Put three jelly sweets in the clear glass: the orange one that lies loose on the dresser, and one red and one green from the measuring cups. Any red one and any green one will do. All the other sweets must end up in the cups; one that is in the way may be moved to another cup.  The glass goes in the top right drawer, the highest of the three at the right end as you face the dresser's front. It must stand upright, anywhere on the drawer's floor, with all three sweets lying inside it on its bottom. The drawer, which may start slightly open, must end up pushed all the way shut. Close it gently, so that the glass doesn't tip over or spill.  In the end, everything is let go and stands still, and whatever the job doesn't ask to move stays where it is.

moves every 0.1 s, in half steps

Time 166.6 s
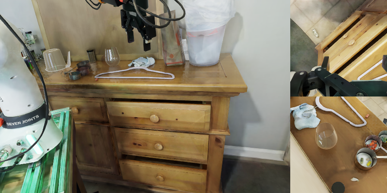C527 R491533406495598519442482580088e383433363

R500512504502498500482
R503522508504496500482
R506550517510492501485
R509574529516486500495
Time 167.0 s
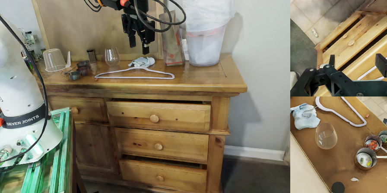C527 R491536407495598520441481578070e385432364

R509576529518486500500
R512584531518486500500
R514586533520484500500
R514590537520484500500
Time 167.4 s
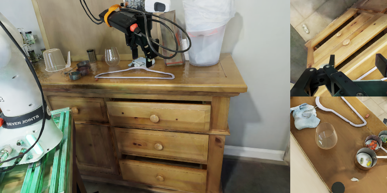C527 R492548411493596528436474572070e394431365

R514594539520482500500
R516598536520482500500
R518600536520482500500
R520600534520482498500
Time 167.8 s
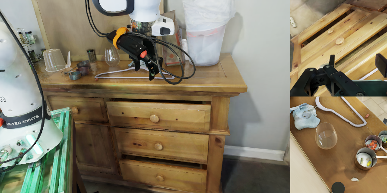C527 R492561417489592537431466563070e407430370

R522600532518482498500
R526598533518482498500
R532598533518482498500
R534600532518482496500
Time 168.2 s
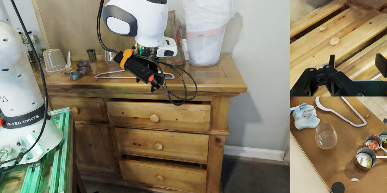C527 R493575422485588545426460554070e421433379

R536602532516482496500
R532604533518482498500
R531602539518480500500
R529602541520480500500
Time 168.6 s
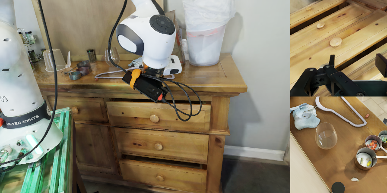C527 R495589426482585550422457545070e436439390

R529602541522480500500
R529600541524482499500
R528596537524484499500
R527572529518488500500
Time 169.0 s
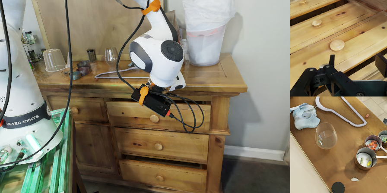C527 R496603430477580555418453534070e449449398

R525562527518490500500
R523552528516490498500
R521544528518492498500
R521538524516494498500
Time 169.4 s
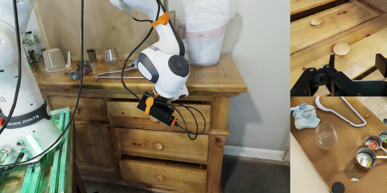C527 R497611433474577558417451527070e456457401

R518532520514494498500
R518526518514496498500
R516518516512498499500
R514514515512498499500
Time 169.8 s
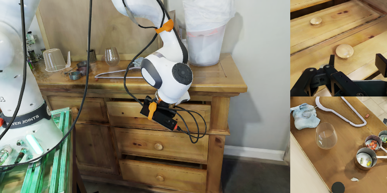C527 R498616434472576559416451524070e460461402

R514514515512498499500
R512514515512498499500
R512516515512498499500
R512512513510498499500
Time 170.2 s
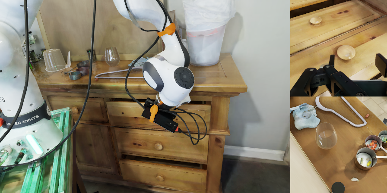C527 R499618435471575560416450522070e461464402

R512506513510500499500
R511500511508500499500
R511496511508502499500
R509496509508502499500
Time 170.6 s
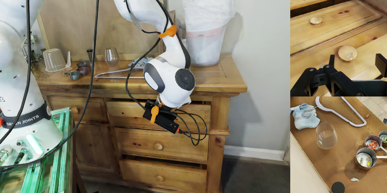C527 R499619435471575560416450521070e462465402

R509496509508502499500
R509496507508502499500
R509496509508502499500
R509496509508502499500
R507496509508502499500
R507496509508502499500
R507496507508502499500
R507496507508502499500
R507496507508502499500
R507496507508502499500
R507496507508502499500
R507496505508500499500
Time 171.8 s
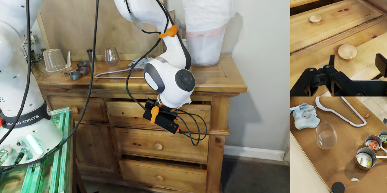C527 R499618436471573562416450521070e463465402

R506498503
R504500504
R502500504
R500500504
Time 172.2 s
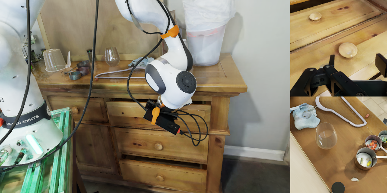C527 R500618436471572563416449520070e463466401

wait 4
R499508508
R495516513
R493532527498502500500
R488546536
R487558544
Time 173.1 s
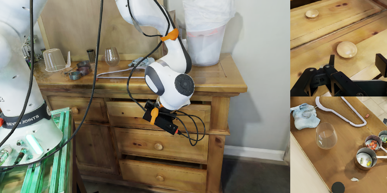C527 R499621441471570565417448519070e465468402

R489568544494502497500
R491572543494502497500
R491572543494502497500
R494562533492502497500
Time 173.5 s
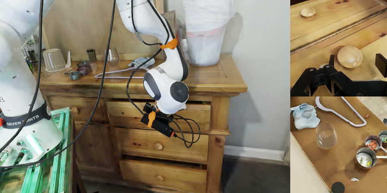C527 R496629448472570566417447520070e467474405

R497552525491502495500
R501536512491500495500
R502522504491500495500
R504514496491500495500
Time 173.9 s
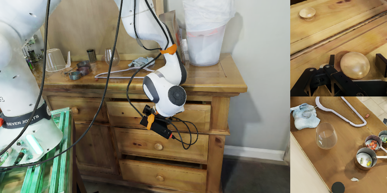C527 R495633451472570566417448521070e468478407

R506510495491500495500
R504508496492498497460
R502508496492498497460
R502508496494498497460
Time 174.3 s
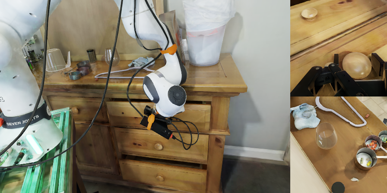C527 R496634451473570566417448522053e468478407

R500506498494498497460
R498506500494498499460
R498506500494498499460
R498506500494498499460
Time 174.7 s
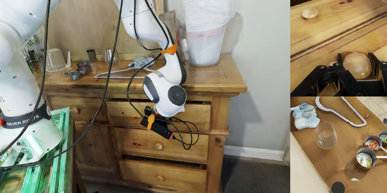C527 R496634451473571566417448522047e468478407

R498506500494498499460
R498506500494498499490
R498506500494498499490
R498506500494498499490
R498506500494498499490
R495504489494498499490
R493504477494498499490
R486504447
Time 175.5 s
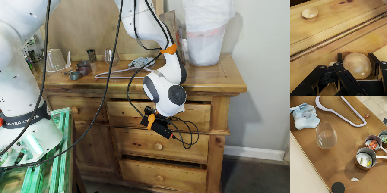C527 R496634451473571565417449522047e468478407

R479502418
R478502416
R471500391
R468498375
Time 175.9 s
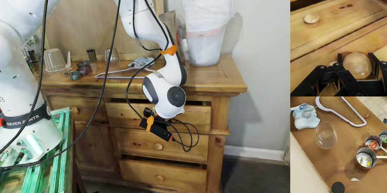C527 R495634446473571565417449522047e468477406

R468498381
R467498373
R467496369
R471496383
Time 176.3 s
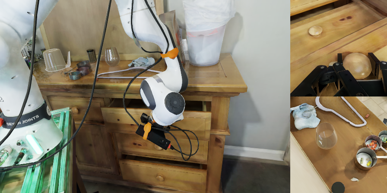C527 R492634433473572564417449522047e469476402

R470494379
R470492381
R473492388
R474492396
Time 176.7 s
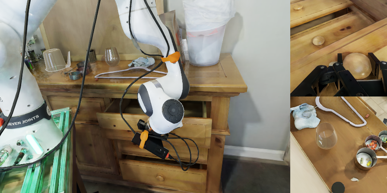C527 R489634422473572564417449522047e470475398

R477490406
R481490418
R484490427
R487490435
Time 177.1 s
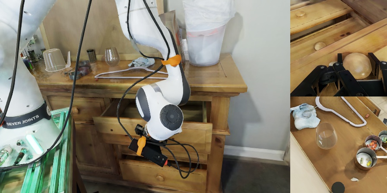C527 R487634414473572563417449523047e471474395

R487488441
R488488445
R488488445
R488488447
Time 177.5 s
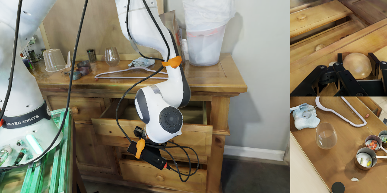C527 R486634411473573563417449523047e471474394

R490488449
R491488453
R491488459
R494488462
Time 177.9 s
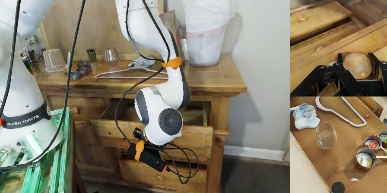C527 R485634409472573563417449523047e472474393

R494488466
R494488466
R494488466
R494488466
R494488466
R494488466
R494488466
R494488466502500498520
R494488466502500498520
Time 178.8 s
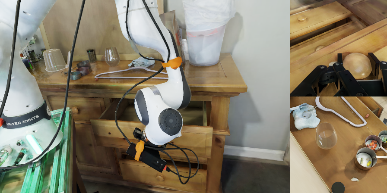C527 R486634409473573563417449523050e472474393

R494488466502500498520
R493488471502500498513
R490488479
R488486487
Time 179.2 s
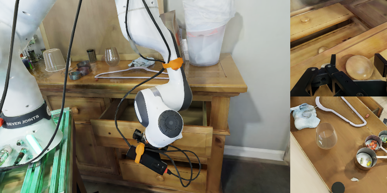C527 R486634406474573563416450523066e472474392

R489486491
R489486495
R489486495
R489486495
R489486495
R491486495
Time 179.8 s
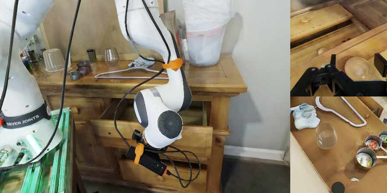C527 R485634405473573562416450522066e472474391

R499478490
R504470483
R515444472
R522422461498502498500
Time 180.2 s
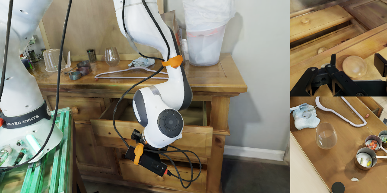C527 R486631401473574562415451522066e470470389

R523388473487500493500
R523360491477498489500
R516342520466496484464
R511332543458494481464
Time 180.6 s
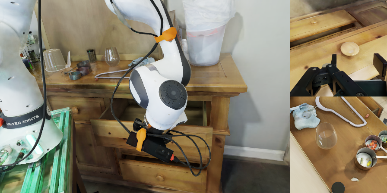C527 R491614396476582553412459524059e458455388

R500336572455494479466
R494342587455494479476
R491350596457496479486
R492356593459498476500
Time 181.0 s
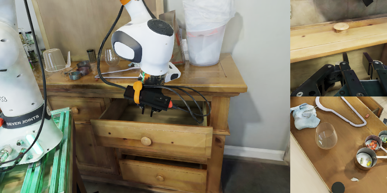C527 R492593407482594529407474525030e433438387

R491362596461500474500
R489366596463500474500
R473380602465500474500
R460392607465498474500
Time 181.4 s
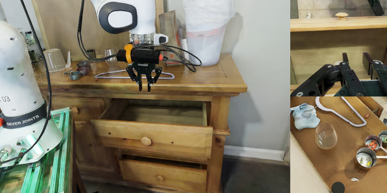C527 R491574421495600508403493524030e415431378

R441422601476498485500
R432446590485498494500
R430462578494496499500
R451478550
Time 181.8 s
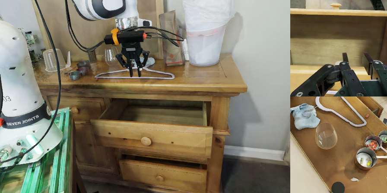C527 R482565434501600502402501519030e407430374

R445488549496498502500
R437494551496498504500
R422496561496498504500
R435496552
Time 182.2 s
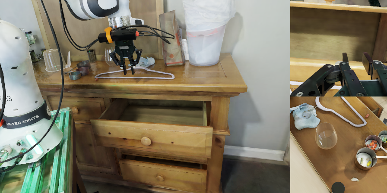C527 R474565441501600501401501515030e405430374

R430496556498500504500
R426496557498498504500
R417496566498498504500
R430496554
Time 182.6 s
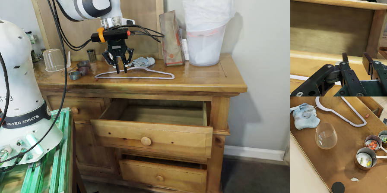C527 R466565447502600500401502511030e403430374

R426498557501500506500
R422498559501500506500
R413498566501498506500
R428498556
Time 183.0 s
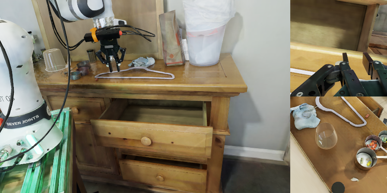C527 R457565454502600500400502507030e402430375

R424500559501500506500
R423500563499500506500
R413502570499500506500
R429502562499500506500
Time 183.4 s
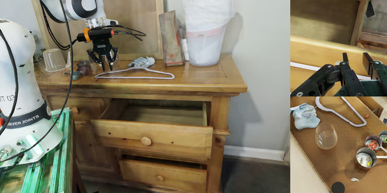C527 R447565460503600500400503504030e401430376

R427504569499500506500
R426508573499500506500
R418512580499498508500
R428512571499500508500
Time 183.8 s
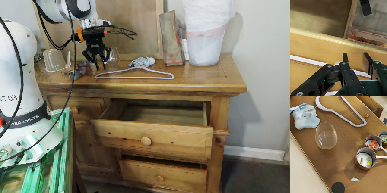C527 R439565466503600500400503500030e401430378

R435522566499502508500
R444528561499504508500
R448532558501506508500
R452532556501506506500
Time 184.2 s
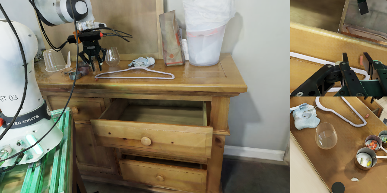C527 R433568471502600500400502498030e402430382

R456530551501506506500
R461526547501506506500
R469518542501506506500
R472518539500506504500
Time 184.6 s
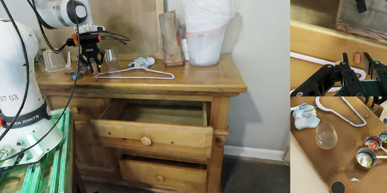C527 R430571473502600500400502498030e404431386

R474518537500506504500
R472520537500504504500
R472522535498504504500
R474520535498504504500
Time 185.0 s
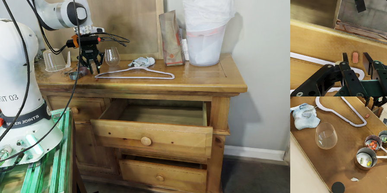C527 R428572475501600500400501498030e404431388

R478516533498506504500
R482512532
R483510530
R483508528
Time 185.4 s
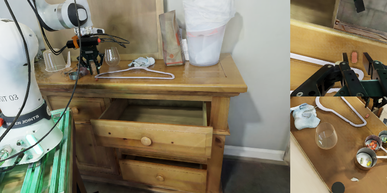C527 R428573475500600500400500499030e405431390

R483508528
R483508528
R483508528
R483508528
R483508528
R485508524
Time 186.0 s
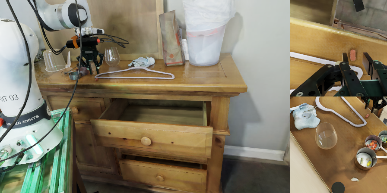C527 R427573477500600500400500500030e405431391

R490506517
R497504508
hold
hold
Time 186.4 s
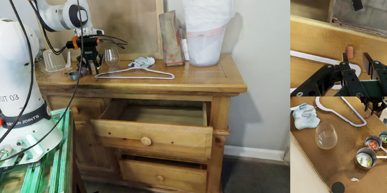C527 R426574479499600499400499500030e406432393

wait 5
R502504498
R502510500500498500500
R502512500
R502518500
R504522500
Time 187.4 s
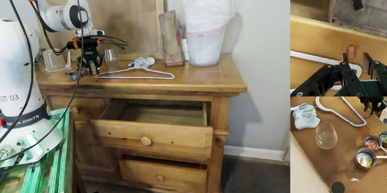C527 R426575479499600500400499501030e407432394

R504524500500496498500
R504524500
R502526500
R502524500
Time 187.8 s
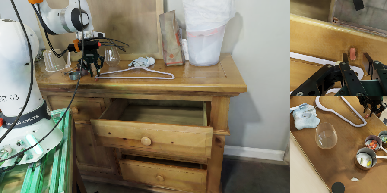C527 R426578479500600500400500500030e408433396

R502524500
R502524500
R502522500
R502522500
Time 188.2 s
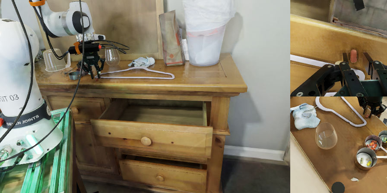C527 R426581479500600500400500499030e409434398

R502524500
R502522500
R502524500
R502524500
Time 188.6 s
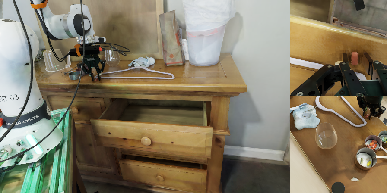C527 R426583479500600500400500499030e410434400

R502520500
R500500500
hold
hold
hold
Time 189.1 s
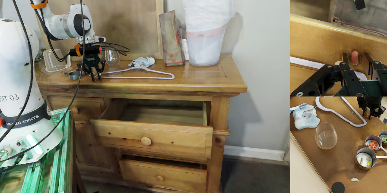C527 R427583479500600500400500499030e410434400

R500500500500500500470
R500500500500500500470
R500500500500500500473
R500502498500500500483
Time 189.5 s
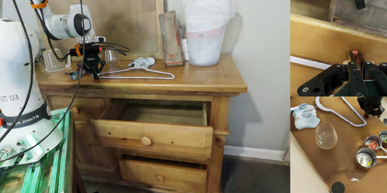C527 R427583480500600500400500499007e410434400

R500502498500500500492
R500502498500500500494
R500502498500500500494
R500502498500500500494
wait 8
R500488498
R500476498
R500444500
R500414500
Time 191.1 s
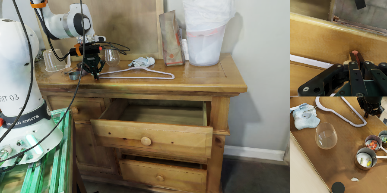C527 R427581480501600500400501500007e410434399

R504382518498506500494
R506360536498510502494
R511352557498514502494
R512354573498518504494
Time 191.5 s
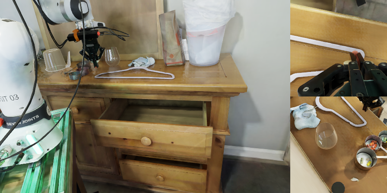C527 R429564486502600501400502505007e406432391

R511382581498520504494
R510412585496520504494
R510436585495520507494
R510464591495518507494
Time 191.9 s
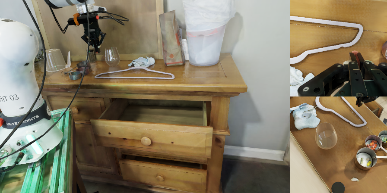C527 R432550498502600503401502515007e406432392

R515482599495518507494
R518494603493516505494
R520500606493516505494
R522500608493516505494
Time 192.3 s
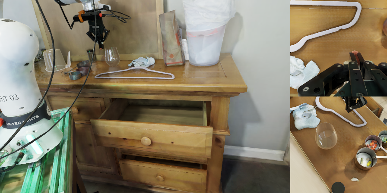C527 R435549511501600503403500524007e411435402

R520500604492514503494
R513498579494510503494
R510498569494508503494
R505496560494508503494
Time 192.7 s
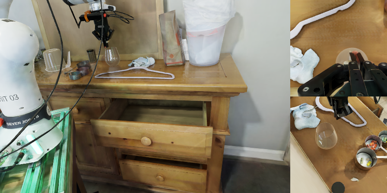C527 R438551523500600503404499530007e416440412

R504492556494508501494
R502492550494506501494
R499492542494504501494
R498492534494502501494
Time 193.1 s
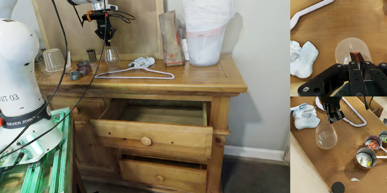C527 R439551529500600503406499533007e418444417

R497492525494502501494
R496492521494502501494
R496492519494502501494
R496492521494502499494
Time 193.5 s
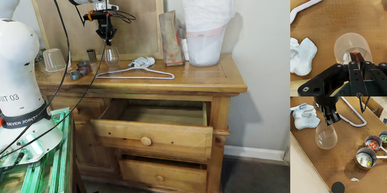C527 R440551532499600503406498535007e419445419

R496492521494502499494
R496492517494500499494
R495492511494500501494
R496492504494498501494
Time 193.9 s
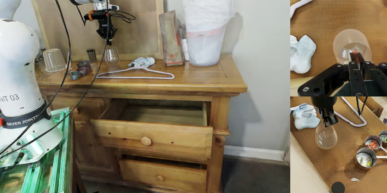C527 R440551535499600503407499536007e419447421

R496492502494498499494
R494492501494498499494
R494492499494498499494
R494492499494498499494
R494492499494500501494
R494492499494500501494
R494492499494500501494
R494492499494498501494
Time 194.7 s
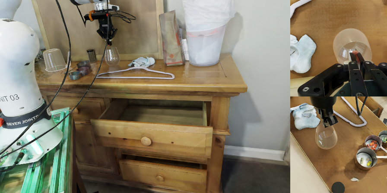C527 R440551535500600502407499536007e420447422

R494490499494498501494
R494492501
R494494501
R496496500
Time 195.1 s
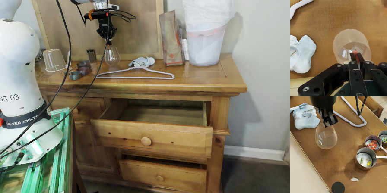C527 R440550535499600502407499536007e420447422

R496496500
R496494500
R496494500
R496494498
R496494498
R496496498
R496496498
R496496498
R496494498
R496494498
R496494500
R496496500
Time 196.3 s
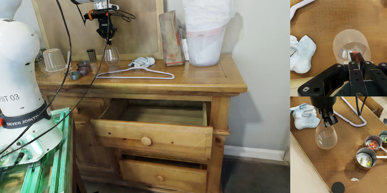C527 R440550535499600501406499535007e419447422

R496496500
hold
R498504502496500496494
R500512504495500491494
R503530510490498481494
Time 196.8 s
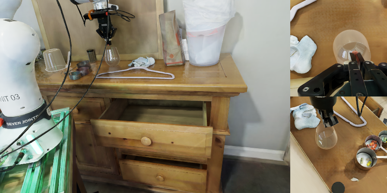C527 R440551535502600499406502535007e419448423

R508544513487498473494
R506538513490500479494
R505540511494500487494
R509534507497502494494
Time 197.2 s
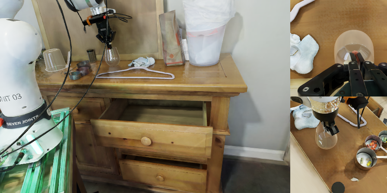C527 R440557536511599494407512534007e417451428

R512530503
R513526505
R509522507
R505520507
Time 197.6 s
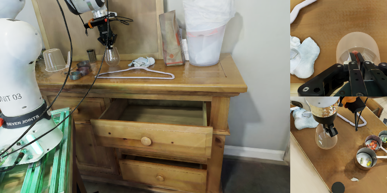C527 R441561535511599492407513534007e418453429

R505520509
R505520509506500497494
R505522509506500497494
R505518507506500499494
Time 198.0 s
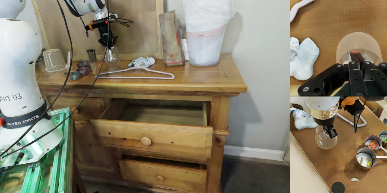C527 R441563535512599492407514534007e418454430

R503514508
R503508506
R501504506506498499494
R501502506506498499494
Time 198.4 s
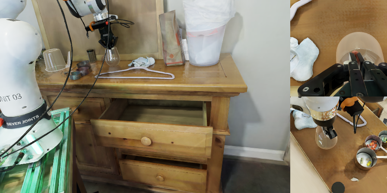C527 R442564535511599492407514535007e418454430

R501502506506498499514
R501502506506498499509
R501502506506498499508
R500504502
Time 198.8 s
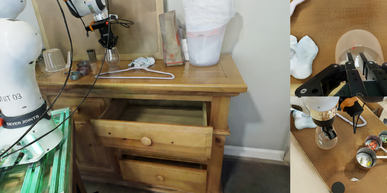C527 R442564537512599494407513534015e418454430

R500504496
R501504494
R501502494
R501500494
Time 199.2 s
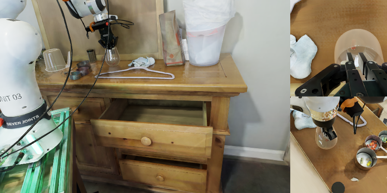C527 R441565537512599494407513534015e418454430

R501500494
R501500494
R501498494
R501498494
R502496496
R502496496
R502496496
R502496496
R502496496
R502496496
R500494496
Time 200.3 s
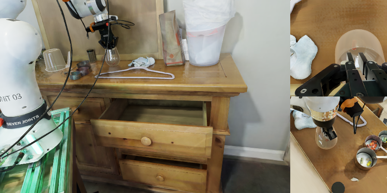C527 R442565537512599495407513534015e419454430

R500496496
R498496498
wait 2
R494488501500500502500
R490476501500500504500
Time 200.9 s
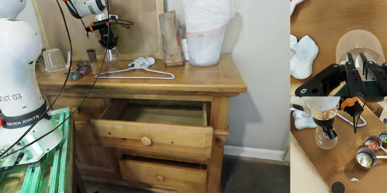C527 R442564536512599495407513534015e418453430

R486444502503500512500
R480416502506500519500
R458406485505494524519
R438406465503486524519
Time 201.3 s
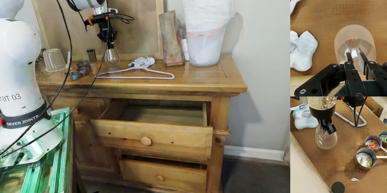C527 R440554538507600500406507534022e418450426

R416438447500478518517
R402468435498474514507
R397492429495472509500
R400508431495470509500
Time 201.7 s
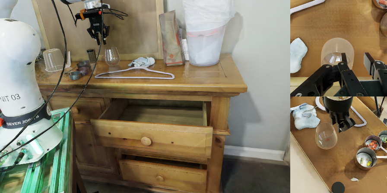C527 R428548530503600499403503523034e415443418

R404514436499470506500
R407516442501470506500
R409526446501470506500
R412532448501470506500
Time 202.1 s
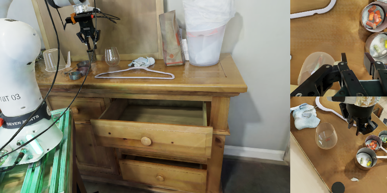C527 R416552522502600499400503509034e411440413

R418536453501472506500
R438526467501478506500
R449526474501482506500
R458524481501484506500
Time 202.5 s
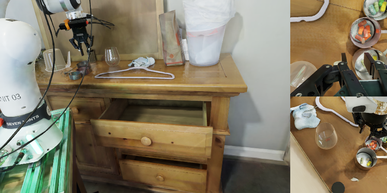C527 R408558516502600498400502498034e409438411

R460524484501484506500
R462522488500486504500
R465516492502488504500
R469512495502490504500
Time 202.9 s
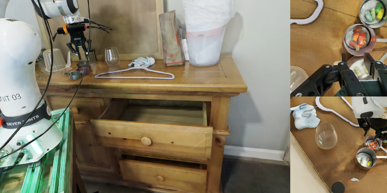C527 R404563513501600499400501493034e408438410

R476504501502492504500
R480502500500492504500
R480502502500492502500
R478504502500492502500
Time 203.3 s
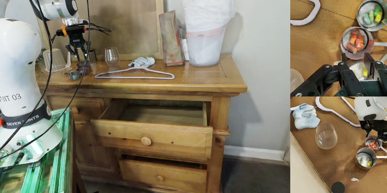C527 R402564512501600498400501491034e408438410

R476506501502490502500
R478504504502492502500
R485500506502494502500
R489496507
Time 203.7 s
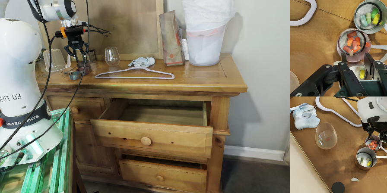C527 R400566511501600499401501489034e408438410

R491494509
R491492509
R491492509
R491492509
R491492509
R491492509
R493492509
R493494507
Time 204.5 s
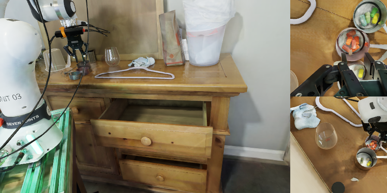C527 R400565511501600500401501487034e408438410

R497496506
R497498506
R499498506
R499498506
R499498506
R499498506
R499498506
R499498506
R498500504
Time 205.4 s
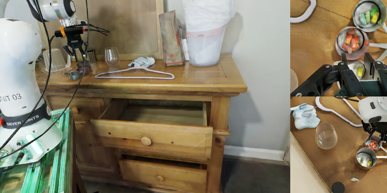C527 R399565512501600500401501487034e407438410

R498500504
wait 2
R498504500
R498504500
R498504500
R498504500
R498504500
R498504500
R498504500
R495516494498498500482
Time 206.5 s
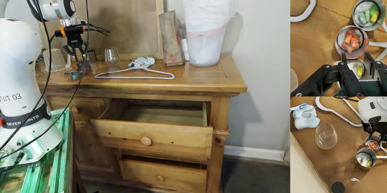C527 R399565512500600500401500487033e408438410

R495526491498496500482
R494542487500496498484
R494550485502494498494
R498548486504494498500
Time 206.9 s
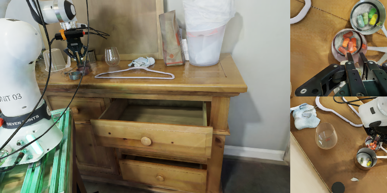C527 R398569511499600498401499486016e408439413

R503544488504496496500
R507538491504496496500
R507528495504498496500
R507524495506498495500
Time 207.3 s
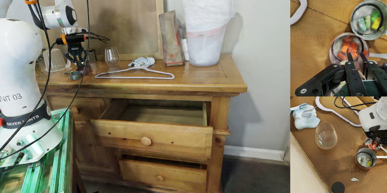C527 R397574510499600498401499484016e409441415

R506522497506498495500
R506522495506498495500
R506518495503500494500
R506520495503500494500
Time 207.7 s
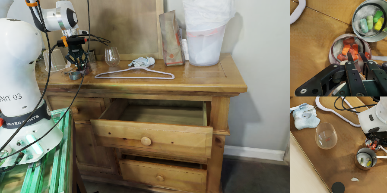C527 R397577510499600498401499483016e409441416

R506520495504500496500
R506516497506502495500
R506512497506502495500
R506508495506502495500
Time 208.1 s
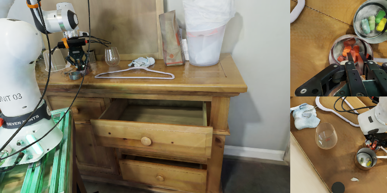C527 R398579510499600498401498483016e410442417

R506506495504502496500
R504504496503502494500
R504504496503502494500
R504504496503502494500
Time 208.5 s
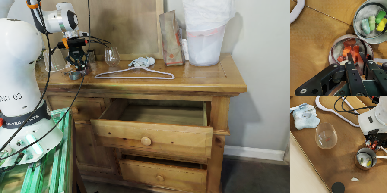C527 R397579510499600498401499483016e410442417

R506504495504502496500
R506504495504502496500
R506502495504502496500
R504502496
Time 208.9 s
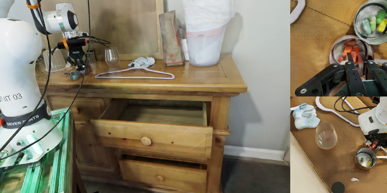C527 R398579510500600498401500483016e409442417

R504502498
R504502498
R504502498
R504502498
R502502498
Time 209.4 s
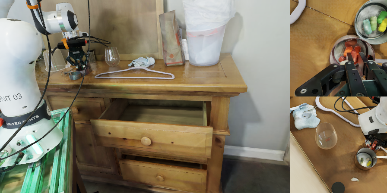C527 R398579510500600499401500483016e409442417

R502500496
R500500496
hold
R502498498
R502496498
R502498498
R502496498
R502496498
R502496498
R502496498
R502496498
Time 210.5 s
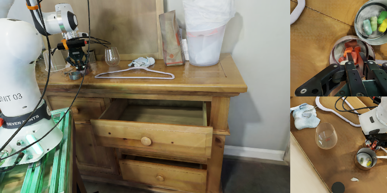C527 R398580509501600500401501484016e409442417

R502496496
R502502498
R502506498
R500510498
R500512500
R498512500
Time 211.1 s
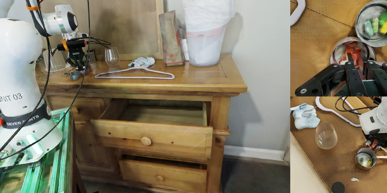C527 R398581509502600500401502484016e409442417

R498510502
R498508502
R498508502
R498508502500500502485
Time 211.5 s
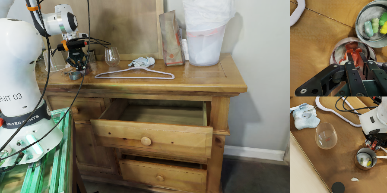C527 R398581509502600500401502484015e409442417

R498508502500500502485
R498508502500500502487
R498508502498500502494
R498508502498500502494
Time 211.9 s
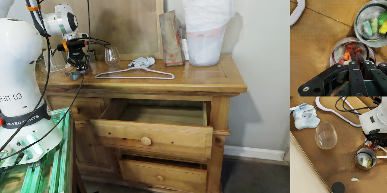C527 R398581509502600500401502484006e409442417

R498508502498500502494
R498508502
R498508502
R498508502
R498508502
R498508502
R498508502
R498506502
R498506502
R498506502
R498506502
R498506502
R498506502
R500498498
R502488496
R505466491
R509444487
R513408492498502500494
R518376496498504500494
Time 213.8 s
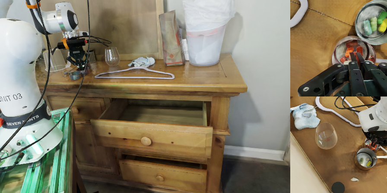C527 R399577510501600501401501486006e409441415

R534356514498514500494
R548352529498522500494
R567364543498530500494
R579382553496536502494
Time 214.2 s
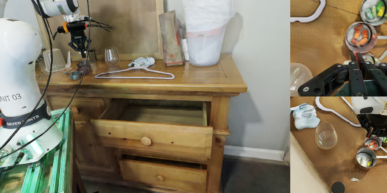C527 R407558515502600501400502496006e408438409

R583416555496536502494
R581444555496534504494
R572468552494530505494
R569486555495528507494
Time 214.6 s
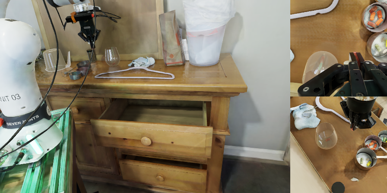C527 R420550523502600502401502513006e411439411

R569494557495528507494
R567494555494526505494
R547492541496520504494
R540490536496516504494
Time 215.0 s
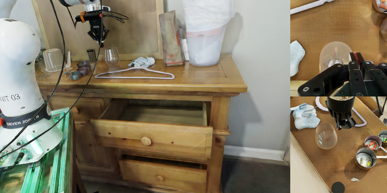C527 R430551530501600501403500524006e415443418

R534488530496514502494
R531484527496514502494
R531484523496512502494
R526484519496510502494
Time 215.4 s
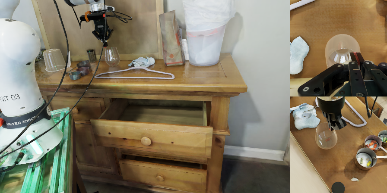C527 R435551534500600501404500529006e417446421

R522484514496510502494
R515484508496508502494
R513484507496506502494
R513484507496506502494
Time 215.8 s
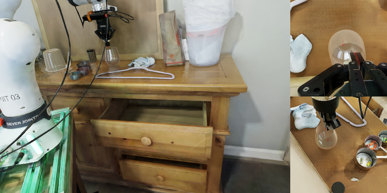C527 R437552536500600501405500532006e419448423

R515484508496506502494
R515484508496508502494
R511484505496506502494
R504484502496504502494
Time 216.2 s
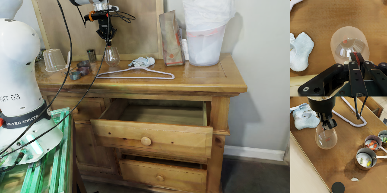C527 R439552537500600501406500534006e419449424

R502484498
R500484496
R500484496
R500482496
R500482496
R500482496
R500484496
R500484496
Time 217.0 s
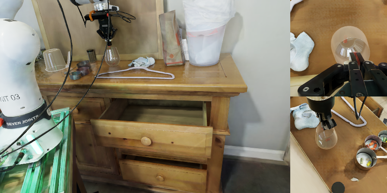C527 R440551537500600501406500534006e419449424

R498486498
R498488496
R498490496
R498490496
R498490496
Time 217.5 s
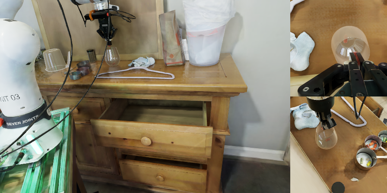C527 R440551537500600500406500534006e419449424

R498490496
R498490498
R498492500
R496494500
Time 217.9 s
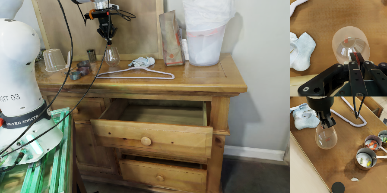C527 R440550537500600499406500535006e420449424

R496498498
R494498499
R494500499
R494500499
R494500499
R494500499
R494500499
R496500498
hold
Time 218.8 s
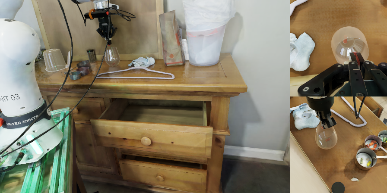C527 R440550537499600499406500535006e420449424

hold
hold
hold
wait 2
R498508500500500504494
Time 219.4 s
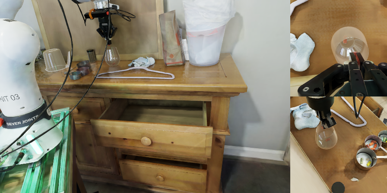C527 R440550537499600500406499535006e420449424

R496514500503500508494
R494532503506500517494
R494546505511498523494
R499542506510496519494
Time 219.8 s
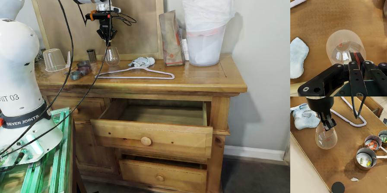C527 R438553537490600500407491537006e422450425

R503544508509496511494
R501540508508496503494
R495538509508496499494
R493534509506496499494
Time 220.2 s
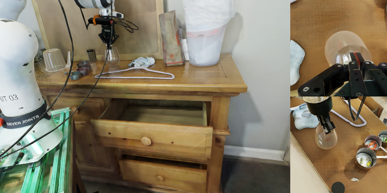C527 R438559537486599502408487537006e424452426

R497526506506496499494
R499522508506496497494
R501522508506496497494
R501522508506496497494
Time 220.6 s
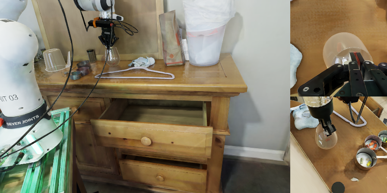C527 R437562537486599501408486537006e424453427

R501524508506496497494
R501520508506496497494
R503514508508496497494
R503510508508496497494
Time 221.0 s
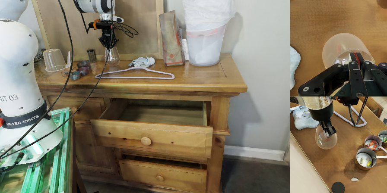C527 R437564537486599502408486537006e424453427

R503506508506496495494
R503504506506496497494
R503504506506496497514
R503504506506496497509
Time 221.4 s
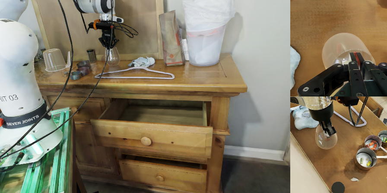C527 R437564537486599502408486537011e424453427

R503504506506496497508
R503504506506496497500
R502504504504496498500
hold
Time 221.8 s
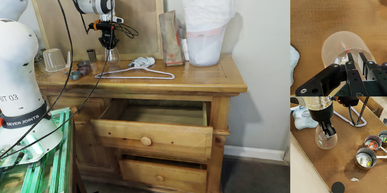C527 R437565538486599503408486535015e424453427

hold
hold
hold
hold
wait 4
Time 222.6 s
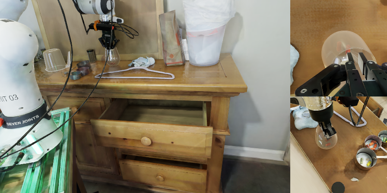C527 R437565538486599504407486535015e424453427

R504486498500500496500
R507472495499500492500
R513440492496500486500
R517410490494500479500
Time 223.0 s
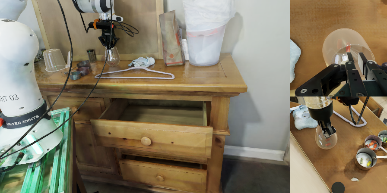C527 R438562538489599504407488534015e423452426

R492402469489492477519
R466404451490486479519
R444434436490478485517
R435466421493474489507
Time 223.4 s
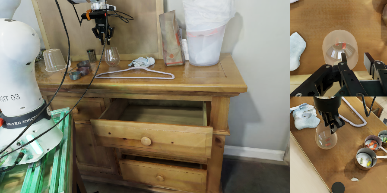C527 R433549535497600503403496526034e417446421

R432492411493470493500
R453500427493476495500
R454504433497476494500
R451506437500472496500
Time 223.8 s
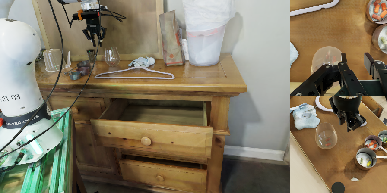C527 R424549525498600499401498513034e413441414

R438508433502468496500
R450504445502476496500
R447508444502474496500
R445514442502472498500
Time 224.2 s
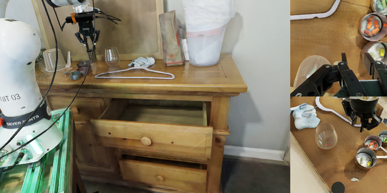C527 R416552518499600499400499500034e410438409

R436522437500468498500
R450516449500476498500
R448520450502476500500
R446522450502472500500
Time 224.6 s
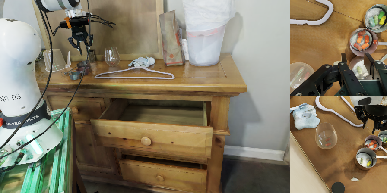C527 R408556510500600499401500486034e407436405

R440528446502470500500
R449522456502476500500
R451518459502478500500
R458514465502480502500
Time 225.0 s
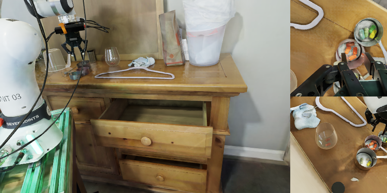C527 R401561504500600499404500473034e405435402

R462510468502482502500
R465508474502484502500
R469506477502486500500
R472502483502488500500
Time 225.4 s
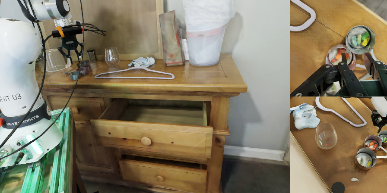C527 R397564499500600499406500466034e404434401

R479498488502492500500
R481498492502494500500
R481498492502494500500
R479498492502492500500
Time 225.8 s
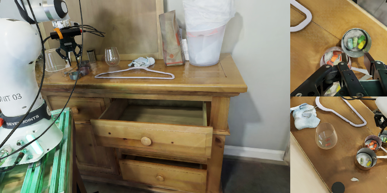C527 R395565498500600499407500463034e403434400

R479498490500492500500
R481496494500494500500
R486494498
R490492499
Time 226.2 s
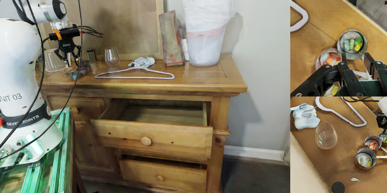C527 R393566496500600498408500461034e403434400

R490492501
R492490503
R492490503
R492490503
R492490503
R492490503
R492492503
R496494502
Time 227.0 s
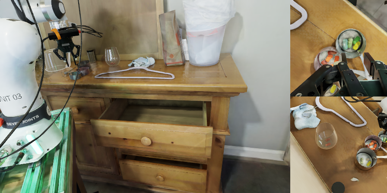C527 R392565497501600499408500460034e402433399

hold
hold
hold
hold
hold
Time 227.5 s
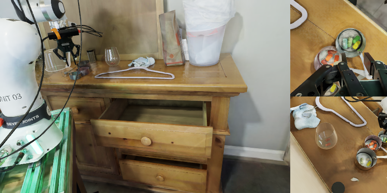C527 R392565497501600499408500460034e402433399

hold
hold
hold
hold
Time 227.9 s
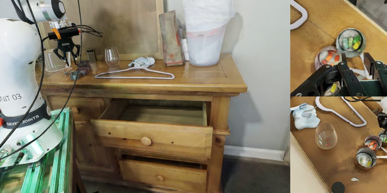C527 R392565497500600499408500461034e402433399

R498502498498502502489
R500502498498508502489
R500504498494518505492
R502506496493530505500
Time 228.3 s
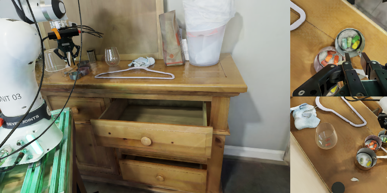C527 R392565497498600499407498464023e402433399

R502508496489542505500
R502510496485550506500
R500512500483554508500
R500512504481556508500
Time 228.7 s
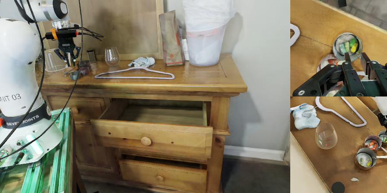C527 R392566495494600495401494486023e403434400

R501512506481556508500
R503514508481556508500
R503514506481556508500
R503514506481556508500
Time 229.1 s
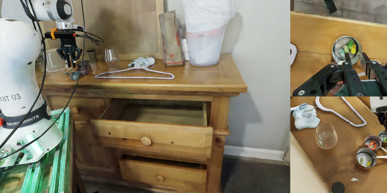C527 R392567494488599491401489512023e405435403

R503512506479556508500
R501512506479558508500
R501512506479558508500
R500512504479556508500
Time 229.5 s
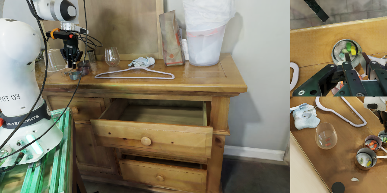C527 R392568494480597488409486539023e407436405

R502512504479556508500
R502512504479556508500
R502512504479556508500
R502512502479556508500
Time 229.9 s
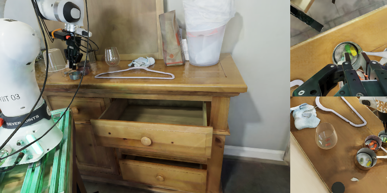C527 R392569494472595487423486562023e408436406

R502514502479556508500
R502514500479556508500
R502514500479556508500
R502514498479556508500
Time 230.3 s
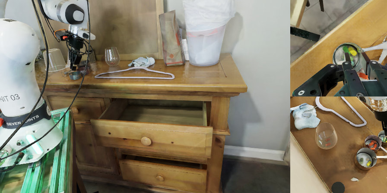C527 R392570494464593489443487581023e410437407

R502514496479552508500
R504516496481548506500
R503524494484534504500
R503530494488522501500
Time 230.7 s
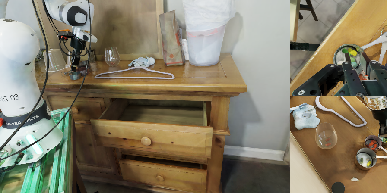C527 R393571494458590491460491591023e411437408

R503532494492514499500
R502532496494510499500
R502532498494508499500
R500532500496508498500
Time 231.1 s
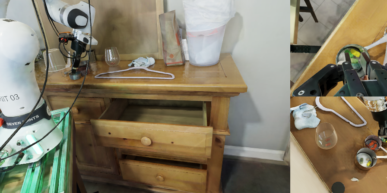C527 R392574493457590490463492592023e411438409

R500528500496506498500
R498528500496506498500
R494526499496506496500
R494522501498506496500
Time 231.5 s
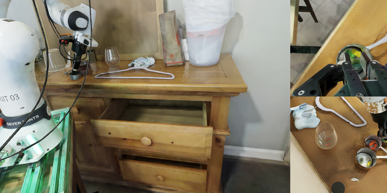C527 R392576493457590490463493593023e412439411

R494520501498506496500
R494516501498504498500
R494514501
R494514501
R494514501
R494514501
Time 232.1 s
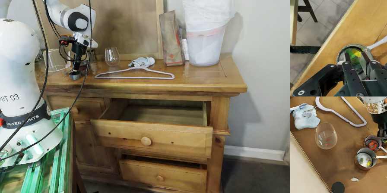C527 R392577493457590491464492593023e412439411

R496512502
R496508502
R500504502
hold
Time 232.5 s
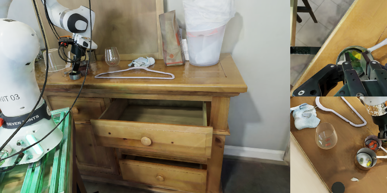C527 R391578493457590490464493593023e412440412

R504500502
R504500502
hold
hold
hold
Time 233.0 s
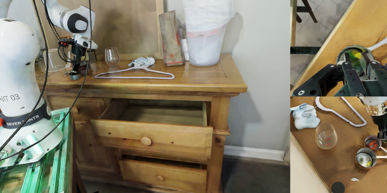C527 R391579493458590490465493593023e412440412

R502504502
R502508502
R500514504
R500518502
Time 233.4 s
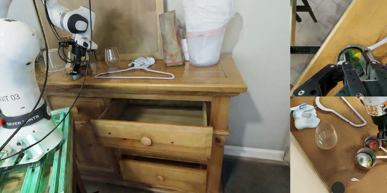C527 R391579493458590491465493594023e412440413

R500520502
R500522504
R502516504
R502512504
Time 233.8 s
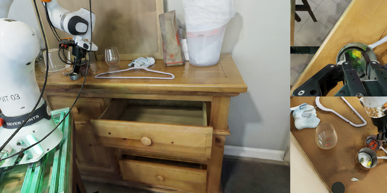C527 R391581493458590491466494594023e413440414

R502510504
R502510504
R500510504500500500477
R500510502500498500477
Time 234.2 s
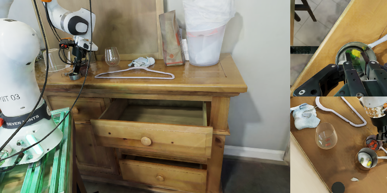C527 R392581494458590491466493594019e413441414

R500510500498498500480
R500510498498498500482
R500508498498498500482
R500508498498498500482
R500508498
R500508498
R500508498
R500508498
R500508498
R500508498
R500508498
R500508498
R500508498
R500508498
R500508498
R500508498
R502498498
R506486495
R511462493
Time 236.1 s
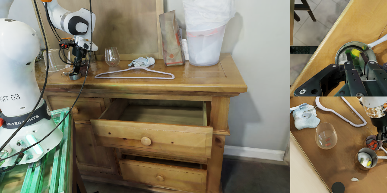C527 R392581494458590491466493594018e412440413

R519436490
R517410494500494498490
R516390496502490496490
R514406500505476489490
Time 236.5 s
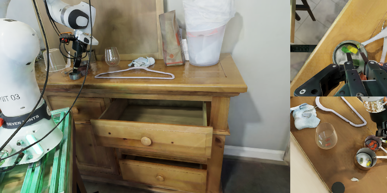C527 R394573496459591492464492593018e411438410

R514430502508464483490
R513458505510454479490
R507476509510450479490
R506484513512446479490
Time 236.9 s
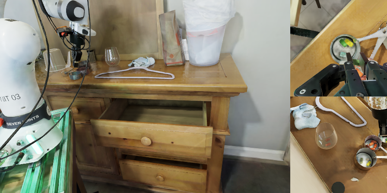C527 R395567498470595491446491584018e409437407

R510488521514446478490
R513490527516446478490
R514492531515446476490
R514496533515446476490
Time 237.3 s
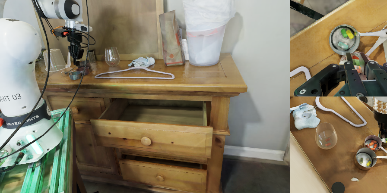C527 R397566502484598492426493567018e407437407

R512496535516444478490
R512500531516446478490
R511502529516446478490
R511520523510460483490
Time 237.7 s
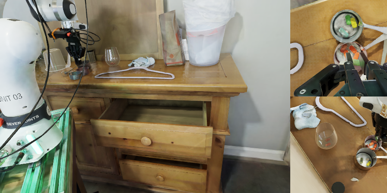C527 R398567507496600498412497548018e407437409

R508534515507472489490
R507542509503482494490
R508542503502488498490
R510536499500490498490
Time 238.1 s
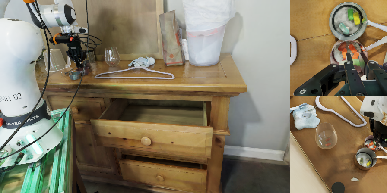C527 R397573508498600500409499541018e408439413

R512526497500492498490
R512518497500494496490
R512508497502494496490
R510506497502494496490
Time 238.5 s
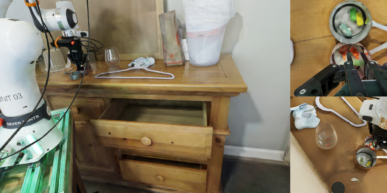C527 R398577508498600499408499540018e409441415

R509508495
R509512495
R509512493
R509508493
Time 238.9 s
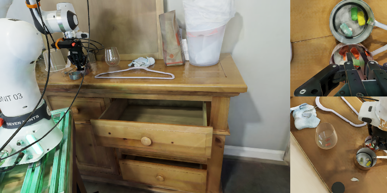C527 R398579509498600499408499539018e409442416

R509502493
R507496493500498496514
R507494493502498496508
R507494493500498498508
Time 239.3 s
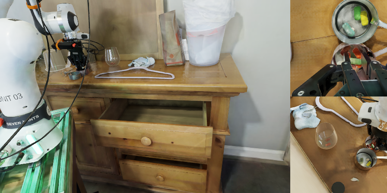C527 R398580508499600499408499539025e409442417

R505494493
R505492493
R505492493
R505492493
R505492493
R505492493
R505492493
R505492493
R505494493
R505494493
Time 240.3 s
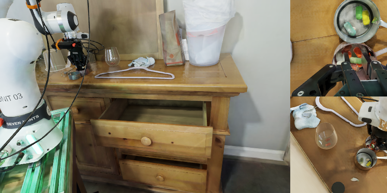C527 R398579508499600500408499539026e409442416

R505496493
R504498496
R504498496
R504500496
R504500496
R504500496
R504498498
R504498498
R504498498
R504498498
R504500498
R504500498
R504500498
R504500498
R504500498
hold
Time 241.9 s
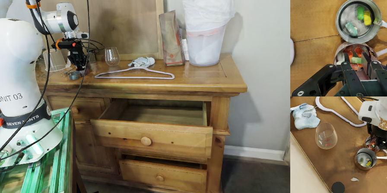C527 R399579508499600500408499539026e409441416

hold
R500488496
R500476496
R500462496500490500500
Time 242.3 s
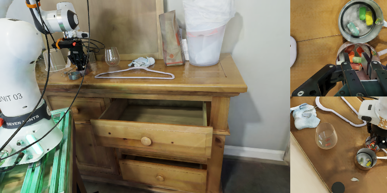C527 R400578508500600499407500538026e409441415

R498452496500482500500
R493446493500468502500
R487444491500458502500
R483446488500452504500
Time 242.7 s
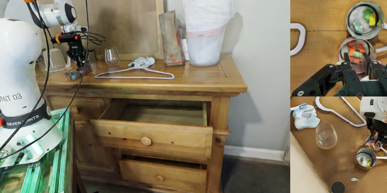C527 R400571507502600500402502522026e408438410

R480446486500450504500
R478454482498450504508
R475458479498450504508
R471470471499450506506
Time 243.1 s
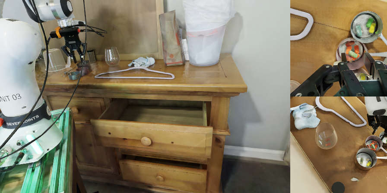C527 R399564505502600499400502495034e406436405

R466478466501450506500
R471488471501464506500
R473494473501470506500
R475500479501476506500
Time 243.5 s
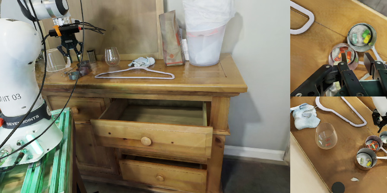C527 R396562500502600499403502475034e404434401

R476502481501478506500
R477502489503484506500
R477504493503492506500
R477506497505498506500
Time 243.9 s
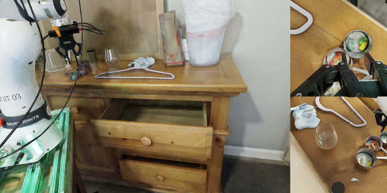C527 R395563497502600497406501467034e403433399

R478510499505500506500
R478512500505500506500
R480510504507502505500
R481506508507502505500
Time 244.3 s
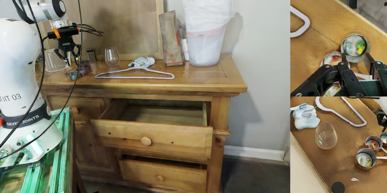C527 R394565495503600496406501466034e403433399

R483502512507502505500
R483500514507502505500
R483498514507502505500
R483498514507502505500
R483498514507502505500
R483498514507502505500
R483498514507502505500
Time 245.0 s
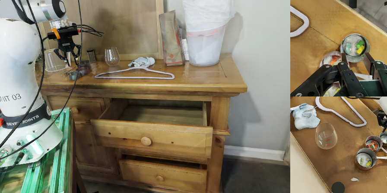C527 R394565496502600497406501466034e402433399

R485500512507502505500
R491500507504502504500
R496500502
R498500502
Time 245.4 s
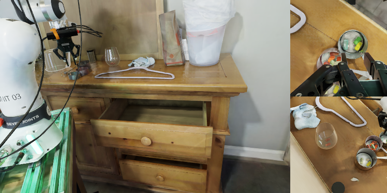C527 R392565497501600499406500466034e402433399

hold
hold
R500504500502502498480
R502508498501506494480
R504520496504512481483
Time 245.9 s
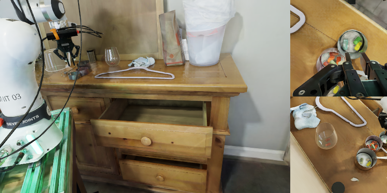C527 R392565496502600500406501467018e402433399

R509530493505518469493
R507540491506520463500
R501546492506522461500
R498548498505516471500
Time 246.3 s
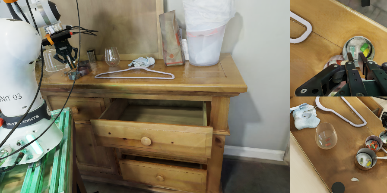C527 R394569494519598502405518476015e402434401

R498546502504512481500
R502536504501508490500
R505532507501506494500
R505528511502504496500
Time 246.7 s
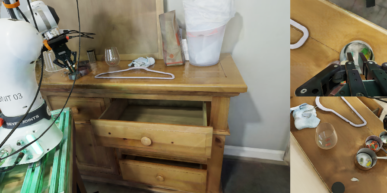C527 R393574493523597501405523479015e402435404

R504528514
R503526512
R503528512
R506528513
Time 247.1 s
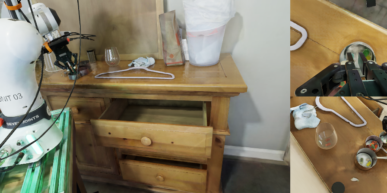C527 R394576493524597501405523479015e403436406

R506524513
R503520512
R501514512
R501512512
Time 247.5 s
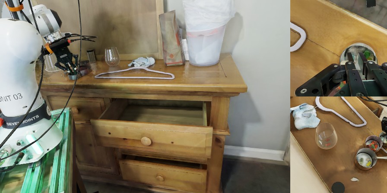C527 R394577493523597501405523479015e404436407

R502510514
R502510514
R502510514
R502510514
R502510514
R499510512
R499508510
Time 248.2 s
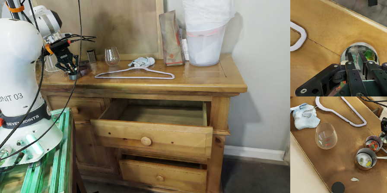C527 R395578493525597502405524480015e404437408

R499504508
R501502506
R501500506
R501498506
R499498506
R498498504
R500500504
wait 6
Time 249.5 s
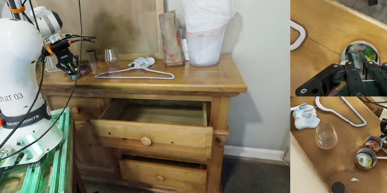C527 R395579494525597502405525480015e404437409

hold
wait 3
R500504500
R500508500
R500514500
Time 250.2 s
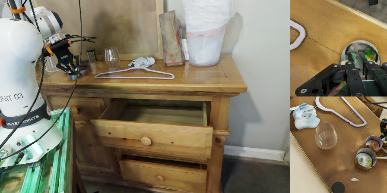C527 R395579494525597502405525480015e404437409

R500518500
R498520502
R498522502
R496520500
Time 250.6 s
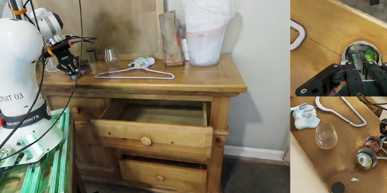C527 R395580495526597502405526480015e404438410

R496520500
R496518498
R496518498
R496518498498500502486
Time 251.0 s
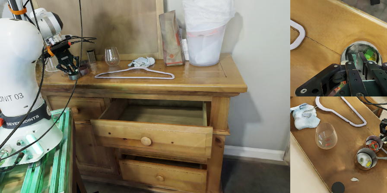C527 R395580495526596502406526480014e404438410

R496518498498500502486
R496518498498500502488
R494518497498500504495
R494518497498500504495
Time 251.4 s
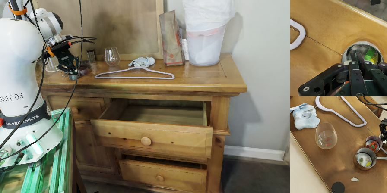C527 R395581495527596503406527480006e404438411

R494518497498500504495
R494518497
R494518497
R494518497
R496518496
R496518496
R496518496
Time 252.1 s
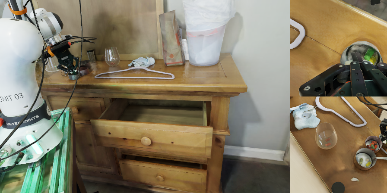C527 R395581495527596503406527480002e404438411

R496518496
R498518496
R497518494
R497518494
R497518494
R497518494
R495506493
R495496493
R489476489
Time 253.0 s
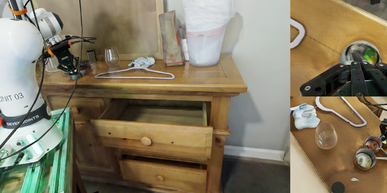C527 R395580495526596503406526480000e404438410

R482456486
R482438486497510512500
R484420486498516520500
R494410485497524527500
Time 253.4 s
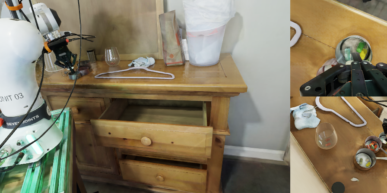C527 R391575496519598502403519487000e403436407

R504404485497528530500
R509420493498528532534
R508436503498526532534
R506468501497516523531
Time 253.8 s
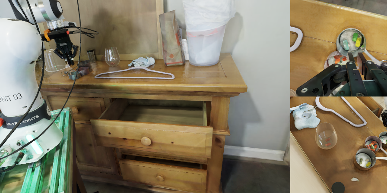C527 R392564498504600502400504502017e402433399

R504490498496508515522
R501508494495502507513
R497514492495498507500
R497512494494498505500
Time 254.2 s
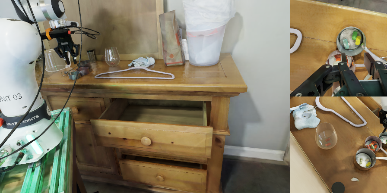C527 R392564498502600501400502505034e402434399

R498508496496498504500
hold
hold
hold
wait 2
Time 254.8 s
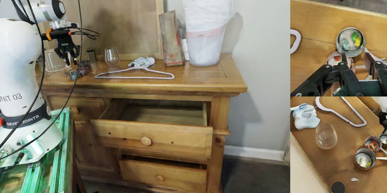C527 R392565498501600500400501505034e403434400

hold
hold
hold
hold
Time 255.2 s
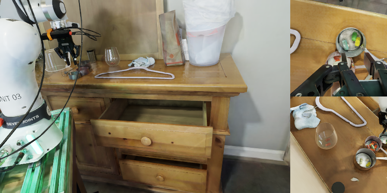C527 R392565498500600500400500504034e403434400

hold
hold
hold
hold
R502504496500498496481
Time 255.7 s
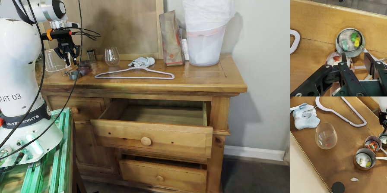C527 R392565498500600500400500504033e403434400

R504508496499498492481
R505520491498492478483
R509532489498488466493
R507540487499486458500
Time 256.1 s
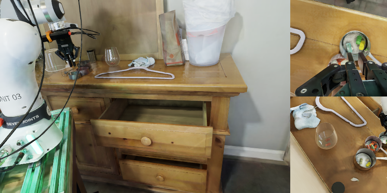C527 R393567497509600499400509499015e403434402

R501544490499486458500
R497542492500490468500
R498538496501496478500
R500528502503500488500
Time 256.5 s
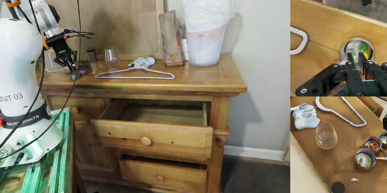C527 R393573494523597498403523493015e403436406

R505524506503500492500
R505522507503500494500
R505522507503500494500
R503518508506502495500
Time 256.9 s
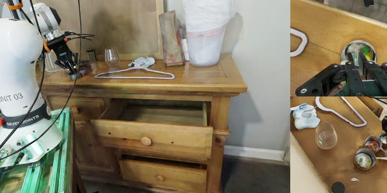C527 R394576494525597497403524492015e403437408

R503518506506502495500
R505518507506500497500
R503516508506500497500
R501512508506500497500
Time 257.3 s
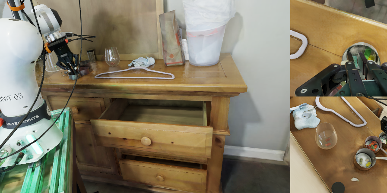C527 R395577494525597496403525493015e404437409

R499510510508500497500
R497508510508500497500
R497506510508500497500
R495506511508500497500
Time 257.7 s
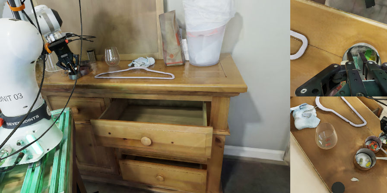C527 R395578493526597496403525493015e404437409

R495506511508500497500
R495506511508500497500
R495506511508500497500
R495506511508500499500
R495506509506500499500
R497506506
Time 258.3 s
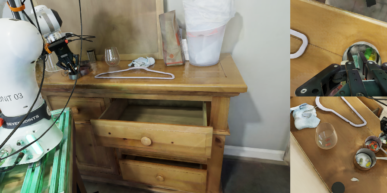C527 R395578494526596497404526493015e404438410

R497506506
R495506507
R495506507
R495506507
R495506507
R496506504
R496504500
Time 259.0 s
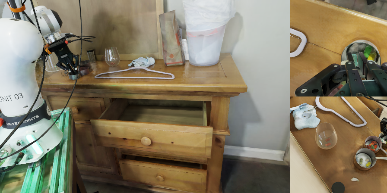C527 R395578495526596499404526494015e404438410

hold
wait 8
R504500498
R504502500
R506504499
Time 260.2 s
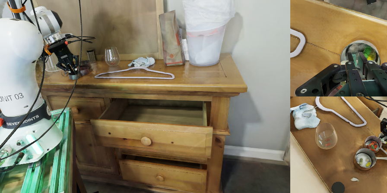C527 R395579495526596499404526494015e404438410

R506504499
R504504500
hold
R500506500
R500510500
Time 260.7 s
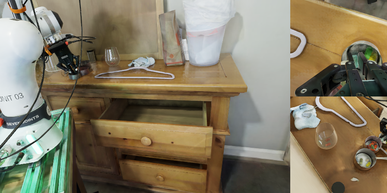C527 R395579495527596500404526494015e404438411

R500516500
R500520500
R498522500
R498522502
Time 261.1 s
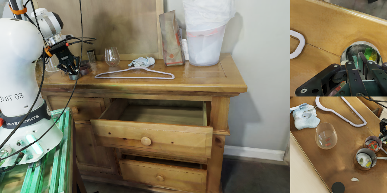C527 R395580495527596500404527494015e404438411

R498518500
R498518500
R498518500
R498518500
R498518500
R498518500
R498516500
R498516500
R498516500
R498516500
R498516500
R498516500
R498516500
R498516500
R498516500
R498516500
R498516500
R498516500
R498516500
R498516500
R498516500
R498516500
R498516500
R498516500
R498516500
R498516500
R498516500
R498516500
R498516500
R498516500
R498516500
R498516500
R498516500
R498510500
R498504500
R498498500
R498492500
R498492498
R498492498
R498492498
R498492498
R498492498
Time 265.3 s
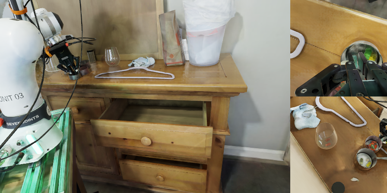C527 R395581495527596501404527494015e404438411

R498492498
R500492500
R500494500
R502494500
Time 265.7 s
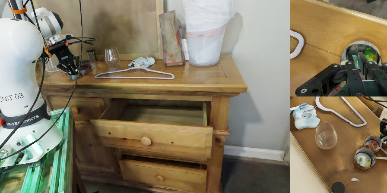C527 R395580495526597500404526495015e404438411

R502496500
R502496500
R502496500
R502496500
R502496500
R502496500
R502496500
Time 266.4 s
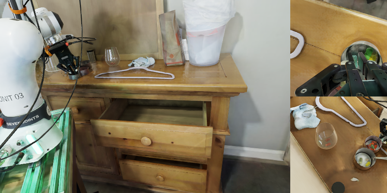C527 R395580495526597500404526494015e404438411

R502496500
hold
hold
hold
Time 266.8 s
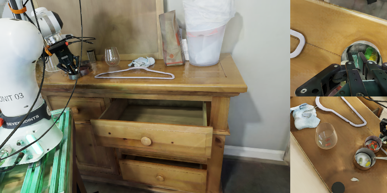C527 R395580495526596499404526494015e404438411

hold
R502496500
R502492500
R500490500
R500490500
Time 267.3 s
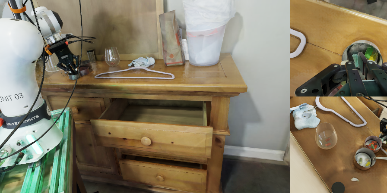C527 R395579495526596499404526494015e404438411

R500492500500500500491
R500496498500500500491
R500498498500500500493
hold
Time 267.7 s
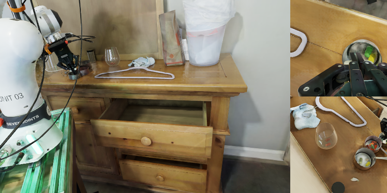C527 R395578495526596499404526494005e404438410

hold
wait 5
R502500500500500500514
R502500500500500500507
R500500498500500500505
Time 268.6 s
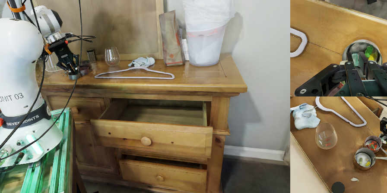C527 R395578495526596499404526494014e404438410

R500500498
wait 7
R500506498
R500510498
R500514500
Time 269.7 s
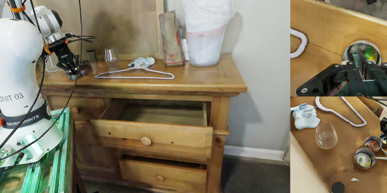C527 R395578494526596499404526494012e404438410

R500518502
R500522504
R501526506
R499528508
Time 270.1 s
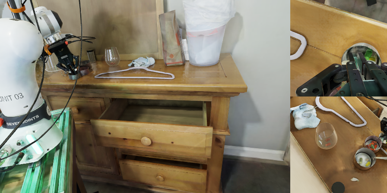C527 R395579493526596498404526493012e404438410

R499530510
R501528512
R502524514
R502520516
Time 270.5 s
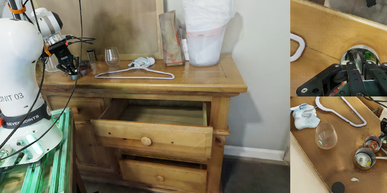C527 R395580493526596497404526493012e404438411

R502520516
R502520516
R500520514
R497516510
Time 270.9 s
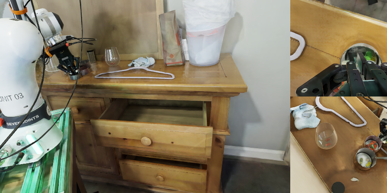C527 R396581494527596499404527493012e404439412

R497514506
R495512507
R495512507
R494512505
R494512505
R494518503
R496524500
R496526500
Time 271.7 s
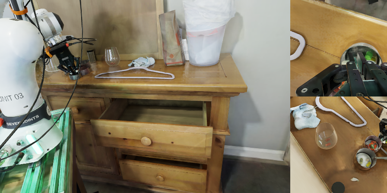C527 R396581494527596500404527494012e404439412

R496530496
R495536494
R495538493
R493538493
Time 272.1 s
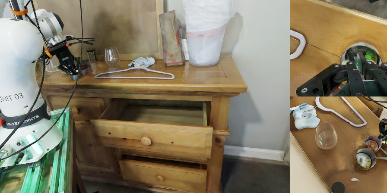C527 R396581495528596501404528494012e404439412

R493538491
R493538491
R493538491
R493538491
R493538491
R493538491
R493538491
R493538491
R493538491
R493538491496500504488
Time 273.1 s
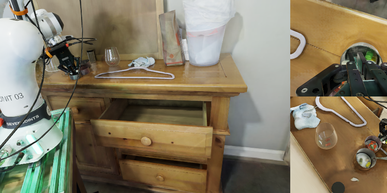C527 R396581495528596501404528494011e404439412

R493538491496500504488
R493538491496500504490
R493536489496500504493
R493536489496500504493
R493536489496500504493
R493536489
R493536489
R493536489
R493536489
R493536489
R493536489
R493536489
R493536489
R493536489
R493536489
R493536489
R493536489
R491526489
R491514489
R489498489
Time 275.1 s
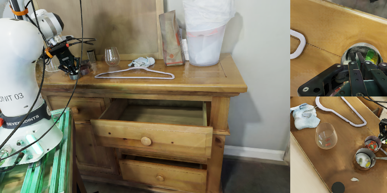C527 R396581495528596501404528494007e404439412

R489482491
R481458488
R472436485
R483402490498500502493
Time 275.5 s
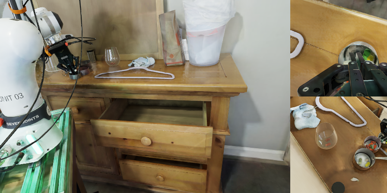C527 R394579495526597500403526495007e404438410

R500374496498502502493
R530360515498508504493
R554358530499514510493
R574372546500520514493
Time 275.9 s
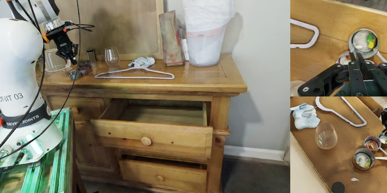C527 R398562499523597501403523501007e402434401

R585388559500522516493
R581422561498520516493
R570448563498518516493
R557468560496514517493
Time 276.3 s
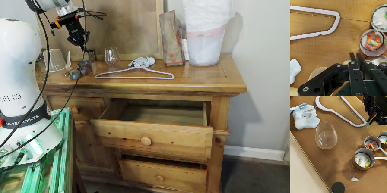C527 R413550508518598501402517514007e404434400

R549486563496514519493
R550494567494514519493
R552496569496512519493
R553498573496512519493
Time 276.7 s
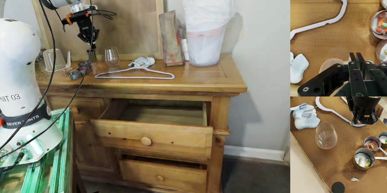C527 R423550517512599501403512522007e409437407

R553496575496512519493
R548496571496512517493
R530494555496508515493
R522494548496506515493
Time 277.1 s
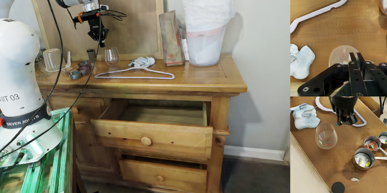C527 R432550526508600501405507530007e415441414

R515492541496504515493
R514490537497504512493
R514488533497502512493
R509490527497502512493
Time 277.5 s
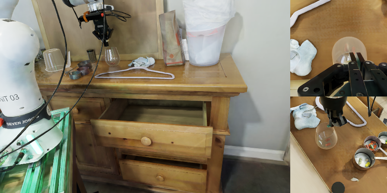C527 R437551531505600501406505533007e417444419

R505490524497500512493
R496490517497498510493
R496488515497498510493
R493488513495498511493
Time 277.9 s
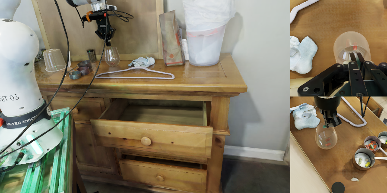C527 R439551534504600501406503535007e419446421

R495486513495500511493
R498488514497500510493
R495488511497498508493
R491490507497496508493
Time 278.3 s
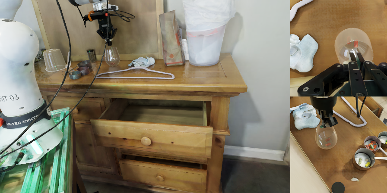C527 R441551535503600501407502537007e420447422

R486488504497496508493
R486488502497496508493
R484486500497496508493
R484486500497496508493
R484488498497496508493
R484488498497496508493
R484488498497496508493
R486488498497496506493
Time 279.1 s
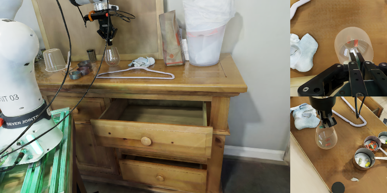C527 R441551536502600501407502537007e420448422

R486488498497496506493
R488488499497496506493
R488490499497496506493
R488490499497496506493
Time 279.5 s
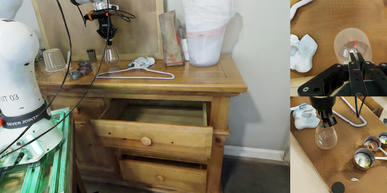C527 R440551535501600501407501536007e420448422

R488492501498496504493
R488492501
R488492501
R488492501
R488492501
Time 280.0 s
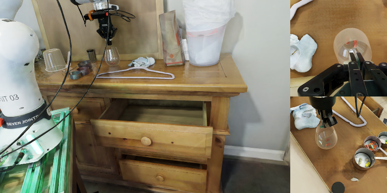C527 R440550536501600501407501536007e420448423

R490492501
R490494499
R494496501
R494498499
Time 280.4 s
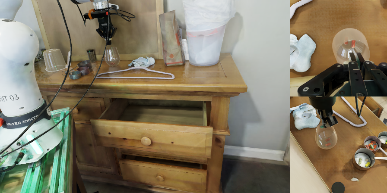C527 R440550536500600500406500535007e420448423

R494498499
R494500499
R494500499
R496500498
R494510501
R492520501
R490540503
R488552503
R491552507
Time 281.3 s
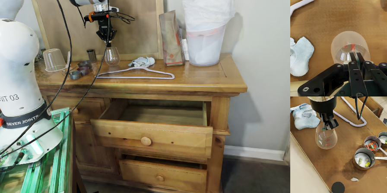C527 R439554535499600498406499534007e421449424

R495550509
R499544506
R500538504
R500532504
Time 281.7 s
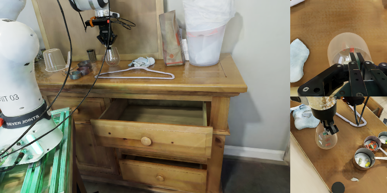C527 R438560536497600498406498534007e422452426

R502526502504502496493
R504524500504502496493
R504522500504502496493
R504524500505502493493
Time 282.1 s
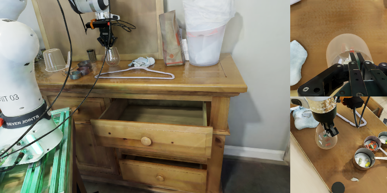C527 R437563536497600498406498534007e422453427

R506522499505502493493
R506518499505502493493
R506512499503502494493
R506508499503502494493
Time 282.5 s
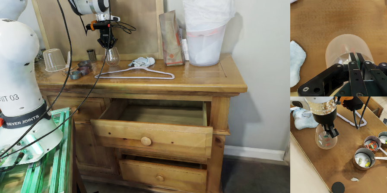C527 R437564536497600498406497534007e422453428

R506506499503502494493
R506506499503502494514
R506506499503502494508
R506506499503502494508
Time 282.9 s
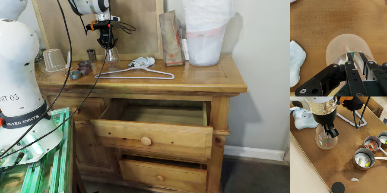C527 R438565536497600498406498534015e422453428

R506506499503502494500
R502504498
R500500496
R500498496
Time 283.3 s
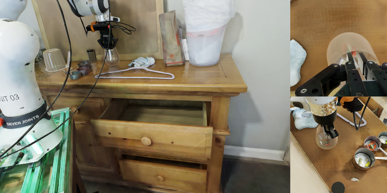C527 R438566537498600499406499535015e422453428

R502498496
R502498496
R502498496
R499498494
R499496494
R499496494
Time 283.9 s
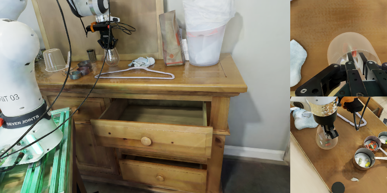C527 R438566536499600500406499535015e422453428

R500496496
R500496496
R500496496
R500496496
R500496496
R500496496
R500496498
R500496498
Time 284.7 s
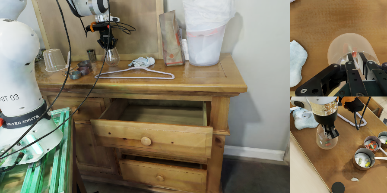C527 R438565536499600500406500535015e422452427

hold
hold
R504486502
R506474503
R509444507
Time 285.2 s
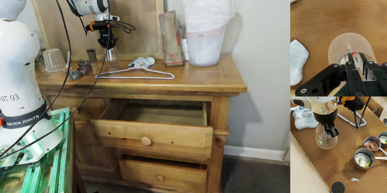C527 R438564536500600500406500535015e421452427

R511420507
R509418505
R504424504
R500452502496498504500
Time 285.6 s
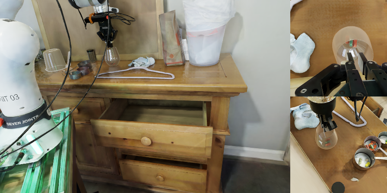C527 R440553537502600502407501536015e420449424

R496476502495498507500
R494492503495498507540
R494498503495498507540
R494498505495498507540
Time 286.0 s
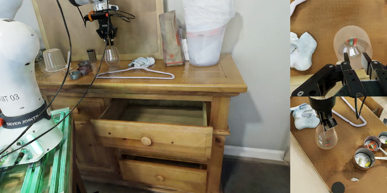C527 R441551537503600502407502536031e420448423

R494498505495498507540
R493498505495498507540
R494498505495498507540
R494498505495498507534
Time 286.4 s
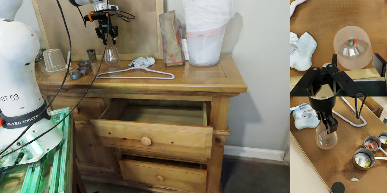C527 R440551537503600502407502536067e420448423

R494498505495498507525
R494498505495498507516
R494498505495498507507
R493500509497498506500
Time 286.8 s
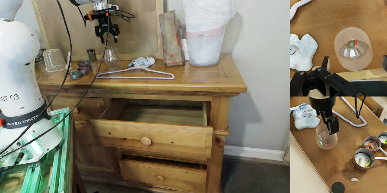C527 R441551536502600500407502536088e420448423

R493502511499498506500
R495504511501498506500
R495506507
R494504505
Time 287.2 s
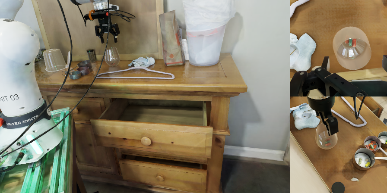C527 R440551537501600500407501536088e420449424

R496504504
R496502504
R496502504
R496502504
R496502504
R496504504
R498504504
R500504502
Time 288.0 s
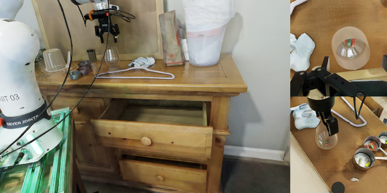C527 R440551537500600500406500535088e420449424

R500502502
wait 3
R500512502
R500524504
R503540508
R503548510
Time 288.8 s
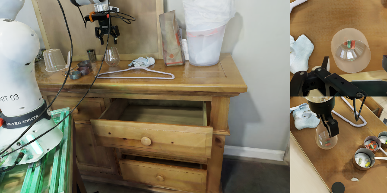C527 R439554537499600499406500535088e421450425

R506544513
R506540513
R508534513
R510528513
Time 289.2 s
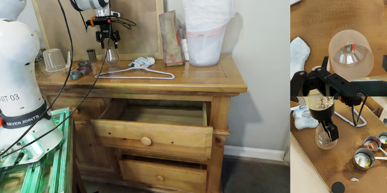C527 R439560537498600498406499535088e422452427

R509522511
R511520509504500496500
R511520509504500496500
R511522509506500495500
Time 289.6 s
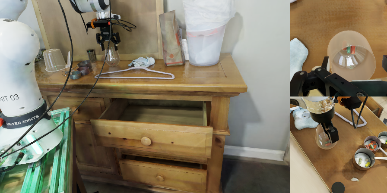C527 R438562537497600497406498535088e422453428

R513518511506500495500
R513514509506500495500
R513510507505500493500
R513506507505500493500
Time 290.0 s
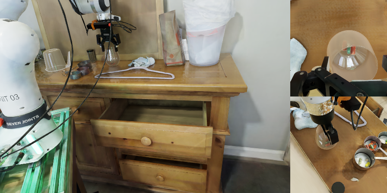C527 R438564538497600498406498535088e422454429

R513504507505500493500
R513504507505500493500
R513504507505500493500
R513504507505500493460
R512506503503500494460
R508506497502500496460
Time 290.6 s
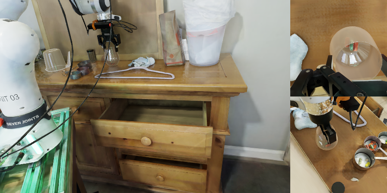C527 R440564539498600500406499535077e423454429

R502506496500500498460
R501506494500502498460
R501506494500502498460
R501506494
R501506494
R501506494
R501506494
R501506494
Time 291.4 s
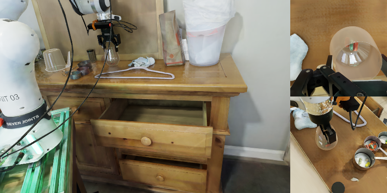C527 R440564539499600500406499535077e422454429

R501506494
R501506494
R501506494
R501506494
R501506494
R501506494
R501506494
R501492494
R501478494
R501444492
R503412490
R508404461
R510406430498498500490
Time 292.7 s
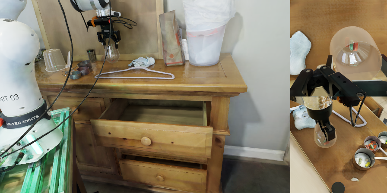C527 R441558539500600501406500535077e422452426

R512424412
R512448390496496502490
R509464380496496504490
R506474379496494504490
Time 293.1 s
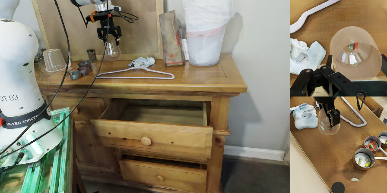C527 R445552527502600499406502535077e420445418

R499478405501494506490
R500478407503494506490
R501478405503494506490
R506478397502494504490
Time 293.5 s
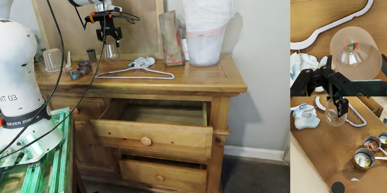C527 R447553514501600498406502533077e417439409

R504476415504496504490
R504474413504496504490
R504474411504496504490
R505476403504494504490
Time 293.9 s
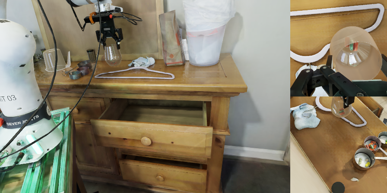C527 R449553502501600497406502533077e414435401

R503476421504496504490
R505476417506496503490
R504476415506494503490
R507478405506494503490
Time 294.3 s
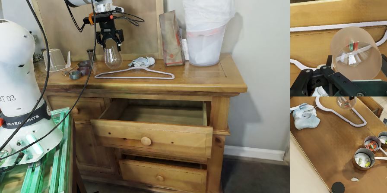C527 R452553490501600497405501532077e411433394

R505476423504494504490
R505476421504496504490
R505476419506496503490
R508478411506494503490
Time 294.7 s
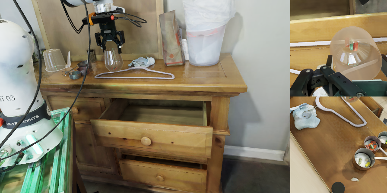C527 R454553478500600497405501531077e407431386

R506478427506494501490
R507476423506494501490
R507476421506496501490
R508478413506496501490
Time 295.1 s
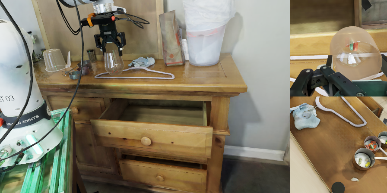C527 R456553466500600497404501529077e402430379

R506478429508496501490
R510480426508494501490
R514480424508494501490
R519482415506494501490
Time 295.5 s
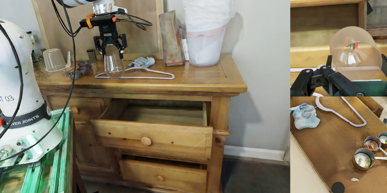C527 R459554454500600497404500528077e398430372

R517482434506496501490
R529486436506496499490
R541490437506494499490
R555496431506494499490
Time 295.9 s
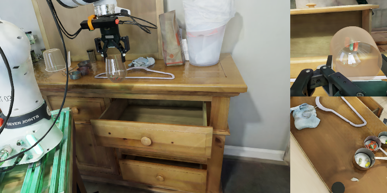C527 R463554444498600498404499528077e395430367

R550494444504494498490
R559498455504494498490
R568502464502494496490
R583510466502494498490
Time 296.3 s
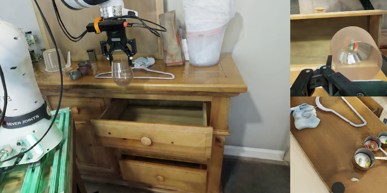C527 R470556436499600499404499527077e396430367

R571508474
R580514479
R589516486
R603518486
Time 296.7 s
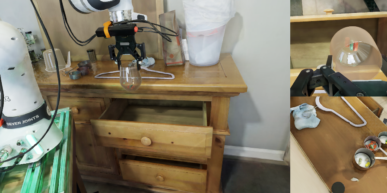C527 R479560432499600500404499527077e401430370

R590514492
R586526492
R584540496
R584550496
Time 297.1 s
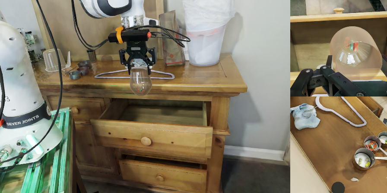C527 R489566429499600500404499527077e410430377

R574568500
R561580505
R548582511
R536586516
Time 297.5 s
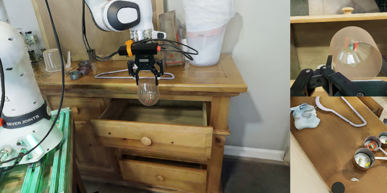C527 R494578428500600499404500526077e421433385

R530588519
R526582519
R522584520
R521588522
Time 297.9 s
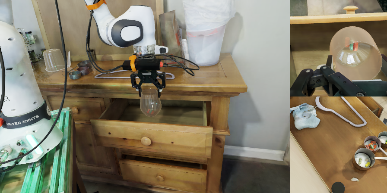C527 R495592428500600498404500526077e431438394

R521578522
R520582520
R522584520
R522578518
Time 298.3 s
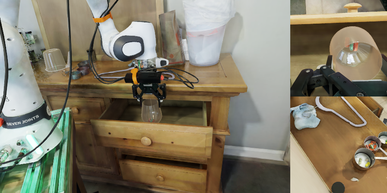C527 R495604428500600498403500526077e439444401

R522572518
R520564518
R520554520
R520544520
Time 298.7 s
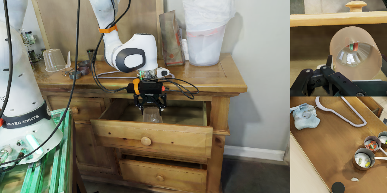C527 R496614428499600497403500526077e446451406

R518534520
R518526518
R518520518
R516516518
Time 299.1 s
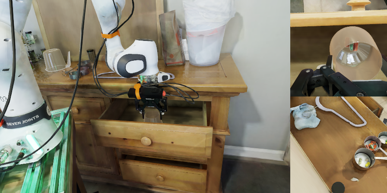C527 R496619428499600497403500526077e450455408

R516516518
R516516518
R514516519
R514510517
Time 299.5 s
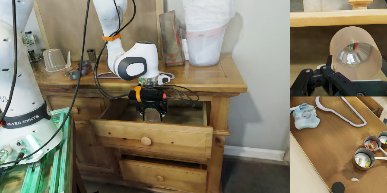C527 R496621428499600497403500526077e451456409

R514504517
R514500517
R514496519
R514496519
R514496517
R514496517
R514496517
R514496517
R512496517
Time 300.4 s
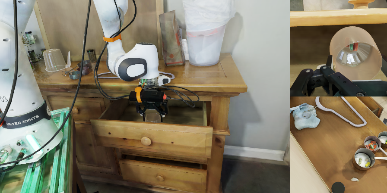C527 R496622429500600498403500526077e452457409

R512496517
R512498513
R507498511
R507498509
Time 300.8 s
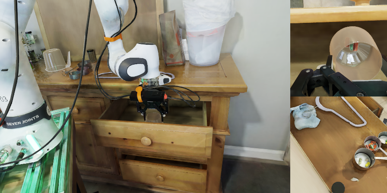C527 R497622429500600498403500526077e452457409

R505498509
R505498509
R505498509
R507498509
R507498509
R505498507
R505498506
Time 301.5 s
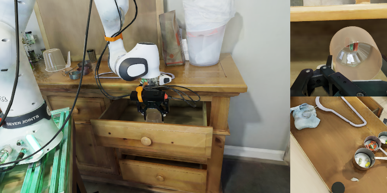C527 R497622430500600499403500526077e452457408

R503500506
R503500506
R503498506
R503498506
R503498506
R503498506
R503504506
R503510506
R502510504
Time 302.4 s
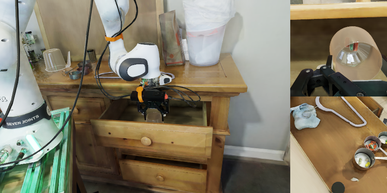C527 R498622430499600500403500525077e453458408

R502516502
R502518502
R502516502
R502518502
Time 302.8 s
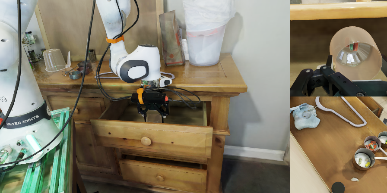C527 R497624430499600499403499525077e454459409

R504518504
R504516504
R504518504
R504520502
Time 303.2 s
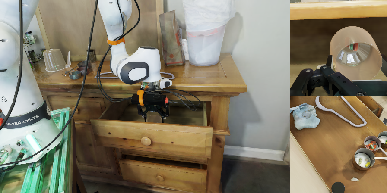C527 R497626430498600499403499525077e455461409

R500500500
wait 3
R500500500500500500514
R500500500500500500511
R500500500500500500511
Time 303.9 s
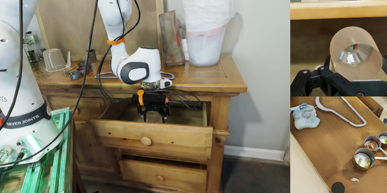C527 R498626430499600499403499526085e455461409

R500500500500500500506
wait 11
R498486500
R498474500
R498436500
R498402498
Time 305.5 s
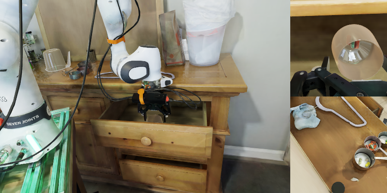C527 R499623431500600500403500526088e454459408

R488374485500500504500
R477358470501500506500
R461386440511502511500
R450420413520504516500
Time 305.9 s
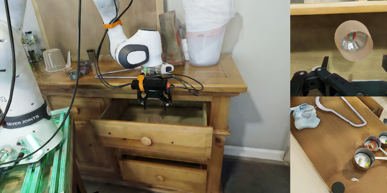C527 R499608430498600504404497526088e446448400

R444454396526506519500
R445476386526506519500
R447484391528506519500
R447486401530506519500
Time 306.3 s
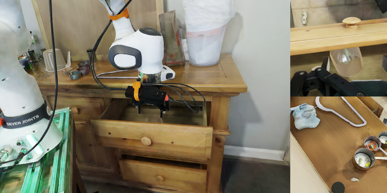C527 R494605414491598519406485529088e446444385

R458486434522502514500
R459500442526502515500
R458514448532504518500
R461516460530504517500
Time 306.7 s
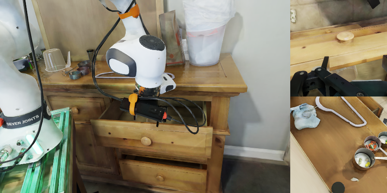C527 R489606403485594532408475529088e447444375

R469544471532506516500
R479568490534506518500
R485584506536506518500
R492598515536506520500
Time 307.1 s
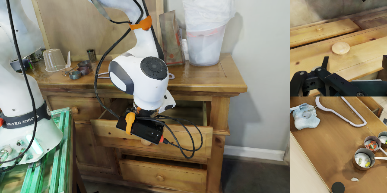C527 R485614399480587545410465527088e454450365

R496606519538508520500
R498610520538508520500
R502584516530506515500
R507568527523506511500
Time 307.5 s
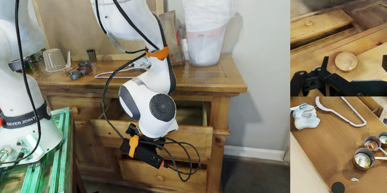C527 R484627401476578558414455524088e465465355

R511550543517504510500
R512528555513502509500
R515514561509500507500
R513506559505500506500
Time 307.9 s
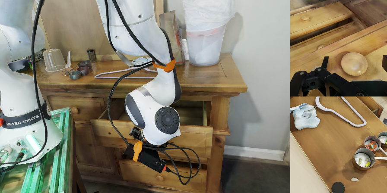C527 R486632407475573563415452523088e469473352

R510502553
R509502557
R509502559499500506500
R515504577
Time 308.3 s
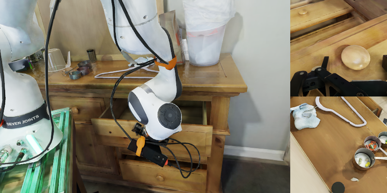C527 R488631413475573564415451522088e471474355

R519504594
R522504606
R525504612
R525504612
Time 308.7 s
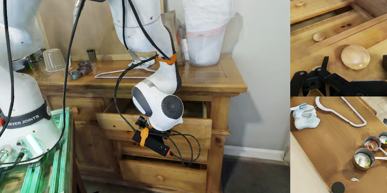C527 R491631425474573564415451522088e473476360

R525506610
R524506608
R524508606
R524508606
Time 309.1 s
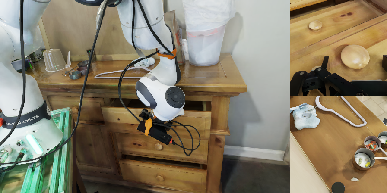C527 R494631439474572564415451521088e475478367

R524508606
R526508606
R526508606
R519508580
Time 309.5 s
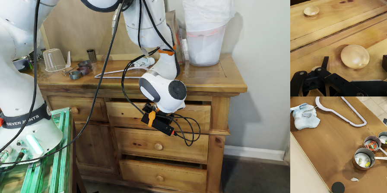C527 R497631452474572564416451521088e477481374

R516508571
R515508563
R515510559
R514510557
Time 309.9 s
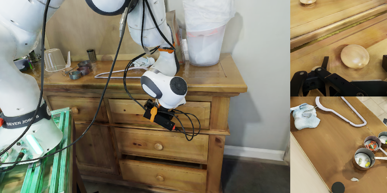C527 R499631459474572564416450521088e478483378

R511510545
R511510543
R500500500500500500500
hold
hold
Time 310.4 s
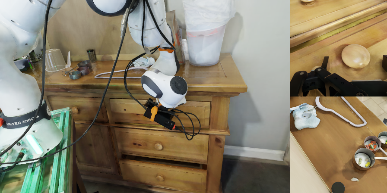C527 R500631460474572564416451521088e478483378

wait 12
R501500508
R502500516
R505500524
R505500530
R508500535
R508500535
R509500541
R511500547
R512500551
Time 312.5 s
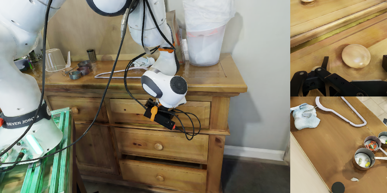C527 R500631460474572564416451522088e478483378

R512500551
R512500551
R512500551
R512500551
R512500551
R512500551
R512500551
R512500551
R512500551
R512500551
R509500541
R506500532
R499500508
R492500485498500502500
R495484460
R499470436
R511448420
R520430411
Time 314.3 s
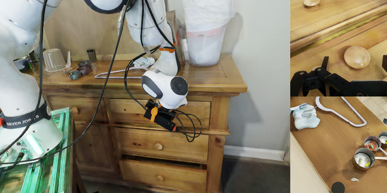C527 R501629455475573564416451524088e477481376

R515428424
R507436437498496504500
R493456457496494504500
R485472472496494504500
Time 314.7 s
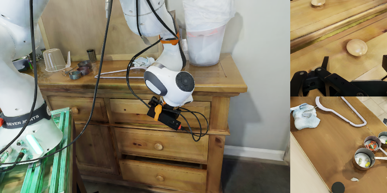C527 R505622448476572565416451523088e474474372

R482484480497496506500
R484488484497496506500
R486488483497496506500
R488488483497496506500
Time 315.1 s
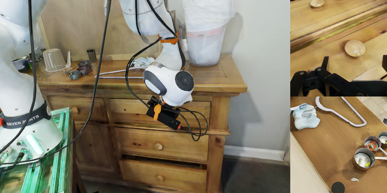C527 R504622448476572565416451523088e473474372

R490488483496496504500
R490488483496498504500
R490488483496498504500
R490488483496498504500
R492488483496498504500
R492488483496498504500
R492488485496498504500
R492488487498498504500
R492490487499498506500
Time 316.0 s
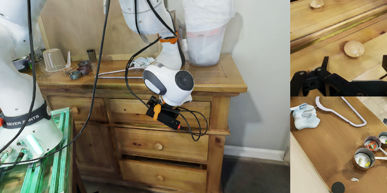C527 R504621447475572564416451523088e473473372

R493490489499498506500
R494490487
R495490489
R497490488
R497490488
R497490488
R497492488
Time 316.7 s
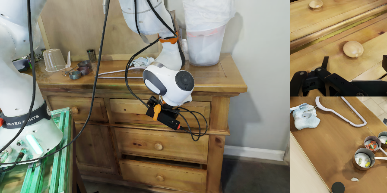C527 R504621447475572564416451522088e473473372

R497492488
R497492490
R497494492
R495494494
R495494494
R495494494
R495494494
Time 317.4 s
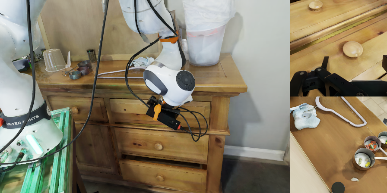C527 R504621446474572564416450522088e473473372

R495494494
R497496494
R497496494
R498498496
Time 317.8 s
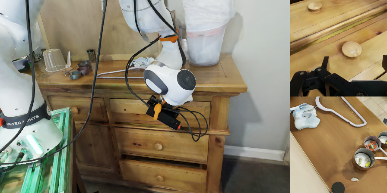C527 R503620446473572564417449522088e473472372

hold
hold
hold
hold
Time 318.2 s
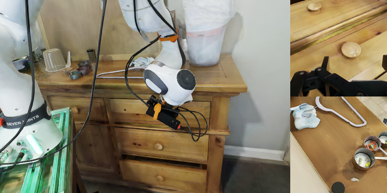C527 R503620446473572564417449522088e472472372

done
